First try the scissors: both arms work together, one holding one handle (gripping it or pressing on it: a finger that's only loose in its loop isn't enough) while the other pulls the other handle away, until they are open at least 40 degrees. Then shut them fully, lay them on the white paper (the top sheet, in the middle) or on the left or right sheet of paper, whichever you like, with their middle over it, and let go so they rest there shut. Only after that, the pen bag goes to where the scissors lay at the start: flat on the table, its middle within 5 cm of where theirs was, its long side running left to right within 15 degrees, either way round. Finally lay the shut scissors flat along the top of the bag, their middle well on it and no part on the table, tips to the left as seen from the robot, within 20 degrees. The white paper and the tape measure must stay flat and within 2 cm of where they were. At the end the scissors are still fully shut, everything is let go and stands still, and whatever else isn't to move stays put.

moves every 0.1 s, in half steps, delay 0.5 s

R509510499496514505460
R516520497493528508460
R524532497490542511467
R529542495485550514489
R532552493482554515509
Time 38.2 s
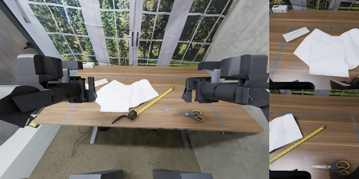C546 R565580312499567574600500501072 L440577313499564577600501501073

R532560491478556516500
R531564487477558518500
R533564483476558517500
R533560481477558518500
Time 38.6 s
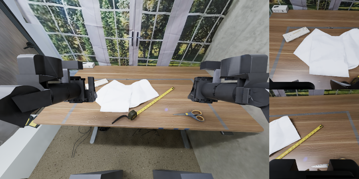C546 R567580313506567574599505488028 L440577313499564577600501501073

R533558481477558518500
R531554483480558517500
R528550484480558517500
R528548484480558517500
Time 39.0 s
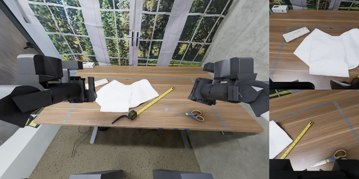C546 R571586313518573566592511463028 L440577313499564577600501501073

R528546484480558517500
R529548482480558517500
R527548481480556517500
R528548479480556517500
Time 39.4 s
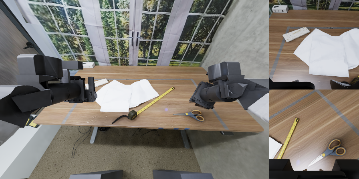C546 R575593312528579554578514439028 L440577313499564577600501501073

R525548481481556515500
R525546481481556515500
R523546480480556517500
R525546481480556517500
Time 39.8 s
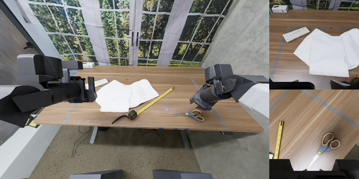C546 R579598311534585540558514420028 L440577313499564577600501501073

R523546480480556517500
R521548480480556517500
R517548480480556517500
R519554481481556519500
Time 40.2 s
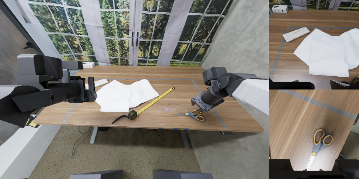C546 R583604310536590525534512407028 L440577313499564577600501501073

R519558481481554519500
R517566480484540516500
R512568483487528513500
R502552486491514508500
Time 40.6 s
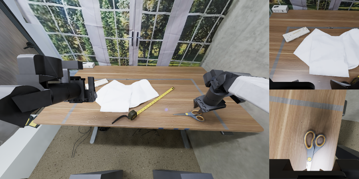C546 R588609309535593509507507400028 L440577313499564577600501501073

R495540488494508506500
R493530489494504506500
R493526489494504506500
R494524487492504506500
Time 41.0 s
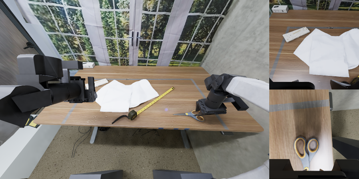C546 R593616308530595497485501401028 L440577313499564577600501501073

R492524485490504505500
R492524485490504505500
R492524485490502505500
R492524485490502505500
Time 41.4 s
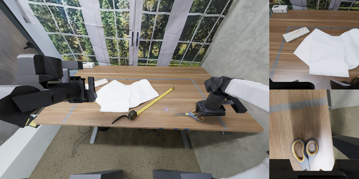C546 R593618308529596497483502402028 L440577313499564577600501501073

R492524485490502505500
R492524485490502505500
R492524485490502505500
R492524485490502505500
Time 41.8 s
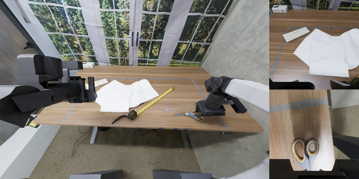C546 R593618309529596497482502402028 L440577313499564577600501501073

R494522486492502504500
R494516486492502504500
R497508491
R499502496
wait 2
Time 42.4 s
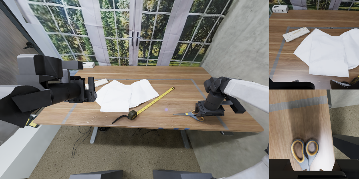C546 R592620308527596495482500402028 L440577313499564577600501501073

hold
R514504494
R530506491
R542510488500498500500
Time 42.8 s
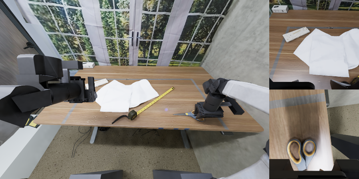C546 R592621307527596493481498402028 L440577313499564577600501501073

R546514488
R538518491501492498500
R532520493501492498500
R522520497501492498500
R517520499502492501500
R512520502502494501500
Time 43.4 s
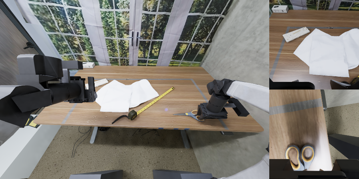C546 R598622305526596492478497402028 L440577313499564577600501501073

R508522502503494499500
R503522503
R501522504
R503516505
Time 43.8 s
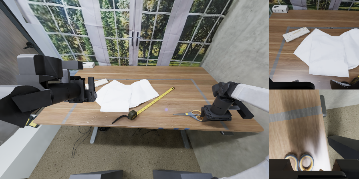C546 R602624303526596492479497402028 L440577313499564577600501501073

R503516505
R503518505
R501516503
R501512503
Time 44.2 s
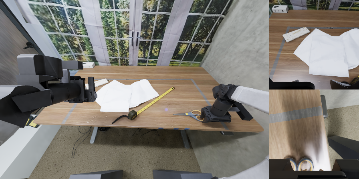C546 R602627303526596492480497402028 L440577313499564577600501501073

R501506503
R501504503
R499504502
R499504502
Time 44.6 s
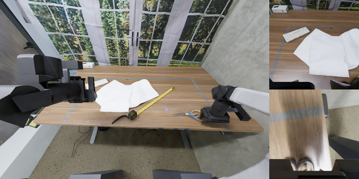C546 R603629303526596493480498402028 L440577313499564577600501501073

R500504500
R500504500
R500504500
R500504500
R500504500
R500504500
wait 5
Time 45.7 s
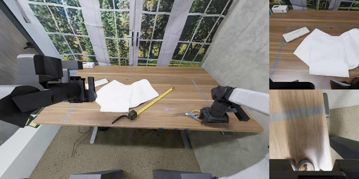C546 R603630303526596493481498402028 L440577313499564577600501501073

hold
R500500500498500499471 L500500500500500500477
R500500500498500499471 L500500500500500500477
R503500499498500499484 L500500500500500500488
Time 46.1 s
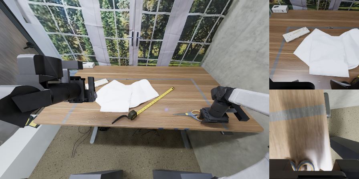C546 R603630304526596494482499402028 L440577313499564577600501501073

R501500498497502501493 L500500500500500500508
R501500498497502501493
R501500498497500501493
hold
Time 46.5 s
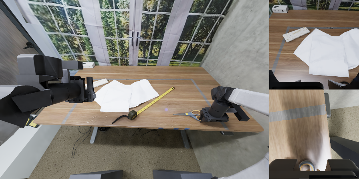C546 R603630304527596494482499402007 L440577313499564577600501501041

hold
hold
hold
hold
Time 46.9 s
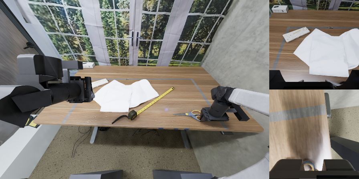C546 R603630304527596494482499402007 L440577313499564577600501501049

R498472508500500500493
R495446515503498499493
R479418525504486499493
R464400533505474497493
R439398539508454496493
R422404540508440494493
R416416538511434493493
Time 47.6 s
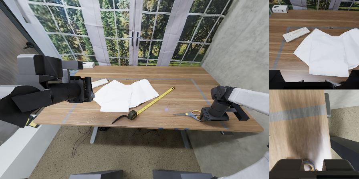C546 R603629304526596492482497402007 L440577313499564577600501501049

R419420541515430492493
R425424545520430492493 L518514504497504482500
R428426548523428493493 L535530507495508463500
R425428551524428491493 L556540510494514448500
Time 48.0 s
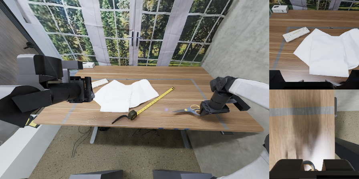C546 R596618310527596498501497400007 L440577313499564577600501501049

R421428555526426492493 L564552510491516438500
R416428557527426494493 L575556509488518433500
R413430556527426496493 L579552509489520431500
R411438555526426498493 L580544507491520430500
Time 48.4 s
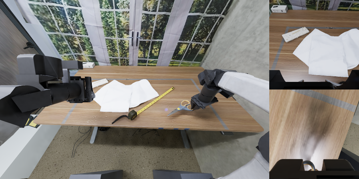C546 R583612315528596508536498407007 L442576313503563578600496499049

R406446556524426497493 L580536507492520428500
R400456556523426499493 L580532507494520429500
R393464558521426500493 L577528508494522429500
R389470559520426502493 L578526506495522429500
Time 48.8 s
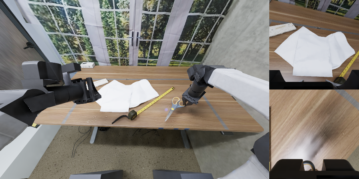C546 R571607321524594522568500427007 L450582315526561575595468493049

R383472557520426504493 L578522506495522429500
R380470554521426507493 L580520505495522429500
R376464553523426507493 L583514504497524430500
R374462552522426509493 L584510506499524432500
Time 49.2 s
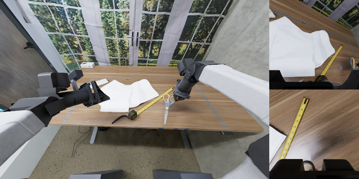C546 R556603327514592536590503457007 L461588315550551570579439487049

R373464549520424509493 L584506506501522433500
R387468539517432507493 L584494527504516441500
R403472528515440507493 L583484542510510451500
R443472513511462506493 L575474547513504466500
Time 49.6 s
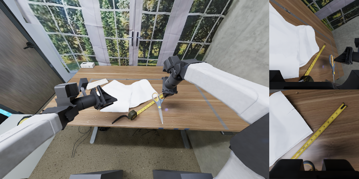C546 R539602334499591542600505492007 L472594317570533564553417485049

R477470505509482505493 L566468551513500479500
R495472503507494504493 L534464538513496487500
R497474503507498504493 L508476521508494494500
R495474503507498504493 L494498506499496496500
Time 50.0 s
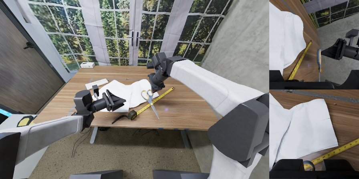C546 R522600341481588544596507527007 L485600320582514556526405485049

R495474503507498504493 L493510502494496498500
R495472503507500504493 L493510502494496498500
R495472503506500506493 L493512502494496498500
R495474503506500506493 L493512502494498498500
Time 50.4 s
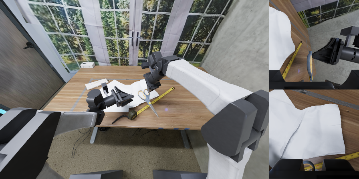C546 R520600341478587543594507534007 L494594325584503554518404477049

R495472503506500506493 L494512500494498498500
R493472502506500506493 L494514500494498500500
R493472502506500506493 L493514502494498500500
R493474502506500506493 L493516502494498500500
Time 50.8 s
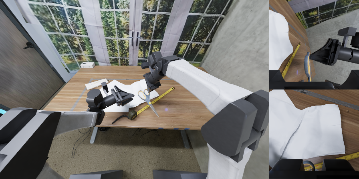C546 R520600341478587543593507535007 L494594325584502555518404477049

R495472503506500506493 L493516502494498500500
R495474503507500504493 L493516502494498500500
R493472502507500504493 L493514502494498500500
R493472502506500506493 L493514502494498500500
R497472503506500506493 L494514500494498500500
R497472503507500504493 L496514501494498500500
R495472503507500504493 L496514501494498500500
R493474502507500504493 L496514501494498500500
R495472503506500506493 L496514499494498500500
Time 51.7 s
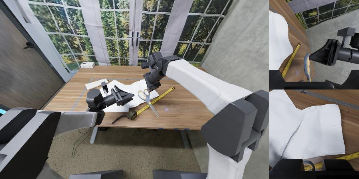C546 R520600341478587543593507535007 L494594325583502555518404476049

R495472503506500506493 L496514499494498500500
R497474503507502504493 L496514499494498500500
R495472503507500504493 L496514499494498500500
R495474503507500504493 L496514499494498500500
R497472503507502504493 L496514499494498500500
R497472503506502506493 L498514499494498500500
R497474503506502506493 L499514497494500500500
R497472503507500504493 L499514497494500500500
R495472503507500504493 L499512497494500500500
R495474503507500504493 L499512497
R495472503506500506493 L499512497
R495472503507500504493 L499512497
R495472503506500506493 L499512497
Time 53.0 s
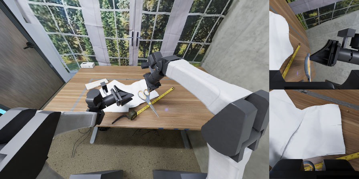C546 R520600341478588543593507535007 L493594325583502556518404477049

R495472503507500504493 L501512496
R496472505507502504493 L501512498
R495472503506500506493 L501510498
R496472505506502506493 L501506498
R494472504507502504493 L501506498
R492472504507500504493 L502506501
R494472504507500504493 L502504501
R496472505507502504493 L500504500
R496472505506502506493 L502504501
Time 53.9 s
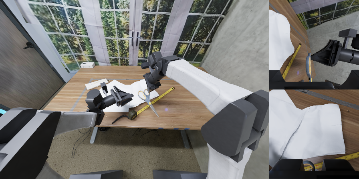C546 R520600341478588542593507535007 L493595325583503556518404478049

R496472507506502506493
R496472507509500505493
R494472506509500505493
R494472506507500504493 L515516511
R494472506506502506493 L531526522
R494472506506502506493 L527520521
R494474506507500504493 L536504524507500498500
R494476504507500504493 L535484528513500498500
R494476504507500504493 L531478529515500499500
R496476507506502506493 L529478526513500498500
R496476505506502506493 L527478521513500498500
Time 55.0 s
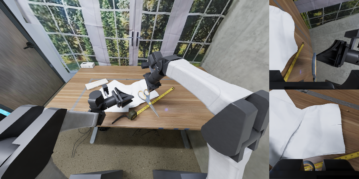C546 R520600341478588543593507535007 L495602327582507556519403485049

R494476504507502504493 L527480521511500497500
R492476504507500504493 L522480517511500497500
R494476504507500504493 L520478517511500497500
R496476505507500504493 L520476517511500497500
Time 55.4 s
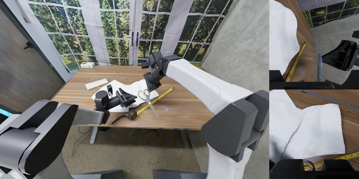C546 R520600341478588543593507535007 L499603329583507556519403484049

R496476505506502506493 L524474518511500497500
R496476507506502506493 L526476517511500497500
R494476504507502504493 L521478513511500499500
R494476504507500504493 L515480511509500499500
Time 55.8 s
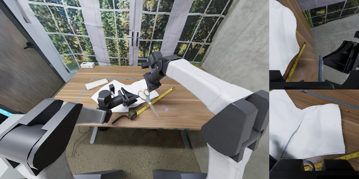C546 R520600341478588543593507535007 L501604330583507556519403484049

R494476504507500504493 L510480509509500499500
R496476507507500504493 L510480509509500499500
R496476505506502506493 L510480507509502499500
R496476505506502506493 L510480507509502499500
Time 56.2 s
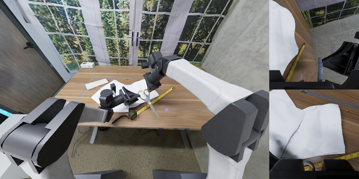C546 R520600341478588543593507535007 L504603332583506556519403483049

R494476504506502506493 L510480507509502499500
R492476504507500504493 L510482507509502499500
R492476504507500504493 L508482507509502499500
R494476504507500504493 L508482507509502499500
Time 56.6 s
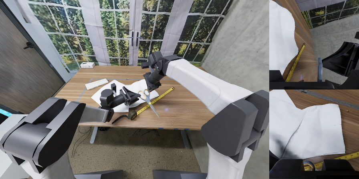C546 R520600341478588543593507535007 L504603332582506557519403483049

R496476507507502504493 L508482507509500499500
R496476507506502506493 L508482507509500499500
R496476505506502506493 L508482507509500499500
R496476505507500504493 L509482505509502499500
R494476504507500504493 L509482505509502499500
R494476504507500504493 L509482505509502499500
R494476504506502506493 L508482507509502499500
R494476504506502506493 L508482507509502499500
R494476504507502504493 L509482505509502499500
R494476504507500504493 L509484505507500498500
R494476504507500504493 L507486504507500498500
R496476507507500504493 L508486502507502498500
R496476507506502506493 L508486502507502498500
R496476507506502506493 L507486504507502498500
R494476504506502506493 L507486504507500498500
R492476504507500504493 L507484504507500498500
R492476504507500504493 L507484504509500499500
R494476504507500504493 L508484502509502499460
R496476507507502504493 L508484502509502499460
R496476505506502506493 L506484502507502498464
R496476507506502506493 L505484504507502498485
R494476506506502506493 L505484504507500498492
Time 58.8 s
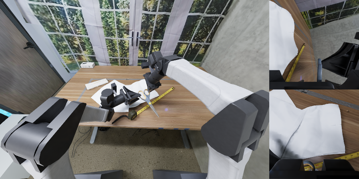C546 R520600341478588543593507535007 L504603333582506557519403483049

R494476506506500506493 L505484504506500500492
R494476504506500506493 L505484504506500500492
R494476506506500506493 L506484502507502498492
R492476506506500506493 L506484502507502498492
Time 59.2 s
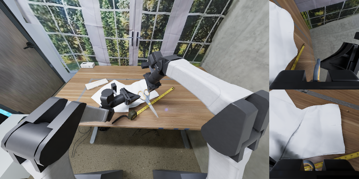C546 R520600341478588543593507536007 L504603333582505557519403482009

R492476504506502506493 L506484502506502500492
R492476506506502506493 L505484504506500500492
R499478504506510508493 L505486504506500500492
R507478504503520509493 L505486504506500500492
R514480502503530511493 L506484502507502498492
R518482502502538513493 L506484502507502498492
R524482497502544513493 L506484502507502498492
R525476495502546513493 L506478502509502499492
R525472493502548513493 L506474502511502497492
R526470492504550514493 L508472502511502497492
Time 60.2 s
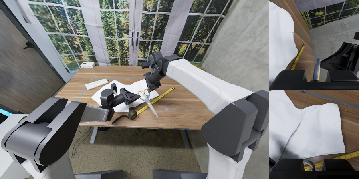C546 R521600341479588543595508531007 L504603333582506557519403482009

R525470489504552514493 L506472502511502497492
R525472487503552516493 L506472502511502497492
R525472487504552514493 L506472502511502497492
R523472486504552514493 L506472502511502497492
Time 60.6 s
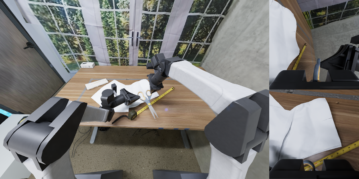C546 R525602340484589543599512512007 L504604333582507557519403484009

R522472484504550514493 L506472502511502497492
R521472486504548514493 L506472502511502497492
R514470488505538512493 L506472502511502497492
R510470489505534510493 L505474504511502497492
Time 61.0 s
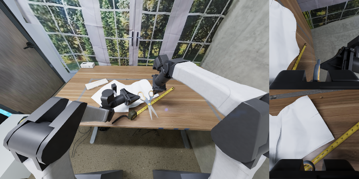C546 R529603338491590543598515489007 L504604333582507557519403484009

R508474488505532510493 L506478502509502499492
R511476485503532509493 L504484499506502500492
R510480482503532509493 L505486497
R508480482503532509493 L503488497
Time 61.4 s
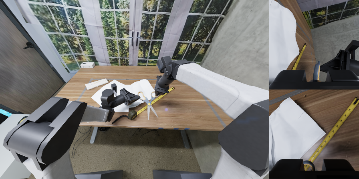C546 R533604336497591542593517469007 L504604333582506557519403484009

R507478483503528509493 L503488497
R504476489506520508493 L503488499
R501474492506514506493 L503488499
R498474493506510506493 L503488499
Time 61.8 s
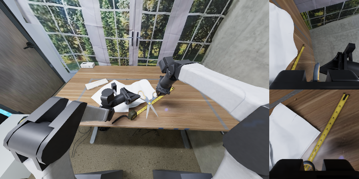C546 R535604335501591542588519457007 L505603334582505557519403482009

R497474495506508506493 L503488497
R497474495506506506493 L503488497
R496474494507506504493 L503488497
R496474494507506504493 L503488499
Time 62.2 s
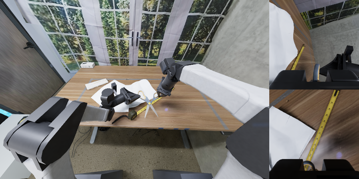C546 R536604334504591540584519449007 L505603334582505557519403482009

R496474494507506504493 L503488499
R496474494507504504493 L503488499
R496474494507504504493 L503490497
R496474494507504504493 L503490497
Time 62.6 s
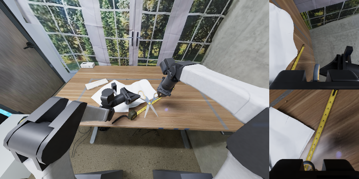C546 R536604333504591540583519448007 L505603334582505557519403482009

R496474494507504504493 L503490497
R496474494507504504493 L503490497
R491472501510494503493 L503490497
R485472508510484501493 L503490499
R480474517511472499493 L501496498
R474476523511462497493
R466476527512454495493
R460480531512450495493 L492504504
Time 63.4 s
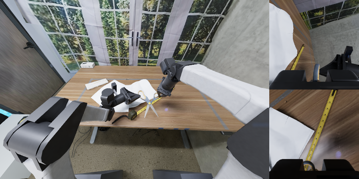C546 R537603333505591541583519447007 L505602333582504557518404480009

R457488530510448495493 L492512504
R455494530508446494493 L492516504494496500492
R453496529510446495493 L492518504494496500492
R452496526510446495493 L492518504494496500492
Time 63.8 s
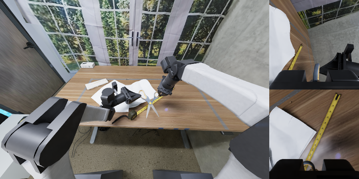C546 R536600334502590544589519458007 L506600333583502555518404478009

R450496524508446494493 L493518502494498500492
R446496523508444494493 L493518502493498502492
R448498519508444494493 L493518502493498502492
R449500515508448496493 L493518502491498501492
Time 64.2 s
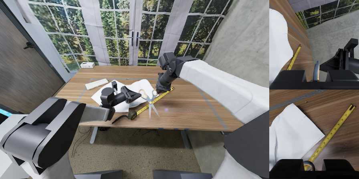C546 R532598337495588547597516480007 L506599333583502556517404477009

R456500511507460498493 L493518502491498501492
R458502512504464499493 L493518502492498499492
R461502511504466499493 L493518502492498499492
R459502510504466499493 L492518504492496499492
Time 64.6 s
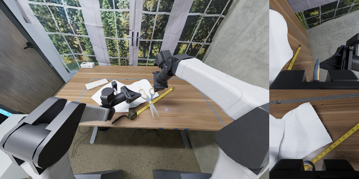C546 R528597340488587548599511504007 L506599333583501556518405476009

R459502510504466499493 L492518504492496499492
R460502508504466499493 L492518504492496499492
R462502509504468499493 L492518504491496501492
R467504506502476501493 L493518502491496501492
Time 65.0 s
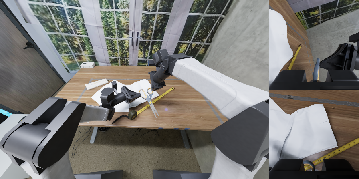C546 R525596340483587547598508520007 L506599333583501555518405476009

R473504506501484503493 L493518502491498501492
R475504507501488504493 L493518502491498501492
R477506505501492504493 L493518502491498501492
R477506505501492504493 L493518502492498499492
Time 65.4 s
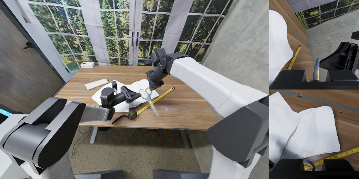C546 R522596341479586546594505533007 L506599333583501556518405475009

R477506505501492504493 L493518502492498499492
R477506505501492504493 L496518501491498501492
R477506505501492504493 L496518501491498501492
R477506505501492504493 L496518501492498499492
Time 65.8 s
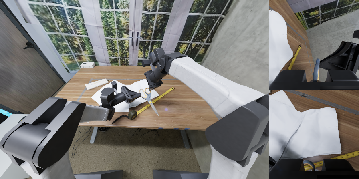C546 R521596341478586546593504536007 L506599333583501556518405475009

R477504505501492504493 L496518501492498499492
R479504506501494504493 L496518501492498499492
R482504503499494504493 L496518501492498499492
R485504501 L498518499492498499492
R487504500 L501518498492500499492
R488504498 L501518496492500499492
R489504496 L502518494492502499492
R489504496 L502516494492502499492
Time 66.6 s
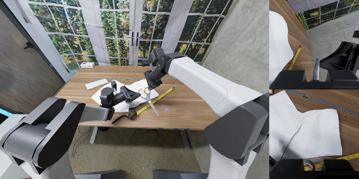C546 R520596341477586546592505538007 L505599334583501556518405476009

R489504496 L502518494492502499492
R489504496 L502518494492502499492
R489504496 L502516494492502499492
R489504496 L502518494492502499492
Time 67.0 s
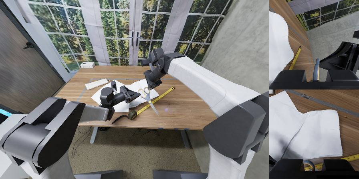C546 R520596342476586546592505539007 L505599334582501557518405476009

R491504495 L502518494492502499492
R491504495 L504516495492502499492
R493504496 L504516493492502499492
R491504495 L504516495492502499492
R491504495 L504516493492502499492
R491504495 L504516493492502499492
R491504495 L504516493492502499492
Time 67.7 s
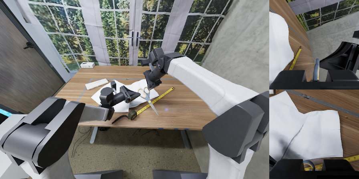C546 R519596342476586546592505539007 L505599334582502557518405477009

R493504496 L504516493492502499492
R493502496 L504516493492502499492
R493502496 L504516493492502499492
R493502496 L504514495494502500492
R493500496 L504512495
R493498496 L503512497
R493498496 L503510497
R493498496 L503510497
R493498496 L503510497
R493498496 L503510497
R493498496 L503510497
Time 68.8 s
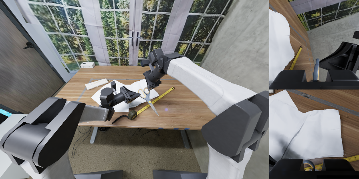C546 R519597342476586545592505539007 L505600334582502557518404478009

R495498496 L503510497
R493498496499500502531 L503510497
R493498496499500502531 L503510497
R495498496501500503528 L503510497
R510498503503504499506
R518498508503506499500 L498498499
R518498508503506499500 L498496499
R517498507503506499500 L497496501
R517498507503506499500 L498496499
R517498507503506499500 L498496499
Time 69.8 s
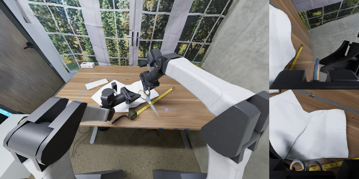C546 R516597341473586543590508542040 L505601333582503556518404480009

R520480504503506499500 L497496501
R523462499503506499500 L498496499
R524458483508500501500 L498496499
R529458469516496501500 L495496503
R536480448527488500500 L490496505
R533484443537484502500 L487496508
R525476474539488502500 L487496508
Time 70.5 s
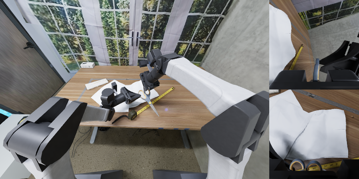C546 R516596340472586543590509542038 L506601333583503556517404480009

R518470497542488505500 L487496508502494501492
R515472511542490505500 L487496508502494501492
R523486499537492502500 L489496509
R527486496532494500500 L489494509
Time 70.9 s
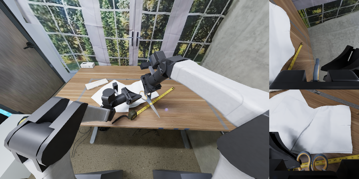C546 R517598329466584542587511548038 L507601332584504555517404480009

R524480504530496499500 L489492509504496501492
R523478505528498498500 L491494510
R523482505526500498500 L491492510
R525486502524500497500 L491492510504496501492
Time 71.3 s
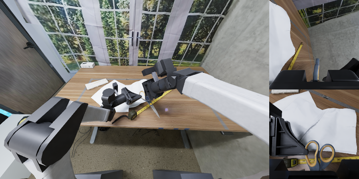C546 R517598324457576548581509557038 L507602332584504555517403480009

R525486500522500497500 L491492510504496501492
R525486500520502496500 L491492510504496501492
R528484505518504495500 L491490510506496500492
R527484509516506495500 L491490510506496500492
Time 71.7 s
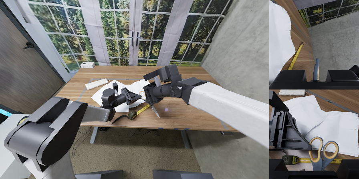C546 R517598321452571552578507562038 L507602332584504555517403481009

R527484513513508494500 L491490510506496500492
R530486512511508493500 L491490510506496500492
R530488512511508493500 L491490510506496500492
R530488512511508493500 L491490510506496500492
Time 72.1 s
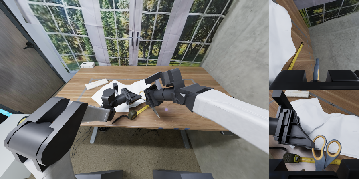C546 R516599319449568553576505565038 L507602332584505555517403481009

R530488510511510493500 L491490508506496500492
R530488510509510492500 L491490508506496500492
R531490508509510492500 L493490508506496500492
R531490508509510492500 L494490506506496500492
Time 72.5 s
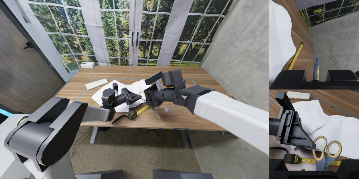C546 R516598319448566554575504566038 L507602332584505555517403481009

R531490508509510492500 L494490506506496500492
R533490509509510492500 L494490506506496500492
R531490508509510492500 L494490506506496500492
R530490510506510494500 L494490506506496500492
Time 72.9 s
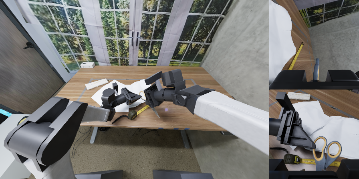C546 R516598319448566554575504566038 L506602332584505555518403481009

R528494511506510494500 L494490504
R528496511506510494500 L497492503
R528494511506510494500 L497494501
R528496511506510494500 L500494500
R528496511506510494500 L500496500
R528496511506510494500 L500496500
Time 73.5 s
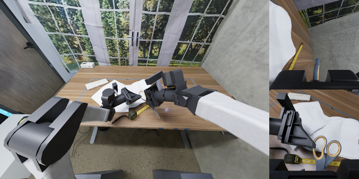C546 R516597319448565555575504566038 L506602333583504555518404480009

R528494511504510493500 L500496500
R530496512504510493500 L500496500
R528494511504510493500 L500496500
R528494511504510493500 L500496500
R528494511504510493500 L500496500
R528494511504510493500 L500496500
R528494511504510493500 L501496498
R525494508504508493500 L501496498
R519494506504506495500 L500496500
R514496502503504497500 L501496498
R510498501 L501496498
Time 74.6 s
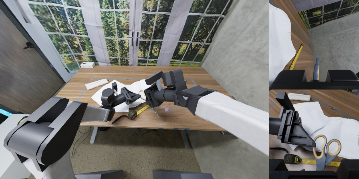C546 R516597319448565555575503566038 L506602333583503556518404479009

R508500501 L501496498
R508500501 L501496498
R509500499 L501496498
R507500498 L501496498
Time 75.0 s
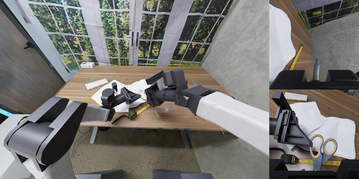C546 R518597320451565558576500565038 L506602333583503556518404479009

R507502498 L501496498
R507502498 L500496500
R506502500 L500496500
R507502498 L500496500
R507502498 L500494500
R508514502506504496500 L500494500
R508526507513506492500 L500496500
R508532509513506492500 L500494500
R503528511513506492500 L500496500
R495516515512504495500 L500496500
R494514517511502499500 L500494500
R495520515506500500500 L500494500
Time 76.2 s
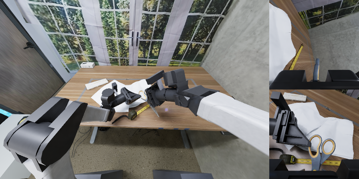C546 R519598321453565560577497563038 L506602333583504556518404480009

R496526513 L500496500
R495524509 L500496500
R495530509 L500496500
R498536508 L500496500
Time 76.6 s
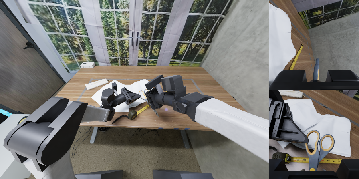C546 R520602321456564564578492562038 L506602333583504556518404480009

R498538506 L500494500
R499528502 L500494500
R501514498 L500496500
R501512498 L500496500
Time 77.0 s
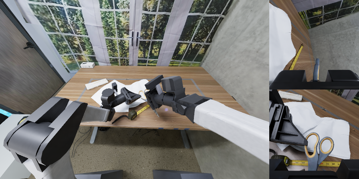C546 R519602322456561565578491561038 L506602333583504556518404480009

R500512500 L500496500
R500512500 L500496500
R500512500 L500496500
R501512498 L500496500
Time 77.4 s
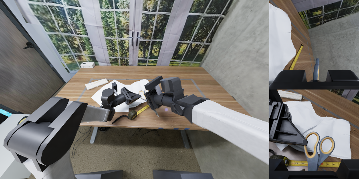C546 R519603323456562565578491562038 L506602333583504556518404480009

R500512500 L500496500
R500512500 L500496500
R500512500 L500496500
R500512500
R500512500
R500512500
R501510498
R501506498
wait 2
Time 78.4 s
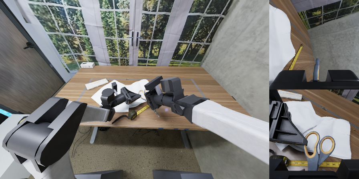C546 R519604323456562565578491562038 L506601333583503556518404479009

hold
hold
hold
hold
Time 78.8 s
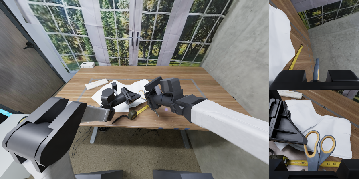C546 R519604323456562565578491562038 L506601333583503556518404479009

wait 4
R500502500500500500461
R500502500500500500461
R501502498500500500475
R502502501501502498479
R502502501500502500479
R502502501500502500479
hold
hold
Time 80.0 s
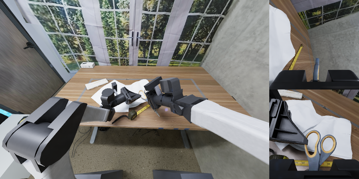C546 R519604323456562564578491562021 L506601333583503556518404479009

hold
hold
hold
hold
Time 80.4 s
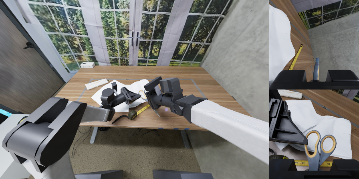C546 R519605323456562565578491562021 L506601333583503556518404479009

hold
L500500500498500499540
L500500500498500499540
L500500500500500500540
R497492503 L500502500497500501539
R496488507 L500502500497500501521
R496488507 L500502500497500501511
R496488507 L500506500
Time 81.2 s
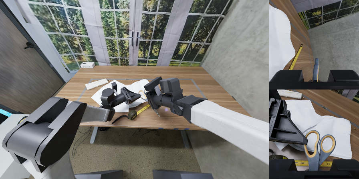C546 R520606322457563564579491561020 L506601333583503556518404479035

R496488507 L500508500
R496488507 L500508500
R496488507 L500508500
R496488507 L500508500
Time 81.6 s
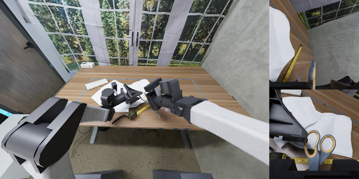C546 R520606322458564564579491561020 L506600333583502556518404478075

R496488507 L476506484
R498488508 L452502468
R496488507 L452504466
R496488507 L444502465497500503500
R496490507 L440500464498500508500
R496490507 L441504460497500510500
R509490530 L432504484493492521500
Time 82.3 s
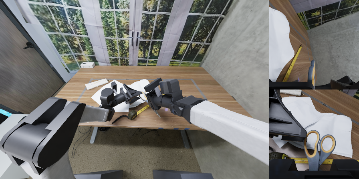C546 R520606322458564564579491561020 L503600332582503557518404479074

R523492554502502501490 L430512507488484530500
R518490550 L453522508485488527500
R503496562497514501490 L453526521482484530500
R479502565489522501490 L450530532481480534500
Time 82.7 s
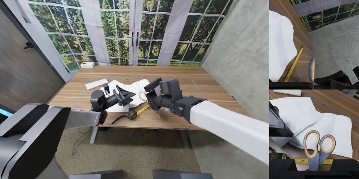C546 R520606322458564564579491561020 L492597328580504560520404479074

R472504554489522501490 L455530528481480527500
R468510553483530501490 L446524531483476532500
R470516547479538500490 L441524533483474534500
R476514541481532500490 L451524528484480531500
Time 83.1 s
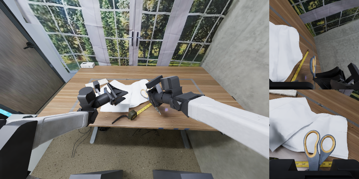C546 R524607329460564565581491558020 L483594329574513566533407482074

R473520544479536500490 L443520532485476533500
R476526543475542498490 L437522532483474534500
R480522536478536497490 L448522525484478531500
R479532533478536497490 L439520533485474533500
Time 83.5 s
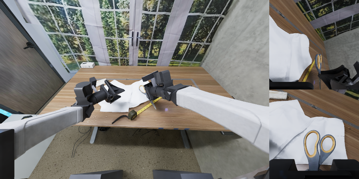C546 R517608340468568566588495548020 L475595334563527573547412491074

R483542526474536496490 L429526538482472536500
R489536520480528496490 L444526530484478529500
R496548511484520497490 L436532536483476532500
R505558497485514495490 L430552541478472535500
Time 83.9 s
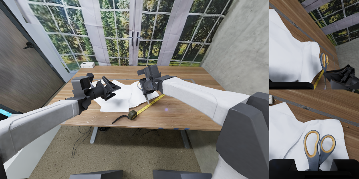C546 R511610351478571566595499533020 L467595340549538578560420501074

R502546501489510496490 L443558532476478528500
R500544506492506498490 L436558536478476531500
R503540505494504498490 L429556538479474533500
R503526505 L438552537480476529500
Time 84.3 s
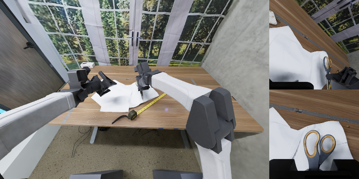C546 R508614357487576563598501520020 L459591346534544583570429509074

R500524506 L432552541481474532500
R502526507 L428556542479474533500
R503526505 L435554540480476529500
R504526501 L432558541479476531500
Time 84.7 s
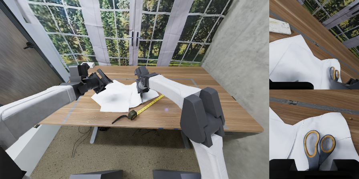C546 R508622357490579560599500517020 L450594352517553583578441522074

R505526497 L428562542479474533500
R506524496 L432560541481476532500
R506522496 L429564544481476532500
R506520496 L425566543479476531500
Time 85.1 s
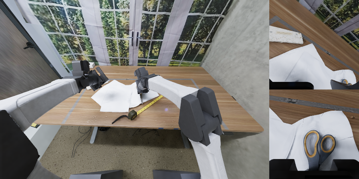C546 R508623358489579561599501517020 L441596360499557582582453533074

R505516497 L429562544479476531500
R505514497 L425564543479474531500
R505512497 L424566541479474533500
R505512497 L429566538479476531500
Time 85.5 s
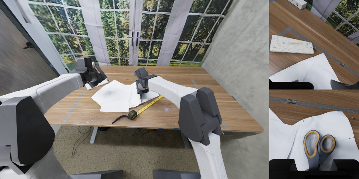C546 R508624358489579561599501517020 L432599368482559579583466544074

R505512497 L432570535478476529500
R505512497 L439572527479478525500
R507512498 L447568521480482523500
R505512497 L454568512479486519500
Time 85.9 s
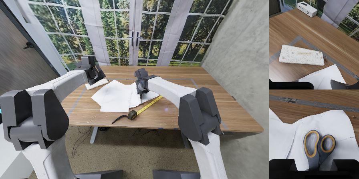C546 R508625358489579561599501516020 L423603377464557574581480555074

R505510497 L467560504481490515500
R505510497 L475560500484494510500
R505510497 L482564498486496506500
R505510497 L485564501486498504500
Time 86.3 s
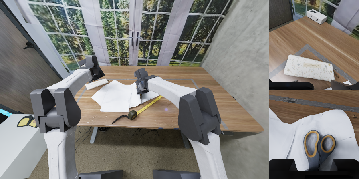C546 R508625358489579561599501516020 L414606385450554568577491564074

R505508497 L486568506486498504500
R505510497 L487568506487498502500
R505508497 L488566505487498502500
R505508497 L489564501487500502500
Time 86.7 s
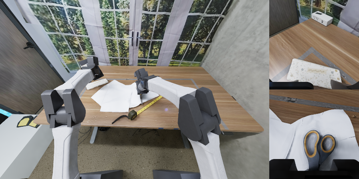C546 R508625358489579560599501516020 L410608386445553565574496567074

R505508497 L492560498487500502500
R505508497 L493556496489500503500
R503506499 L495554496489500501500
R504506499 L497554497489500501500
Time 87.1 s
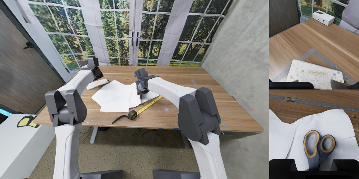C546 R508625358490579560599501516020 L408611388444553564574497567074

R504504499 L497554497489500501500
R504504499 L497554497489500501500
R503504499 L497554497489500501500
R503504499 L497554497489500501500
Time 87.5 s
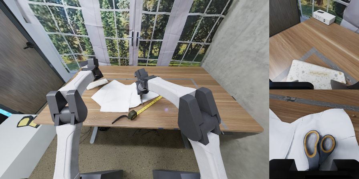C546 R508626358490579560599500516020 L408612388443553563574498568074

R503504499 L497548497489500501500
R504504499 L498534499493500502500
R504504499 L500512500
R504504499 L499490502
R503504499 L499484502
R503504499 L501484503
R503504499 L501486503
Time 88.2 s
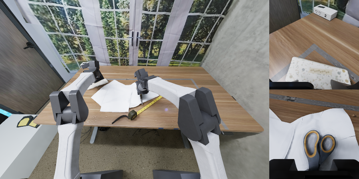C546 R508626358490579560599500516020 L407620388444556561574502567074

R503504499 L501486503
R501504498 L501486503
R501504498 L501484503
R501504498 L501484503
R503504499 L501486503
R503504499501500498520 L501486503
R501504498500500500520 L501486503
R501504498500500500519 L501486503
L501486503
L501486503
L501486503
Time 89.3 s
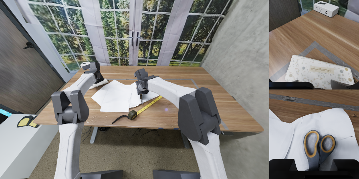C546 R508626358490579560599500516020 L407620387443556560574502568074

L501486503
L501486503
L501486503
L501486503
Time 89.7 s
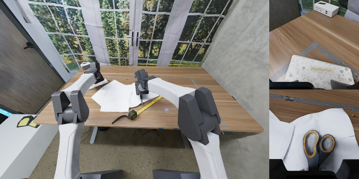C546 R508626358490579561599500516039 L407620387443556560574502568074

R500478494 L501486503
R502458488 L501486503
R514434482 L501486503
R524408478 L501486503
R545370472 L501486503
R564344466507498504500 L501486503
R592350456510496503500 L503486503
R610378445508494502500 L501488503
R620422434503490499500 L501488503
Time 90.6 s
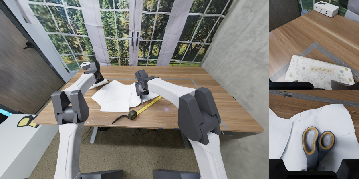C546 R510626355492582557599498516039 L407620387443556560574503568074

R620452434501488498500 L501488503
R617464437503484499500 L503488503
R614462440506482502500 L501488503
R611450448511480504500 L501488503
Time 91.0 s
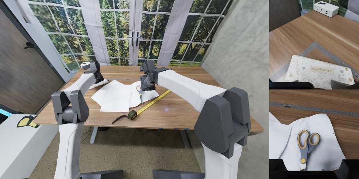C546 R522606351491578562599501513039 L407620387443556560574503568074

R608442453516480503500 L501488503
R607442455518480502500 L503488503
R603448453516478501500 L501488503
R604454450515478500500 L503488503
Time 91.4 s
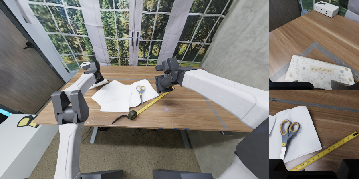C546 R545604339492581557599500514039 L407620387443556560574503568074

R605458448513476500500 L503488503
R604464439510476501500 L492498512
R601466436508474501500 L482508524
R597466433508474501500 L479516527
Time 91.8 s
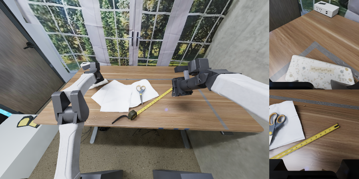C546 R566598331489579560599502516039 L407620387443556560574503568074

R597464434508474501500 L477542518
R597454441511474499500 L486570498486500498500
R599450448513474498500 L494580492482502496500
R598460452511474499500 L501576490485502495500
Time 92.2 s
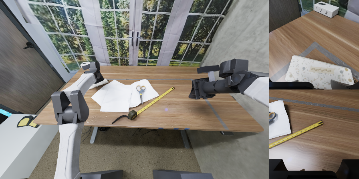C546 R588595323487576564598502518039 L407618389443554562574501568074

R595472447506474502500 L505564491489502496500
R574478454505474504500 L506556494490502497500
R554478463506476502500 L504558495493502496500
R516480478506480502500 L505546497495502496500
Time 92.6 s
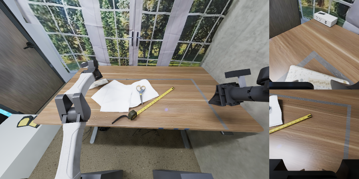C546 R608591313484574565598502522039 L403619393441551563573499569074

R490482493506482502500 L505542497495502496500
R481482500506486502500 L505534497495502496500
R486482504504490499500 L504530499
R492482506505494497500 L504528499
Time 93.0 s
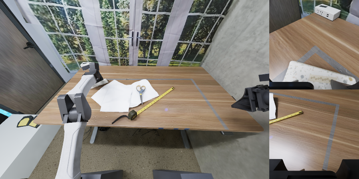C546 R627589305481573565596502526039 L403623392441553561573501569074

R496482507505494497500 L504528499
R495482509505494497500 L504528499
R497482510505494497500 L504530499
R497482510505496497500 L504528499
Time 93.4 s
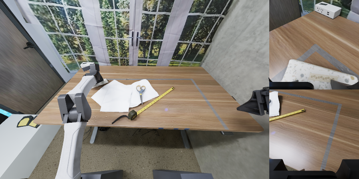C546 R626589303476573564595504531039 L403625392442554561573502569074

R497482510507496498500 L504528499
R495482509507496498500 L504528499
R495484509505496497500 L503528499
R495484509505496497500 L503528499
R498484508505496497500 L504528499
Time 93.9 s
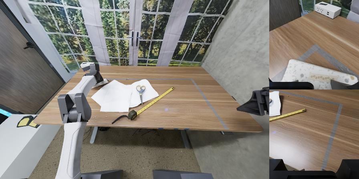C546 R626589303476573564595504532039 L403625392442554561573502569074

R498484508505496497500 L503534499
R498484508505496497500 L503540499
R498484508505496497500 L503542499
R497484510505496497500 L503544499
R496484507505496497500 L503544497495502496500
R496484507505496497500 L503542497495502496500
R496484507505496497500 L504542495494502498500
R496486507505496497500 L504538495
R496486507505496497500 L503534497
R496486507505496497500 L502530494494502498500
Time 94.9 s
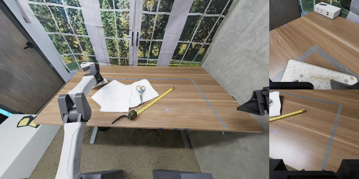C546 R626588303476573564595504532039 L403625392442553561573501568074

R496484507505496497500 L502528494494502498500
R496484507505496497500 L504528495494502498500
R496486507 L504530495494502498500
R496486505 L502530494494502498500
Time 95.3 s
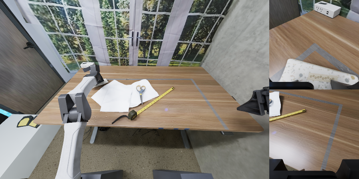C546 R626588303476573564595504532039 L403627392442553562573501568074

R496488505 L502528494494502498500
R496488505 L502530492494502498500
R496488505 L502530492492502498500
R496488505 L502528492492502498500
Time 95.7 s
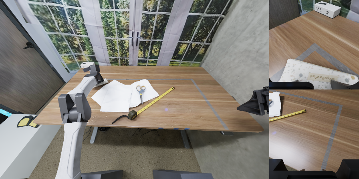C546 R626588303476572565595503532039 L403627393442553562573501568074

R496488505 L502526492492502498500
R496488505 L503526490492502498500
R497490503 L503526490492502498500
R497492501 L502526492492502498500
R498496499 L505528491492502498500
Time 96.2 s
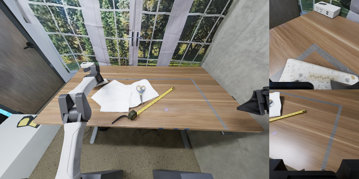C546 R626588303475572565595503532039 L403627393442553562573500568074

L503528490492502498500
L502526492492502498500
L503526490492502498500
L503526490492502498500
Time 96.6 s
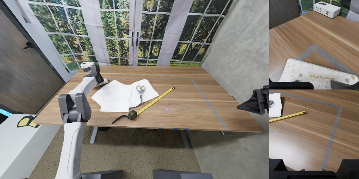C546 R626587304475572565594502533039 L403627393442553562573500568074

L503526490492502498500
L503526490492502498500
L483528482492506498500
L462528473492512498500
L443528463492516498500
L428530456490518497500
L421530451490518499500
L425530453488518498500
L434530451488522498500
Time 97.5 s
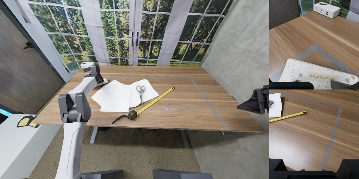C546 R626587304475572565594502534039 L403627393443552564575499566074

L442530452488526498500
L448530447487530500500
L449530444487532500500
L451530438487538500500
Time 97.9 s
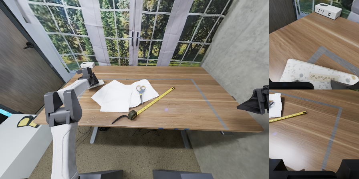C546 R626587304475572565594502534039 L390628388449551569579498561074

L454530435486542498500
L462530429486550498500
L471532426486554498500
L481532422486558498500
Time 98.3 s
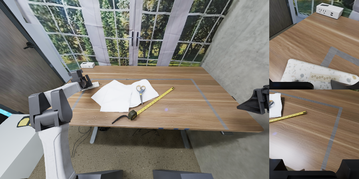C546 R626587304475571565594502534039 L381628382457551575586498551074

L490532421486560498500
L497532417486562498500
L504532411484562497500
L509532406485560495500
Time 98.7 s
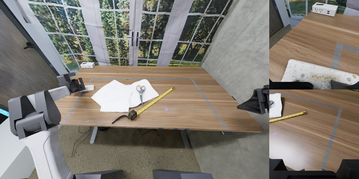C546 R626587304475571565594502534039 L371628375473550582595499532074

L512532403483560494500
L517532402483558494500
L518532405483556494500
L522532425485542493500
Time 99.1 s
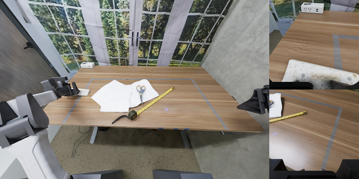C546 R626586304475571566594502534039 L365628366495549587600501505074

L523524440486534491500
L524518453488530492500
L519504466490522493500
L522490478492516493500
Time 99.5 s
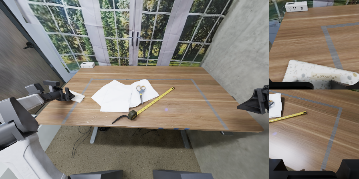C546 R626586304475571566594502534039 L362628354518551584598503478074

L518480485494508492500
L511470491496504494500
L508472496
L503476499
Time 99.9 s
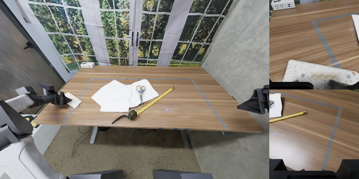C546 R626586304475571566594502534039 L363628347529553579593502464074

L502480501
L499478502
L499478504
L498478506
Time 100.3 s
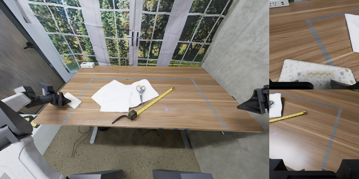C546 R626586304475571566594502534039 L365626345533555577592497462074

L496478505
L496476505
L496476505
L496476505
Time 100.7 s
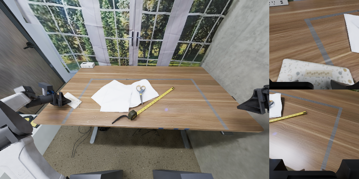C546 R626586304475571566594502534039 L365626344534555576592496462074

L496476507
L496476507
L496476507
L496478505
L496478505
L496478505
L501454504502496501500
L506432502502490501500
L518428497500474500500
L528426492497460501500
L529432495497448503500
L523440507498444506500
L517450512499440508500
L513460506498436506500
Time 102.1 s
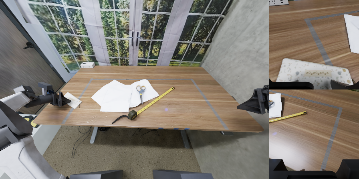C546 R626586304475571566594502534039 L366625343532556576593494465074

L510462501498434506500
L510460501499432504500
L511460499501432504500
L514462496501432504500
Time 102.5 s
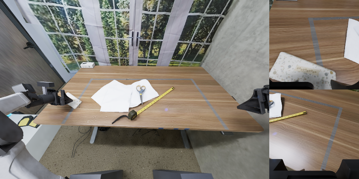C546 R626587304475571565594502534039 L375620339516561577599491486074

L518468491499432504500
L520472490499432504500
L521478486499430502500
L524482483499430502500
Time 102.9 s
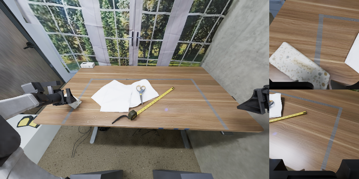C546 R626587304475571565594502534039 L380620337494567574599492514074

L526486479499430502500
L529490476497430501500
L533496469496430501500
L535502463494430498500
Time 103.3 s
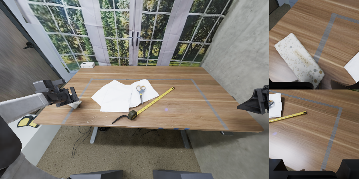C546 R626587304475571565594502534039 L386620335473570566591496541074

L519496468498448499500
L511500472497450501500
L508504482497454501500
L504502487499462502500
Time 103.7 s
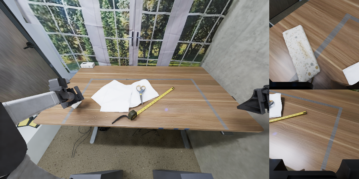C546 R626587304475571565594502534039 L393621334456572553576499565074

L500506500500472500500
L492510504500480500500
L487510508502486501500
L489504509501490503500
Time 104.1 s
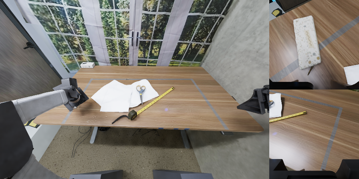C546 R626587304475571565594502534039 L396623330445574539559501581074

L488502511503492503500
L485500514503492503500
L482502517506494502500
L479502519506494502500
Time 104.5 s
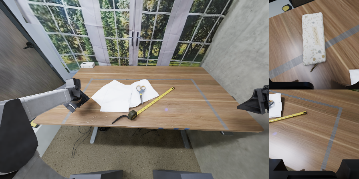C546 R626587304475571565594502534039 L397626329442575533551502586074

L481496519508494502500
L487490521508496502500
L491486522508498502500
L493484523508498502500
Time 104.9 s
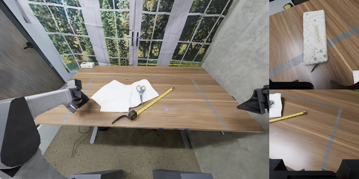C546 R626587304475571565594502534039 L397628329442575531550504586074

L493486521508498502500
L494488519508498502500
L494488519508498502500
L494490519508498502500
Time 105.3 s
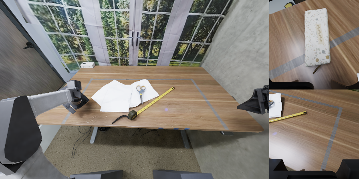C546 R626587304475571565594502534039 L395629329441575530549504587074

L494490517508498502500
L494490517506498502500
L493490515506498502500
L495490515506498502500
L495490515506498502500
L493490515506498502500
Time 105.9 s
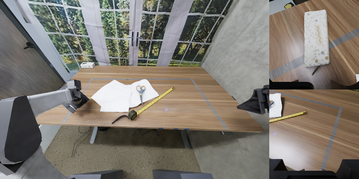C546 R626587304475571565594502534039 L395629329441575530549503587074

L493490515506498502500
L495490515506498502500
L495490515506498502500
L495490515506498502500
L495490515506498502500
L495490515506498502500
L493490515506498502500
L494492513
L496496507
L497500503
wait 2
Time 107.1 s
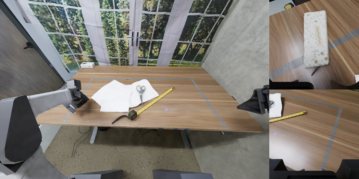C546 R626587304475571565594502534039 L395628330441575531549503587074

L492504506
L488508511
L483510513500496500500
L481510513
L481506513
L484504510
L484502510
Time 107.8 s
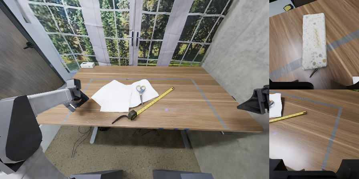C546 R626587304475571565594502534039 L394628331441574532549502587074

L484502510
L484500512
L484500512
L486500510
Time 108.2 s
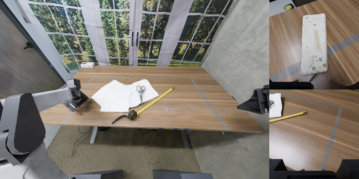C546 R626587304475571565594502534039 L392630333440574531548502588074

L487500508
L487502508
L487502508
L487502508
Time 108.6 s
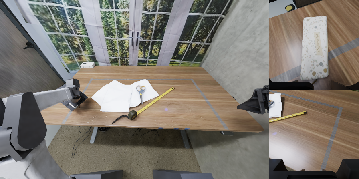C546 R626587304475571565594502534039 L389630335439574530546501589074

L487502506
L487502506
L487502506
L492504504
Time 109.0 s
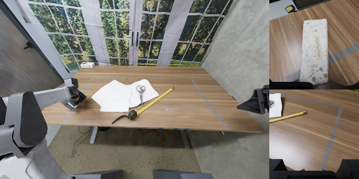C546 R626587304475571565594502534039 L386630336439573530546501589074

L497504501
L503504499
L503504499
L503504499
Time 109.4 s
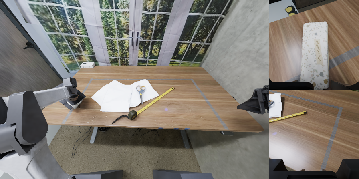C546 R626587304475571565594502534039 L384630337439573531546501589074

L503504499
hold
hold
hold
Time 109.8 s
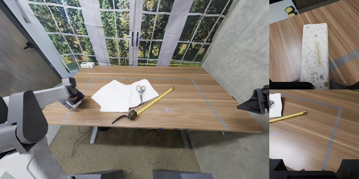C546 R626587304475571565594502534039 L383630338439573531546501589074

hold
L501500498500498500460
L499500497500498500460
L501500498500498500460
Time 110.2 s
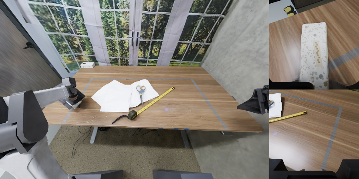C546 R626587304475571565594502534039 L384630338440574531548501588074

L501500498500498500460
L501500498500498500460
L501500498500498500460
hold
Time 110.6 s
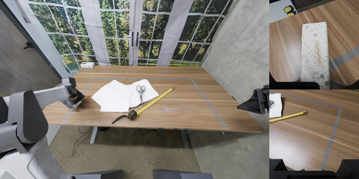C546 R626587304475571565594502534039 L384630338440574531548501588065

hold
L499458502504498501490
L496416507507498504490
L500396506507500504490
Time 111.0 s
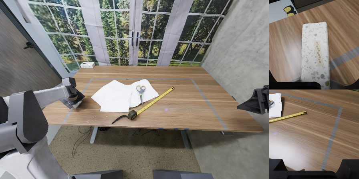C546 R626587304475571565594502534039 L384630338440574531548501588065

L506384508509502505490
L520378502510506503490
L534380498510512503490
L554380494508518502490
L573380494508524502490
L573392494506524502490
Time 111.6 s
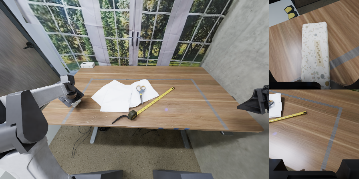C546 R626587304475571565594502534039 L383623338441575530548502588065

L565402494508522502490
L534448492503512503490
L510490489499504502490
L499502491
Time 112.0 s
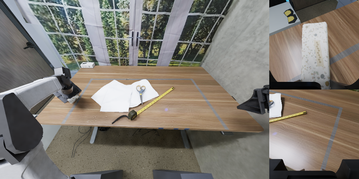C546 R626587304475571565594502534039 L389610338442574534552501585065

L500500494
L500500494
L498500493
L500500494
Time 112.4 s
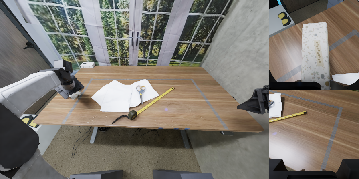C546 R626587304475571565594502534039 L396603337445574539558501581065

L500500494
L500500494
L500500494
L500500494
L500498494
L499494497
L497488501
L497484503
L497484503
L528482505506512502490
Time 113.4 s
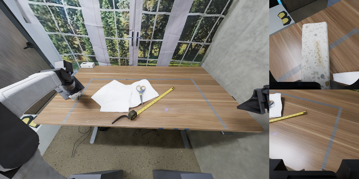C546 R626587304475571565594502534039 L396604336445575538559502581065

L557482506506524502490
L558480508506524502490
L577476516508530501490
L583476523509534499490
L587482516507536498490
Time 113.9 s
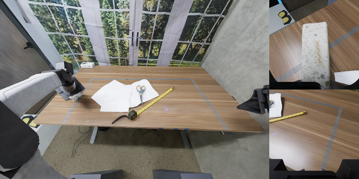C546 R626587304475571565594502534039 L396605336446575537559503581065

L594482515507538498490
L598482515506538500490
L596482516506538500490
L596482514507538498490
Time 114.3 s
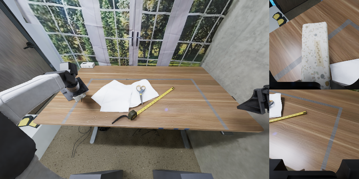C546 R626587304475571565594502534039 L406604335450575544569504572065

L596482514507540498490
L591484510507538498490
L594484509507538498490
L596484508507540498490
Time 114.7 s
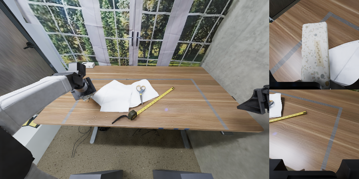C546 R626587304475571565594502534039 L421604336460575552582504558065

L592484509507538498490
L595484505507540498490
L596484503508540496490
L590484502506538496490
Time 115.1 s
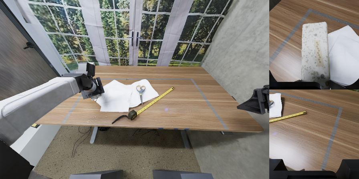C546 R626587304475571565594502534039 L434603336471576559591503541065

L592484500506540496490
L595484499505540497490
L589484499505538497490
L594484497505540497490
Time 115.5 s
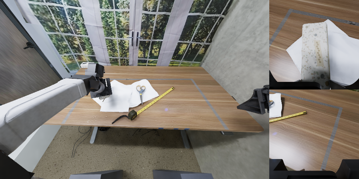C546 R626587304475571565594502534039 L448603336483576563597503523065

L595484497506542496490
L588484501508538496490
L592484500508540496490
L597486500506542496490
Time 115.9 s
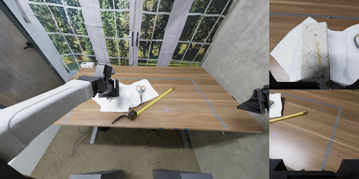C546 R626587304475571565594502534039 L461603334496576565600503504065

L590486502506538496490
L596488502506540496490
L601490505503542497490
L595494505503538497490
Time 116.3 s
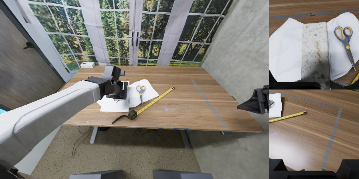C546 R626587304475571565594502534039 L473603332508576564599502485065

L598496502501540496490
L600498496501542496490
L591496498501538498490
L597498493501540498490
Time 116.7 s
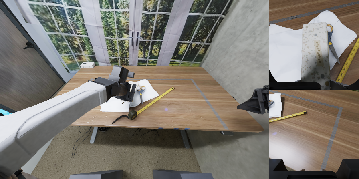C546 R626587304475571565594502534039 L485602330520576562594502466065

L600500490499542497490
L590504489498540499490
L592506483496542501490
L593510479496542501490
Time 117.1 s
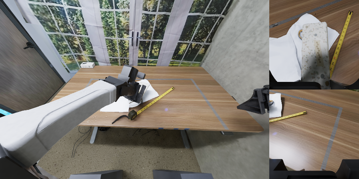C546 R626587304475571565594502534039 L499602329532575558586502449065

L588510480496540501490
L593516478496540501490
L595520474496540501490
L595522474496540501490
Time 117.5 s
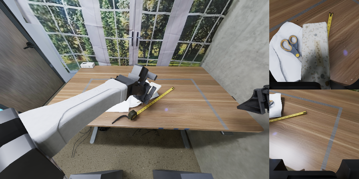C546 R626587304475571565594502534039 L512601328543574551575502434065

L594526469494540500490
L595530467494540500490
L593532467496538501490
L591536464496538501490
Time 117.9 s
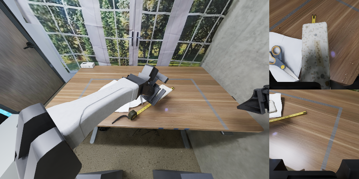C546 R626587304475571565594502534039 L525602326552574543562502421065

L592540462495536503490
L590540462495534503490
L590542462496534501490
L587546459494534500490
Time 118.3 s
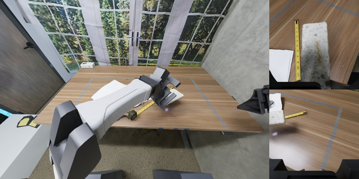C546 R626587304475571565594502534039 L538605323559574532546502411065

L584546460493534502490
L572552464493530502490
L557554468493526502490
L540556469492520504490
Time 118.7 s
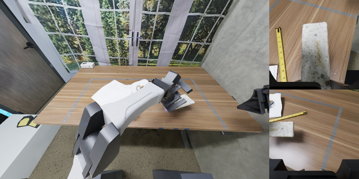C546 R626587304475571565594502534039 L552610319563575523531503405065

L524554476493514502490
L516548482496510501490
L511542485496506501490
L513538487496506499490
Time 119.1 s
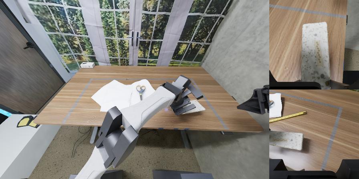C546 R626587304475571565594502534039 L564616315566574513518502402065

L516526490499506497490
L519526493499506496490
L518528491499504496490
L516532490
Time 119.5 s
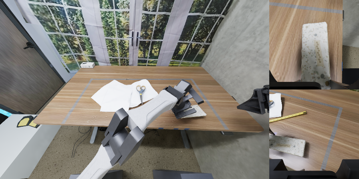C546 R626587304475571565594502534039 L565622313564576509514500401065

L514532490
L516516490
L519506493499504496490
L518506491499504496490
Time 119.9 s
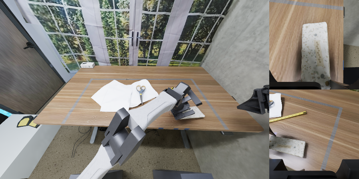C546 R626587304475571565594502534039 L565624313564576510513501401065

L516506490
L516506490
L516506490
L516508490
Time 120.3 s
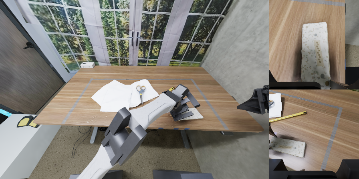C546 R626587304475571565594502534039 L564628313564576509513501401065

L516506490
L516508490
L516506490
L516508490
L516506490
L516506490
L516508490497504497514
L516506490497504497510
L516506490497504497510
L516508490
L516508490
L516506490
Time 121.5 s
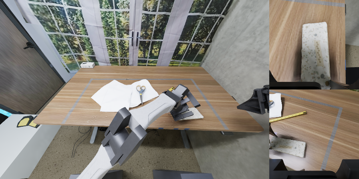C546 R626587304475571565594502534039 L565628313564576509513501401065

L516508490
L515508492
L515506492
L506494489
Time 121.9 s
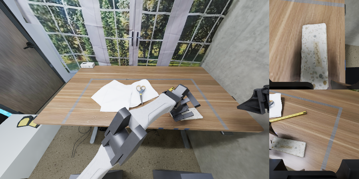C546 R626587304475571565594502534039 L565627313564576509513501401075

L497478489
L485462487
L473444485
R474502515 L452408485499502497500
R447504529498502499500 L433382487499498496500
R411504547496506499500 L408376491499488496500
R394496561497508497500 L393384493499478496500
R396490569497514495500 L384404496496466499500
R401492573498518493500 L381424497496456501500
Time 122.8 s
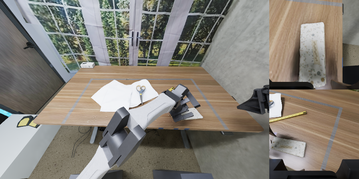C546 R625587304475572565594502534039 L562624311564576508512500401075

R405500572497522495500 L380436501496450501500
R404506570497524497500 L377440503494448500500
R405508566497524497500 L376440506496446499500
R403506566499526496500 L374440508497444497500
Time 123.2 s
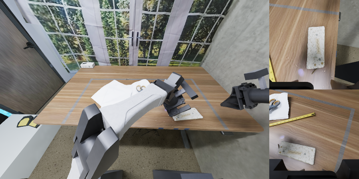C546 R606589312472574561593504537039 L546604312566574515521502402075

R400510562499524497500 L366452499496444499500
R399518560499524497500 L363464494494444498500
R397530557496524499500 L360480491492446499500
R395540559494524500500 L359490488492446499500
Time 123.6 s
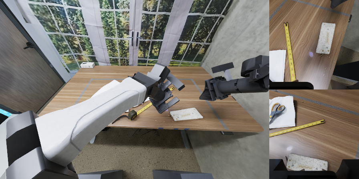C546 R586590323476577559594503535039 L527593313560574531544502410075

R393542558494522500500 L358502486492448499500
R391534557498522499500 L359508482492450499500
R389526557503520499500 L361512482492452499500
R387526556504520499500 L363514483492454498500
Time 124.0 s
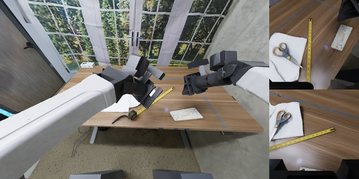C546 R566591330480578559595500531039 L505584314551571548566503425075

R385530556502518501500 L365516482492454498500
R384536553502518501500 L368516480492456498500
R383538549500518500500 L392514482493464496500
R382540546500518500500 L415512483493472496500
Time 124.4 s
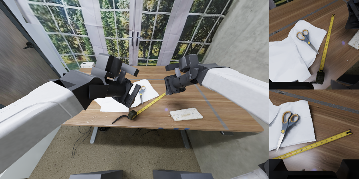C546 R545599336484582555596501528039 L481583314537571560584503446075

R404542543500516500500 L459512485493484496500
R431550539498514499500 L490512486493494496500
R471558533496514499500 L506512487493500496500
R493564534496512499500 L509510486493500496500
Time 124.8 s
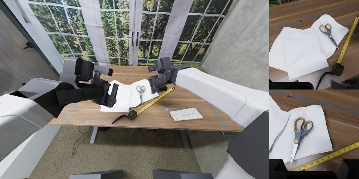C546 R525605342486582555597499525039 L458584313521571567595502468075

R505546525498510499500 L508508488493500496500
R503526522500506500500 L508508488493500496500
R502510520503506503500 L508508488493500496500
R502506520503506503500 L510508489493500496500
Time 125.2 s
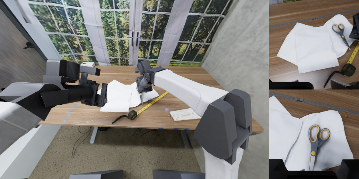C546 R509611348488582556598499522039 L452584312516571569597502475075

R502508520503504503500 L508508488493500496500
R503508518 L507508490495500496500
R503508516 L509506490495500496500
R503508516 L509506490495500496500
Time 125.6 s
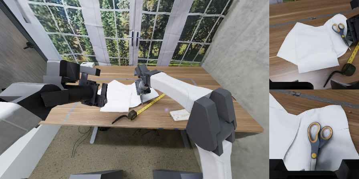C546 R509616348490583555598498520039 L452584312516571569597502475075

R502510513 L509506492
R502510513 L507506492
R502510513 L507506492
R504510514 L507506492
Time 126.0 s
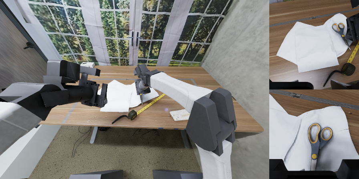C546 R509615349490583555598499520039 L452585312516571568597502475075

R504510514 L507506492
R504510514 L507506492
R504510514 L507506492
R502510513 L506504494
R503510511 L506502496
R503508509 L503502497
R501504509
R501504509
R499504508
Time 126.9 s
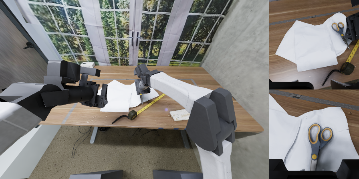C546 R509616349490582556598499520039 L452585311517572567597500476075

R500504506
R500504506
R502504507
R500504506
R500504506
R502504507
R502504507
R500504506
R500512519
R498520533
R497528541502502501500
R498532537
R501524523
R500516519
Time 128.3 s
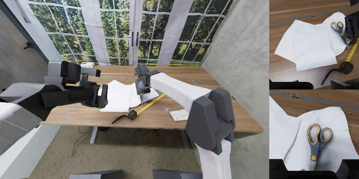C546 R509616350490582556598499520039 L453585311517573567597500475075

R499508516
R498508518504498501500
R499514516
R500518515
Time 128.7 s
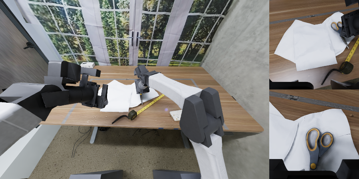C546 R509621355490582556598499518039 L453585311517573567597500475075

R500524513
R501528509
R501528509
R502524507
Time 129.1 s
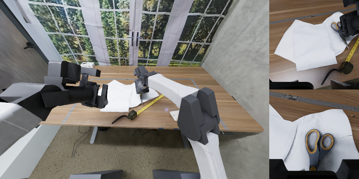C546 R508621356490582557598499518039 L453585311517573567597500475075

R503520505
R503516503
R504514501
R502514501
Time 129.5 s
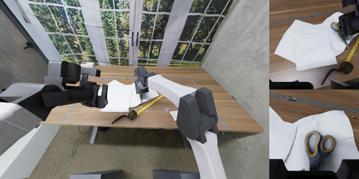C546 R508623358490581558598499518039 L453585311517573567597500475075

R502514501
R504514499
R504514499
R504514499
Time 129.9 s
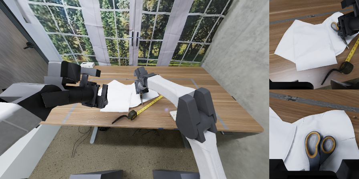C546 R508624358490581558598499518039 L453585311517573567597500475075

R504514499
R504514499
R503514499
R501514498
R501514498
R501514498
R501514498
R501512498
R501508498
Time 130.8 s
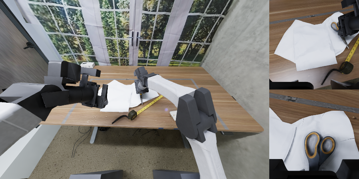C546 R508624358490581558598499518039 L453585311517573567597500475075

hold
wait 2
R502500501500500500460
R502500501500500500460
R500500500500500500474
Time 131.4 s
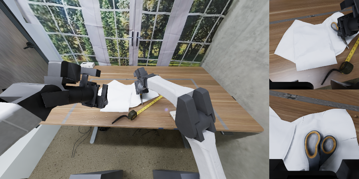C546 R508626358490581557598499519039 L453585311517573567597500475075

R503502499500500500479
R503502499500502500479
R501502498500500500479
hold
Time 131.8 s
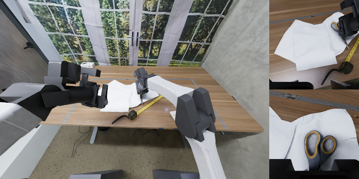C546 R508626358489581557598499519021 L453585311517573567597500475075

hold
R503482499
R503462499
R510442495500504500490
R515424492500508500490
R543410484504520501490
R569398474506530502490
R595398466506544502490
R608396465510552501490
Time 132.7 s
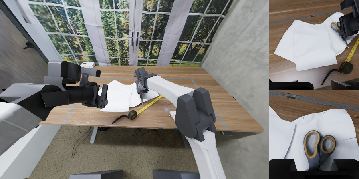C546 R509625358490582556598499519020 L453585311517573567597500475075

R605408473512556502490
R601428474513556500490
R595444472510556501490
R595454467508558501490
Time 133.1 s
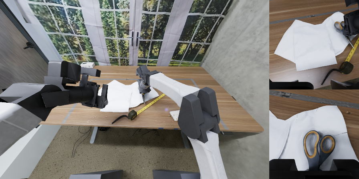C546 R516620354496585553599498510020 L453585311517573567597500475075

R595454466508558501490
R596450464511558499490
R594448461513558500490
R593450459513558500490
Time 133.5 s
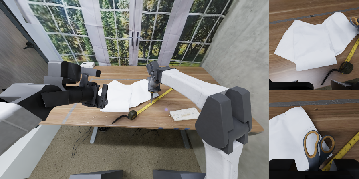C546 R532613350511584554599497484020 L453585311517573567597500475075

R592454456511558499490
R593458454511558499490
R592464450509558499490
R591466447509558499490
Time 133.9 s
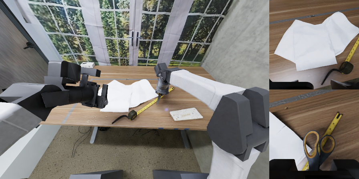C546 R547614344525584547591496459020 L453585311517573567597500475075

R586468448509556499490
R582472449509556497490
R570478451509552497490
R558484456510548495490
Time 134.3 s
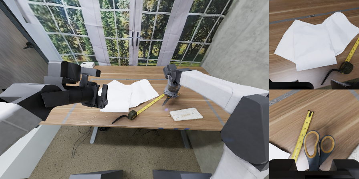C546 R561614337537585539577496436020 L453585311517573567597500475075

R537478470510534495490
R522470484510520495490
R511460497512512495490
R506460500512508495490
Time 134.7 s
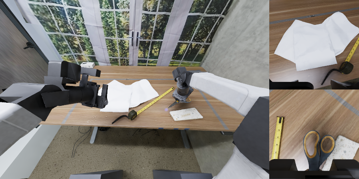C546 R573616330546585526557495418020 L453585311517573567597500475075

R506460500512506495490
R506460500510504495490
R507460498510504495490
R506460500510504495490
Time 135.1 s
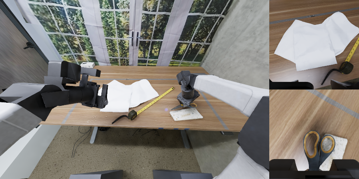C546 R578618326549585520546494412020 L453585311517573567597500475075

R506460500510504495490
R506460500510504495490
R507458498510504495490
R507460498510504495490
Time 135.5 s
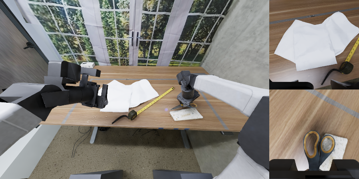C546 R578618326549585520546494411020 L453585311517573567597500475075

R506462500510504495490
R506470500508504494490
R504476499506502496490
R504476499506502496490
R503476499506502496490
R504476499506502496490
R503476499506502496490
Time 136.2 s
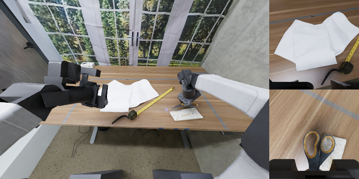C546 R578616326550584521545496411020 L453585311517573567597500475075

R503476499505502497490
R503476499505502497490
R503476499505502497490
R502476501505502497490
R502476501507502498490
R502476501508502496490
R503478503508502496490
R503480503505502497490
R501484503
R501484503
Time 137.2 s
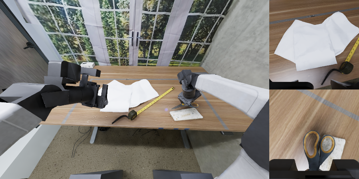C546 R578616326550584520544495411020 L453585311517573567597500475075

R501484503
R503496490505514497490
R507508479505528497490
R511520466503538497490
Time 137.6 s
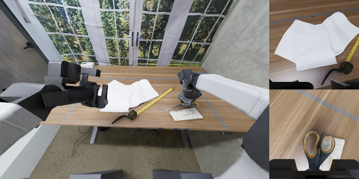C546 R579615326551584521544496410020 L453585311517573567597500475075

R512530456501544498490
R509522465501534498490
R509522473501530498490
R507522477503526497490
R509528480501522496490
R506532481499516497490
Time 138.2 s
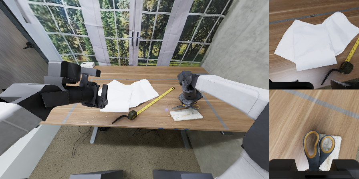C546 R579617322553583515531497405020 L453585311517573567597500475075

R507520492499510497490
R505520497499506497490
R504524499
R505526497
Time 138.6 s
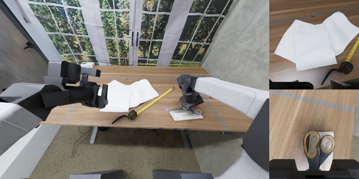C546 R580620319555583508518498402020 L453585311517573567597500475075

R505532497
R505534497
R504532499
R504528499
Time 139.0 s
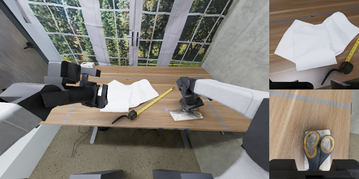C546 R580622318555583507514499401020 L453585311517573567597500475075

R504524499
R503522499
R503520499
R503520497
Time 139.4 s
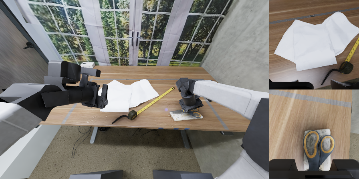C546 R580624317555583507514499401020 L453585311517573567597500475075

R505520497
R505520497
R505520497
R503520497
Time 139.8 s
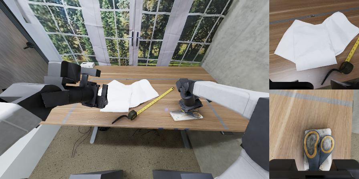C546 R580624318555583507514499401020 L453585311517573567597500475075

R503520497
R505520497
R505520497
R505520497
R503520497
R503520497
R503520497
R505520497
R506520496
R503516497
R503512497
R503510499
R503510497
R503510499
R503510499
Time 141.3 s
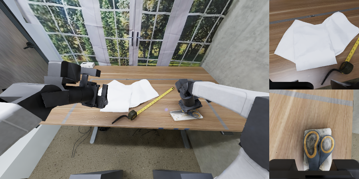C546 R580625318556583507514498401020 L453585311517573567597500475075

R503510499
R503510497
R503510497
R503510499
R503510499
R503510499
R503508499
R503508499
R501508498
R501508498
R501508498498500499516
R503508499498500499516
R503508499498500499516
R501508498
R499508497
R497508497
R497508497
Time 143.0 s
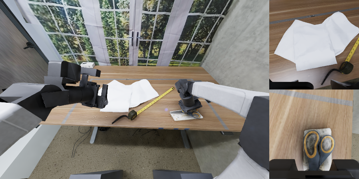C546 R580626318556582506514498401036 L453585311517573567597500475075

R497508497
R499508497
R491478501502500501500
R483446507506500502500
R477424507506490500500
R470406509507478498500
R462404507508466494500
R460408506506458494500
R459414510506452494500
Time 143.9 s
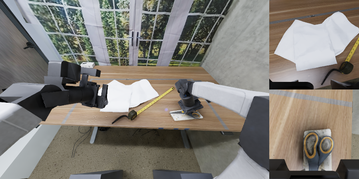C546 R581625317557582505513497401036 L453585311517573567597500475075

R460418514506450494500
R460422514508452494500
R458424518510452495500
R474460508501468498500
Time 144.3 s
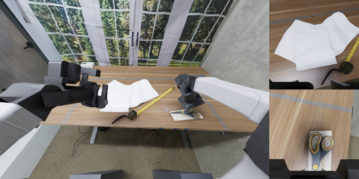C546 R576614319557581515524501403036 L453585311517573567597500475075

R489494496492482499500
R496506494492490499500
R494508494493494502500
R493508496495494503500
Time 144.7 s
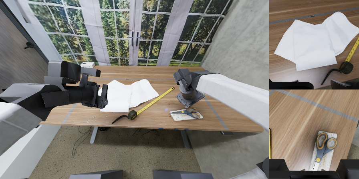C546 R571605320555579528545501411036 L453585311517573567597500475075

R493508496495494503500
R493508496495496503500
R493508496495496503500
R493508496495496503500
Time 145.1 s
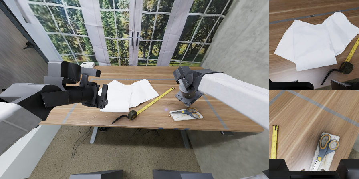C546 R570603320554578531550499414036 L453585311517573567597500475075

R493506496495496503500
R493508496495496503500
R493508496495496503500
R493508496495496503500
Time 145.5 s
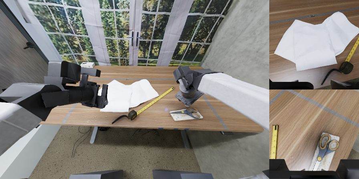C546 R570603320554578531551499414036 L453585311517573567597500475075

R493508496495496503500
R493508496495496503500
R493506496497496503500
R495506496
R495506496
R497504497
R496504499
R496502499
R496502499
R496502499
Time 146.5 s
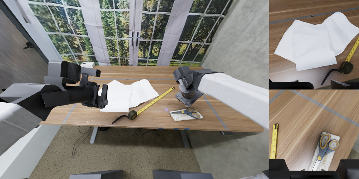C546 R570604320553579531552498414036 L453585311517573567597500475075

R496502499
R498502499
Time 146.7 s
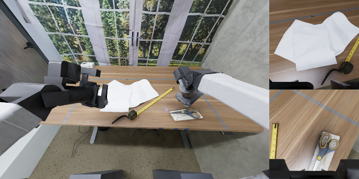C546 R570604320553579531552498415036 L453585311517573567597499475075

done
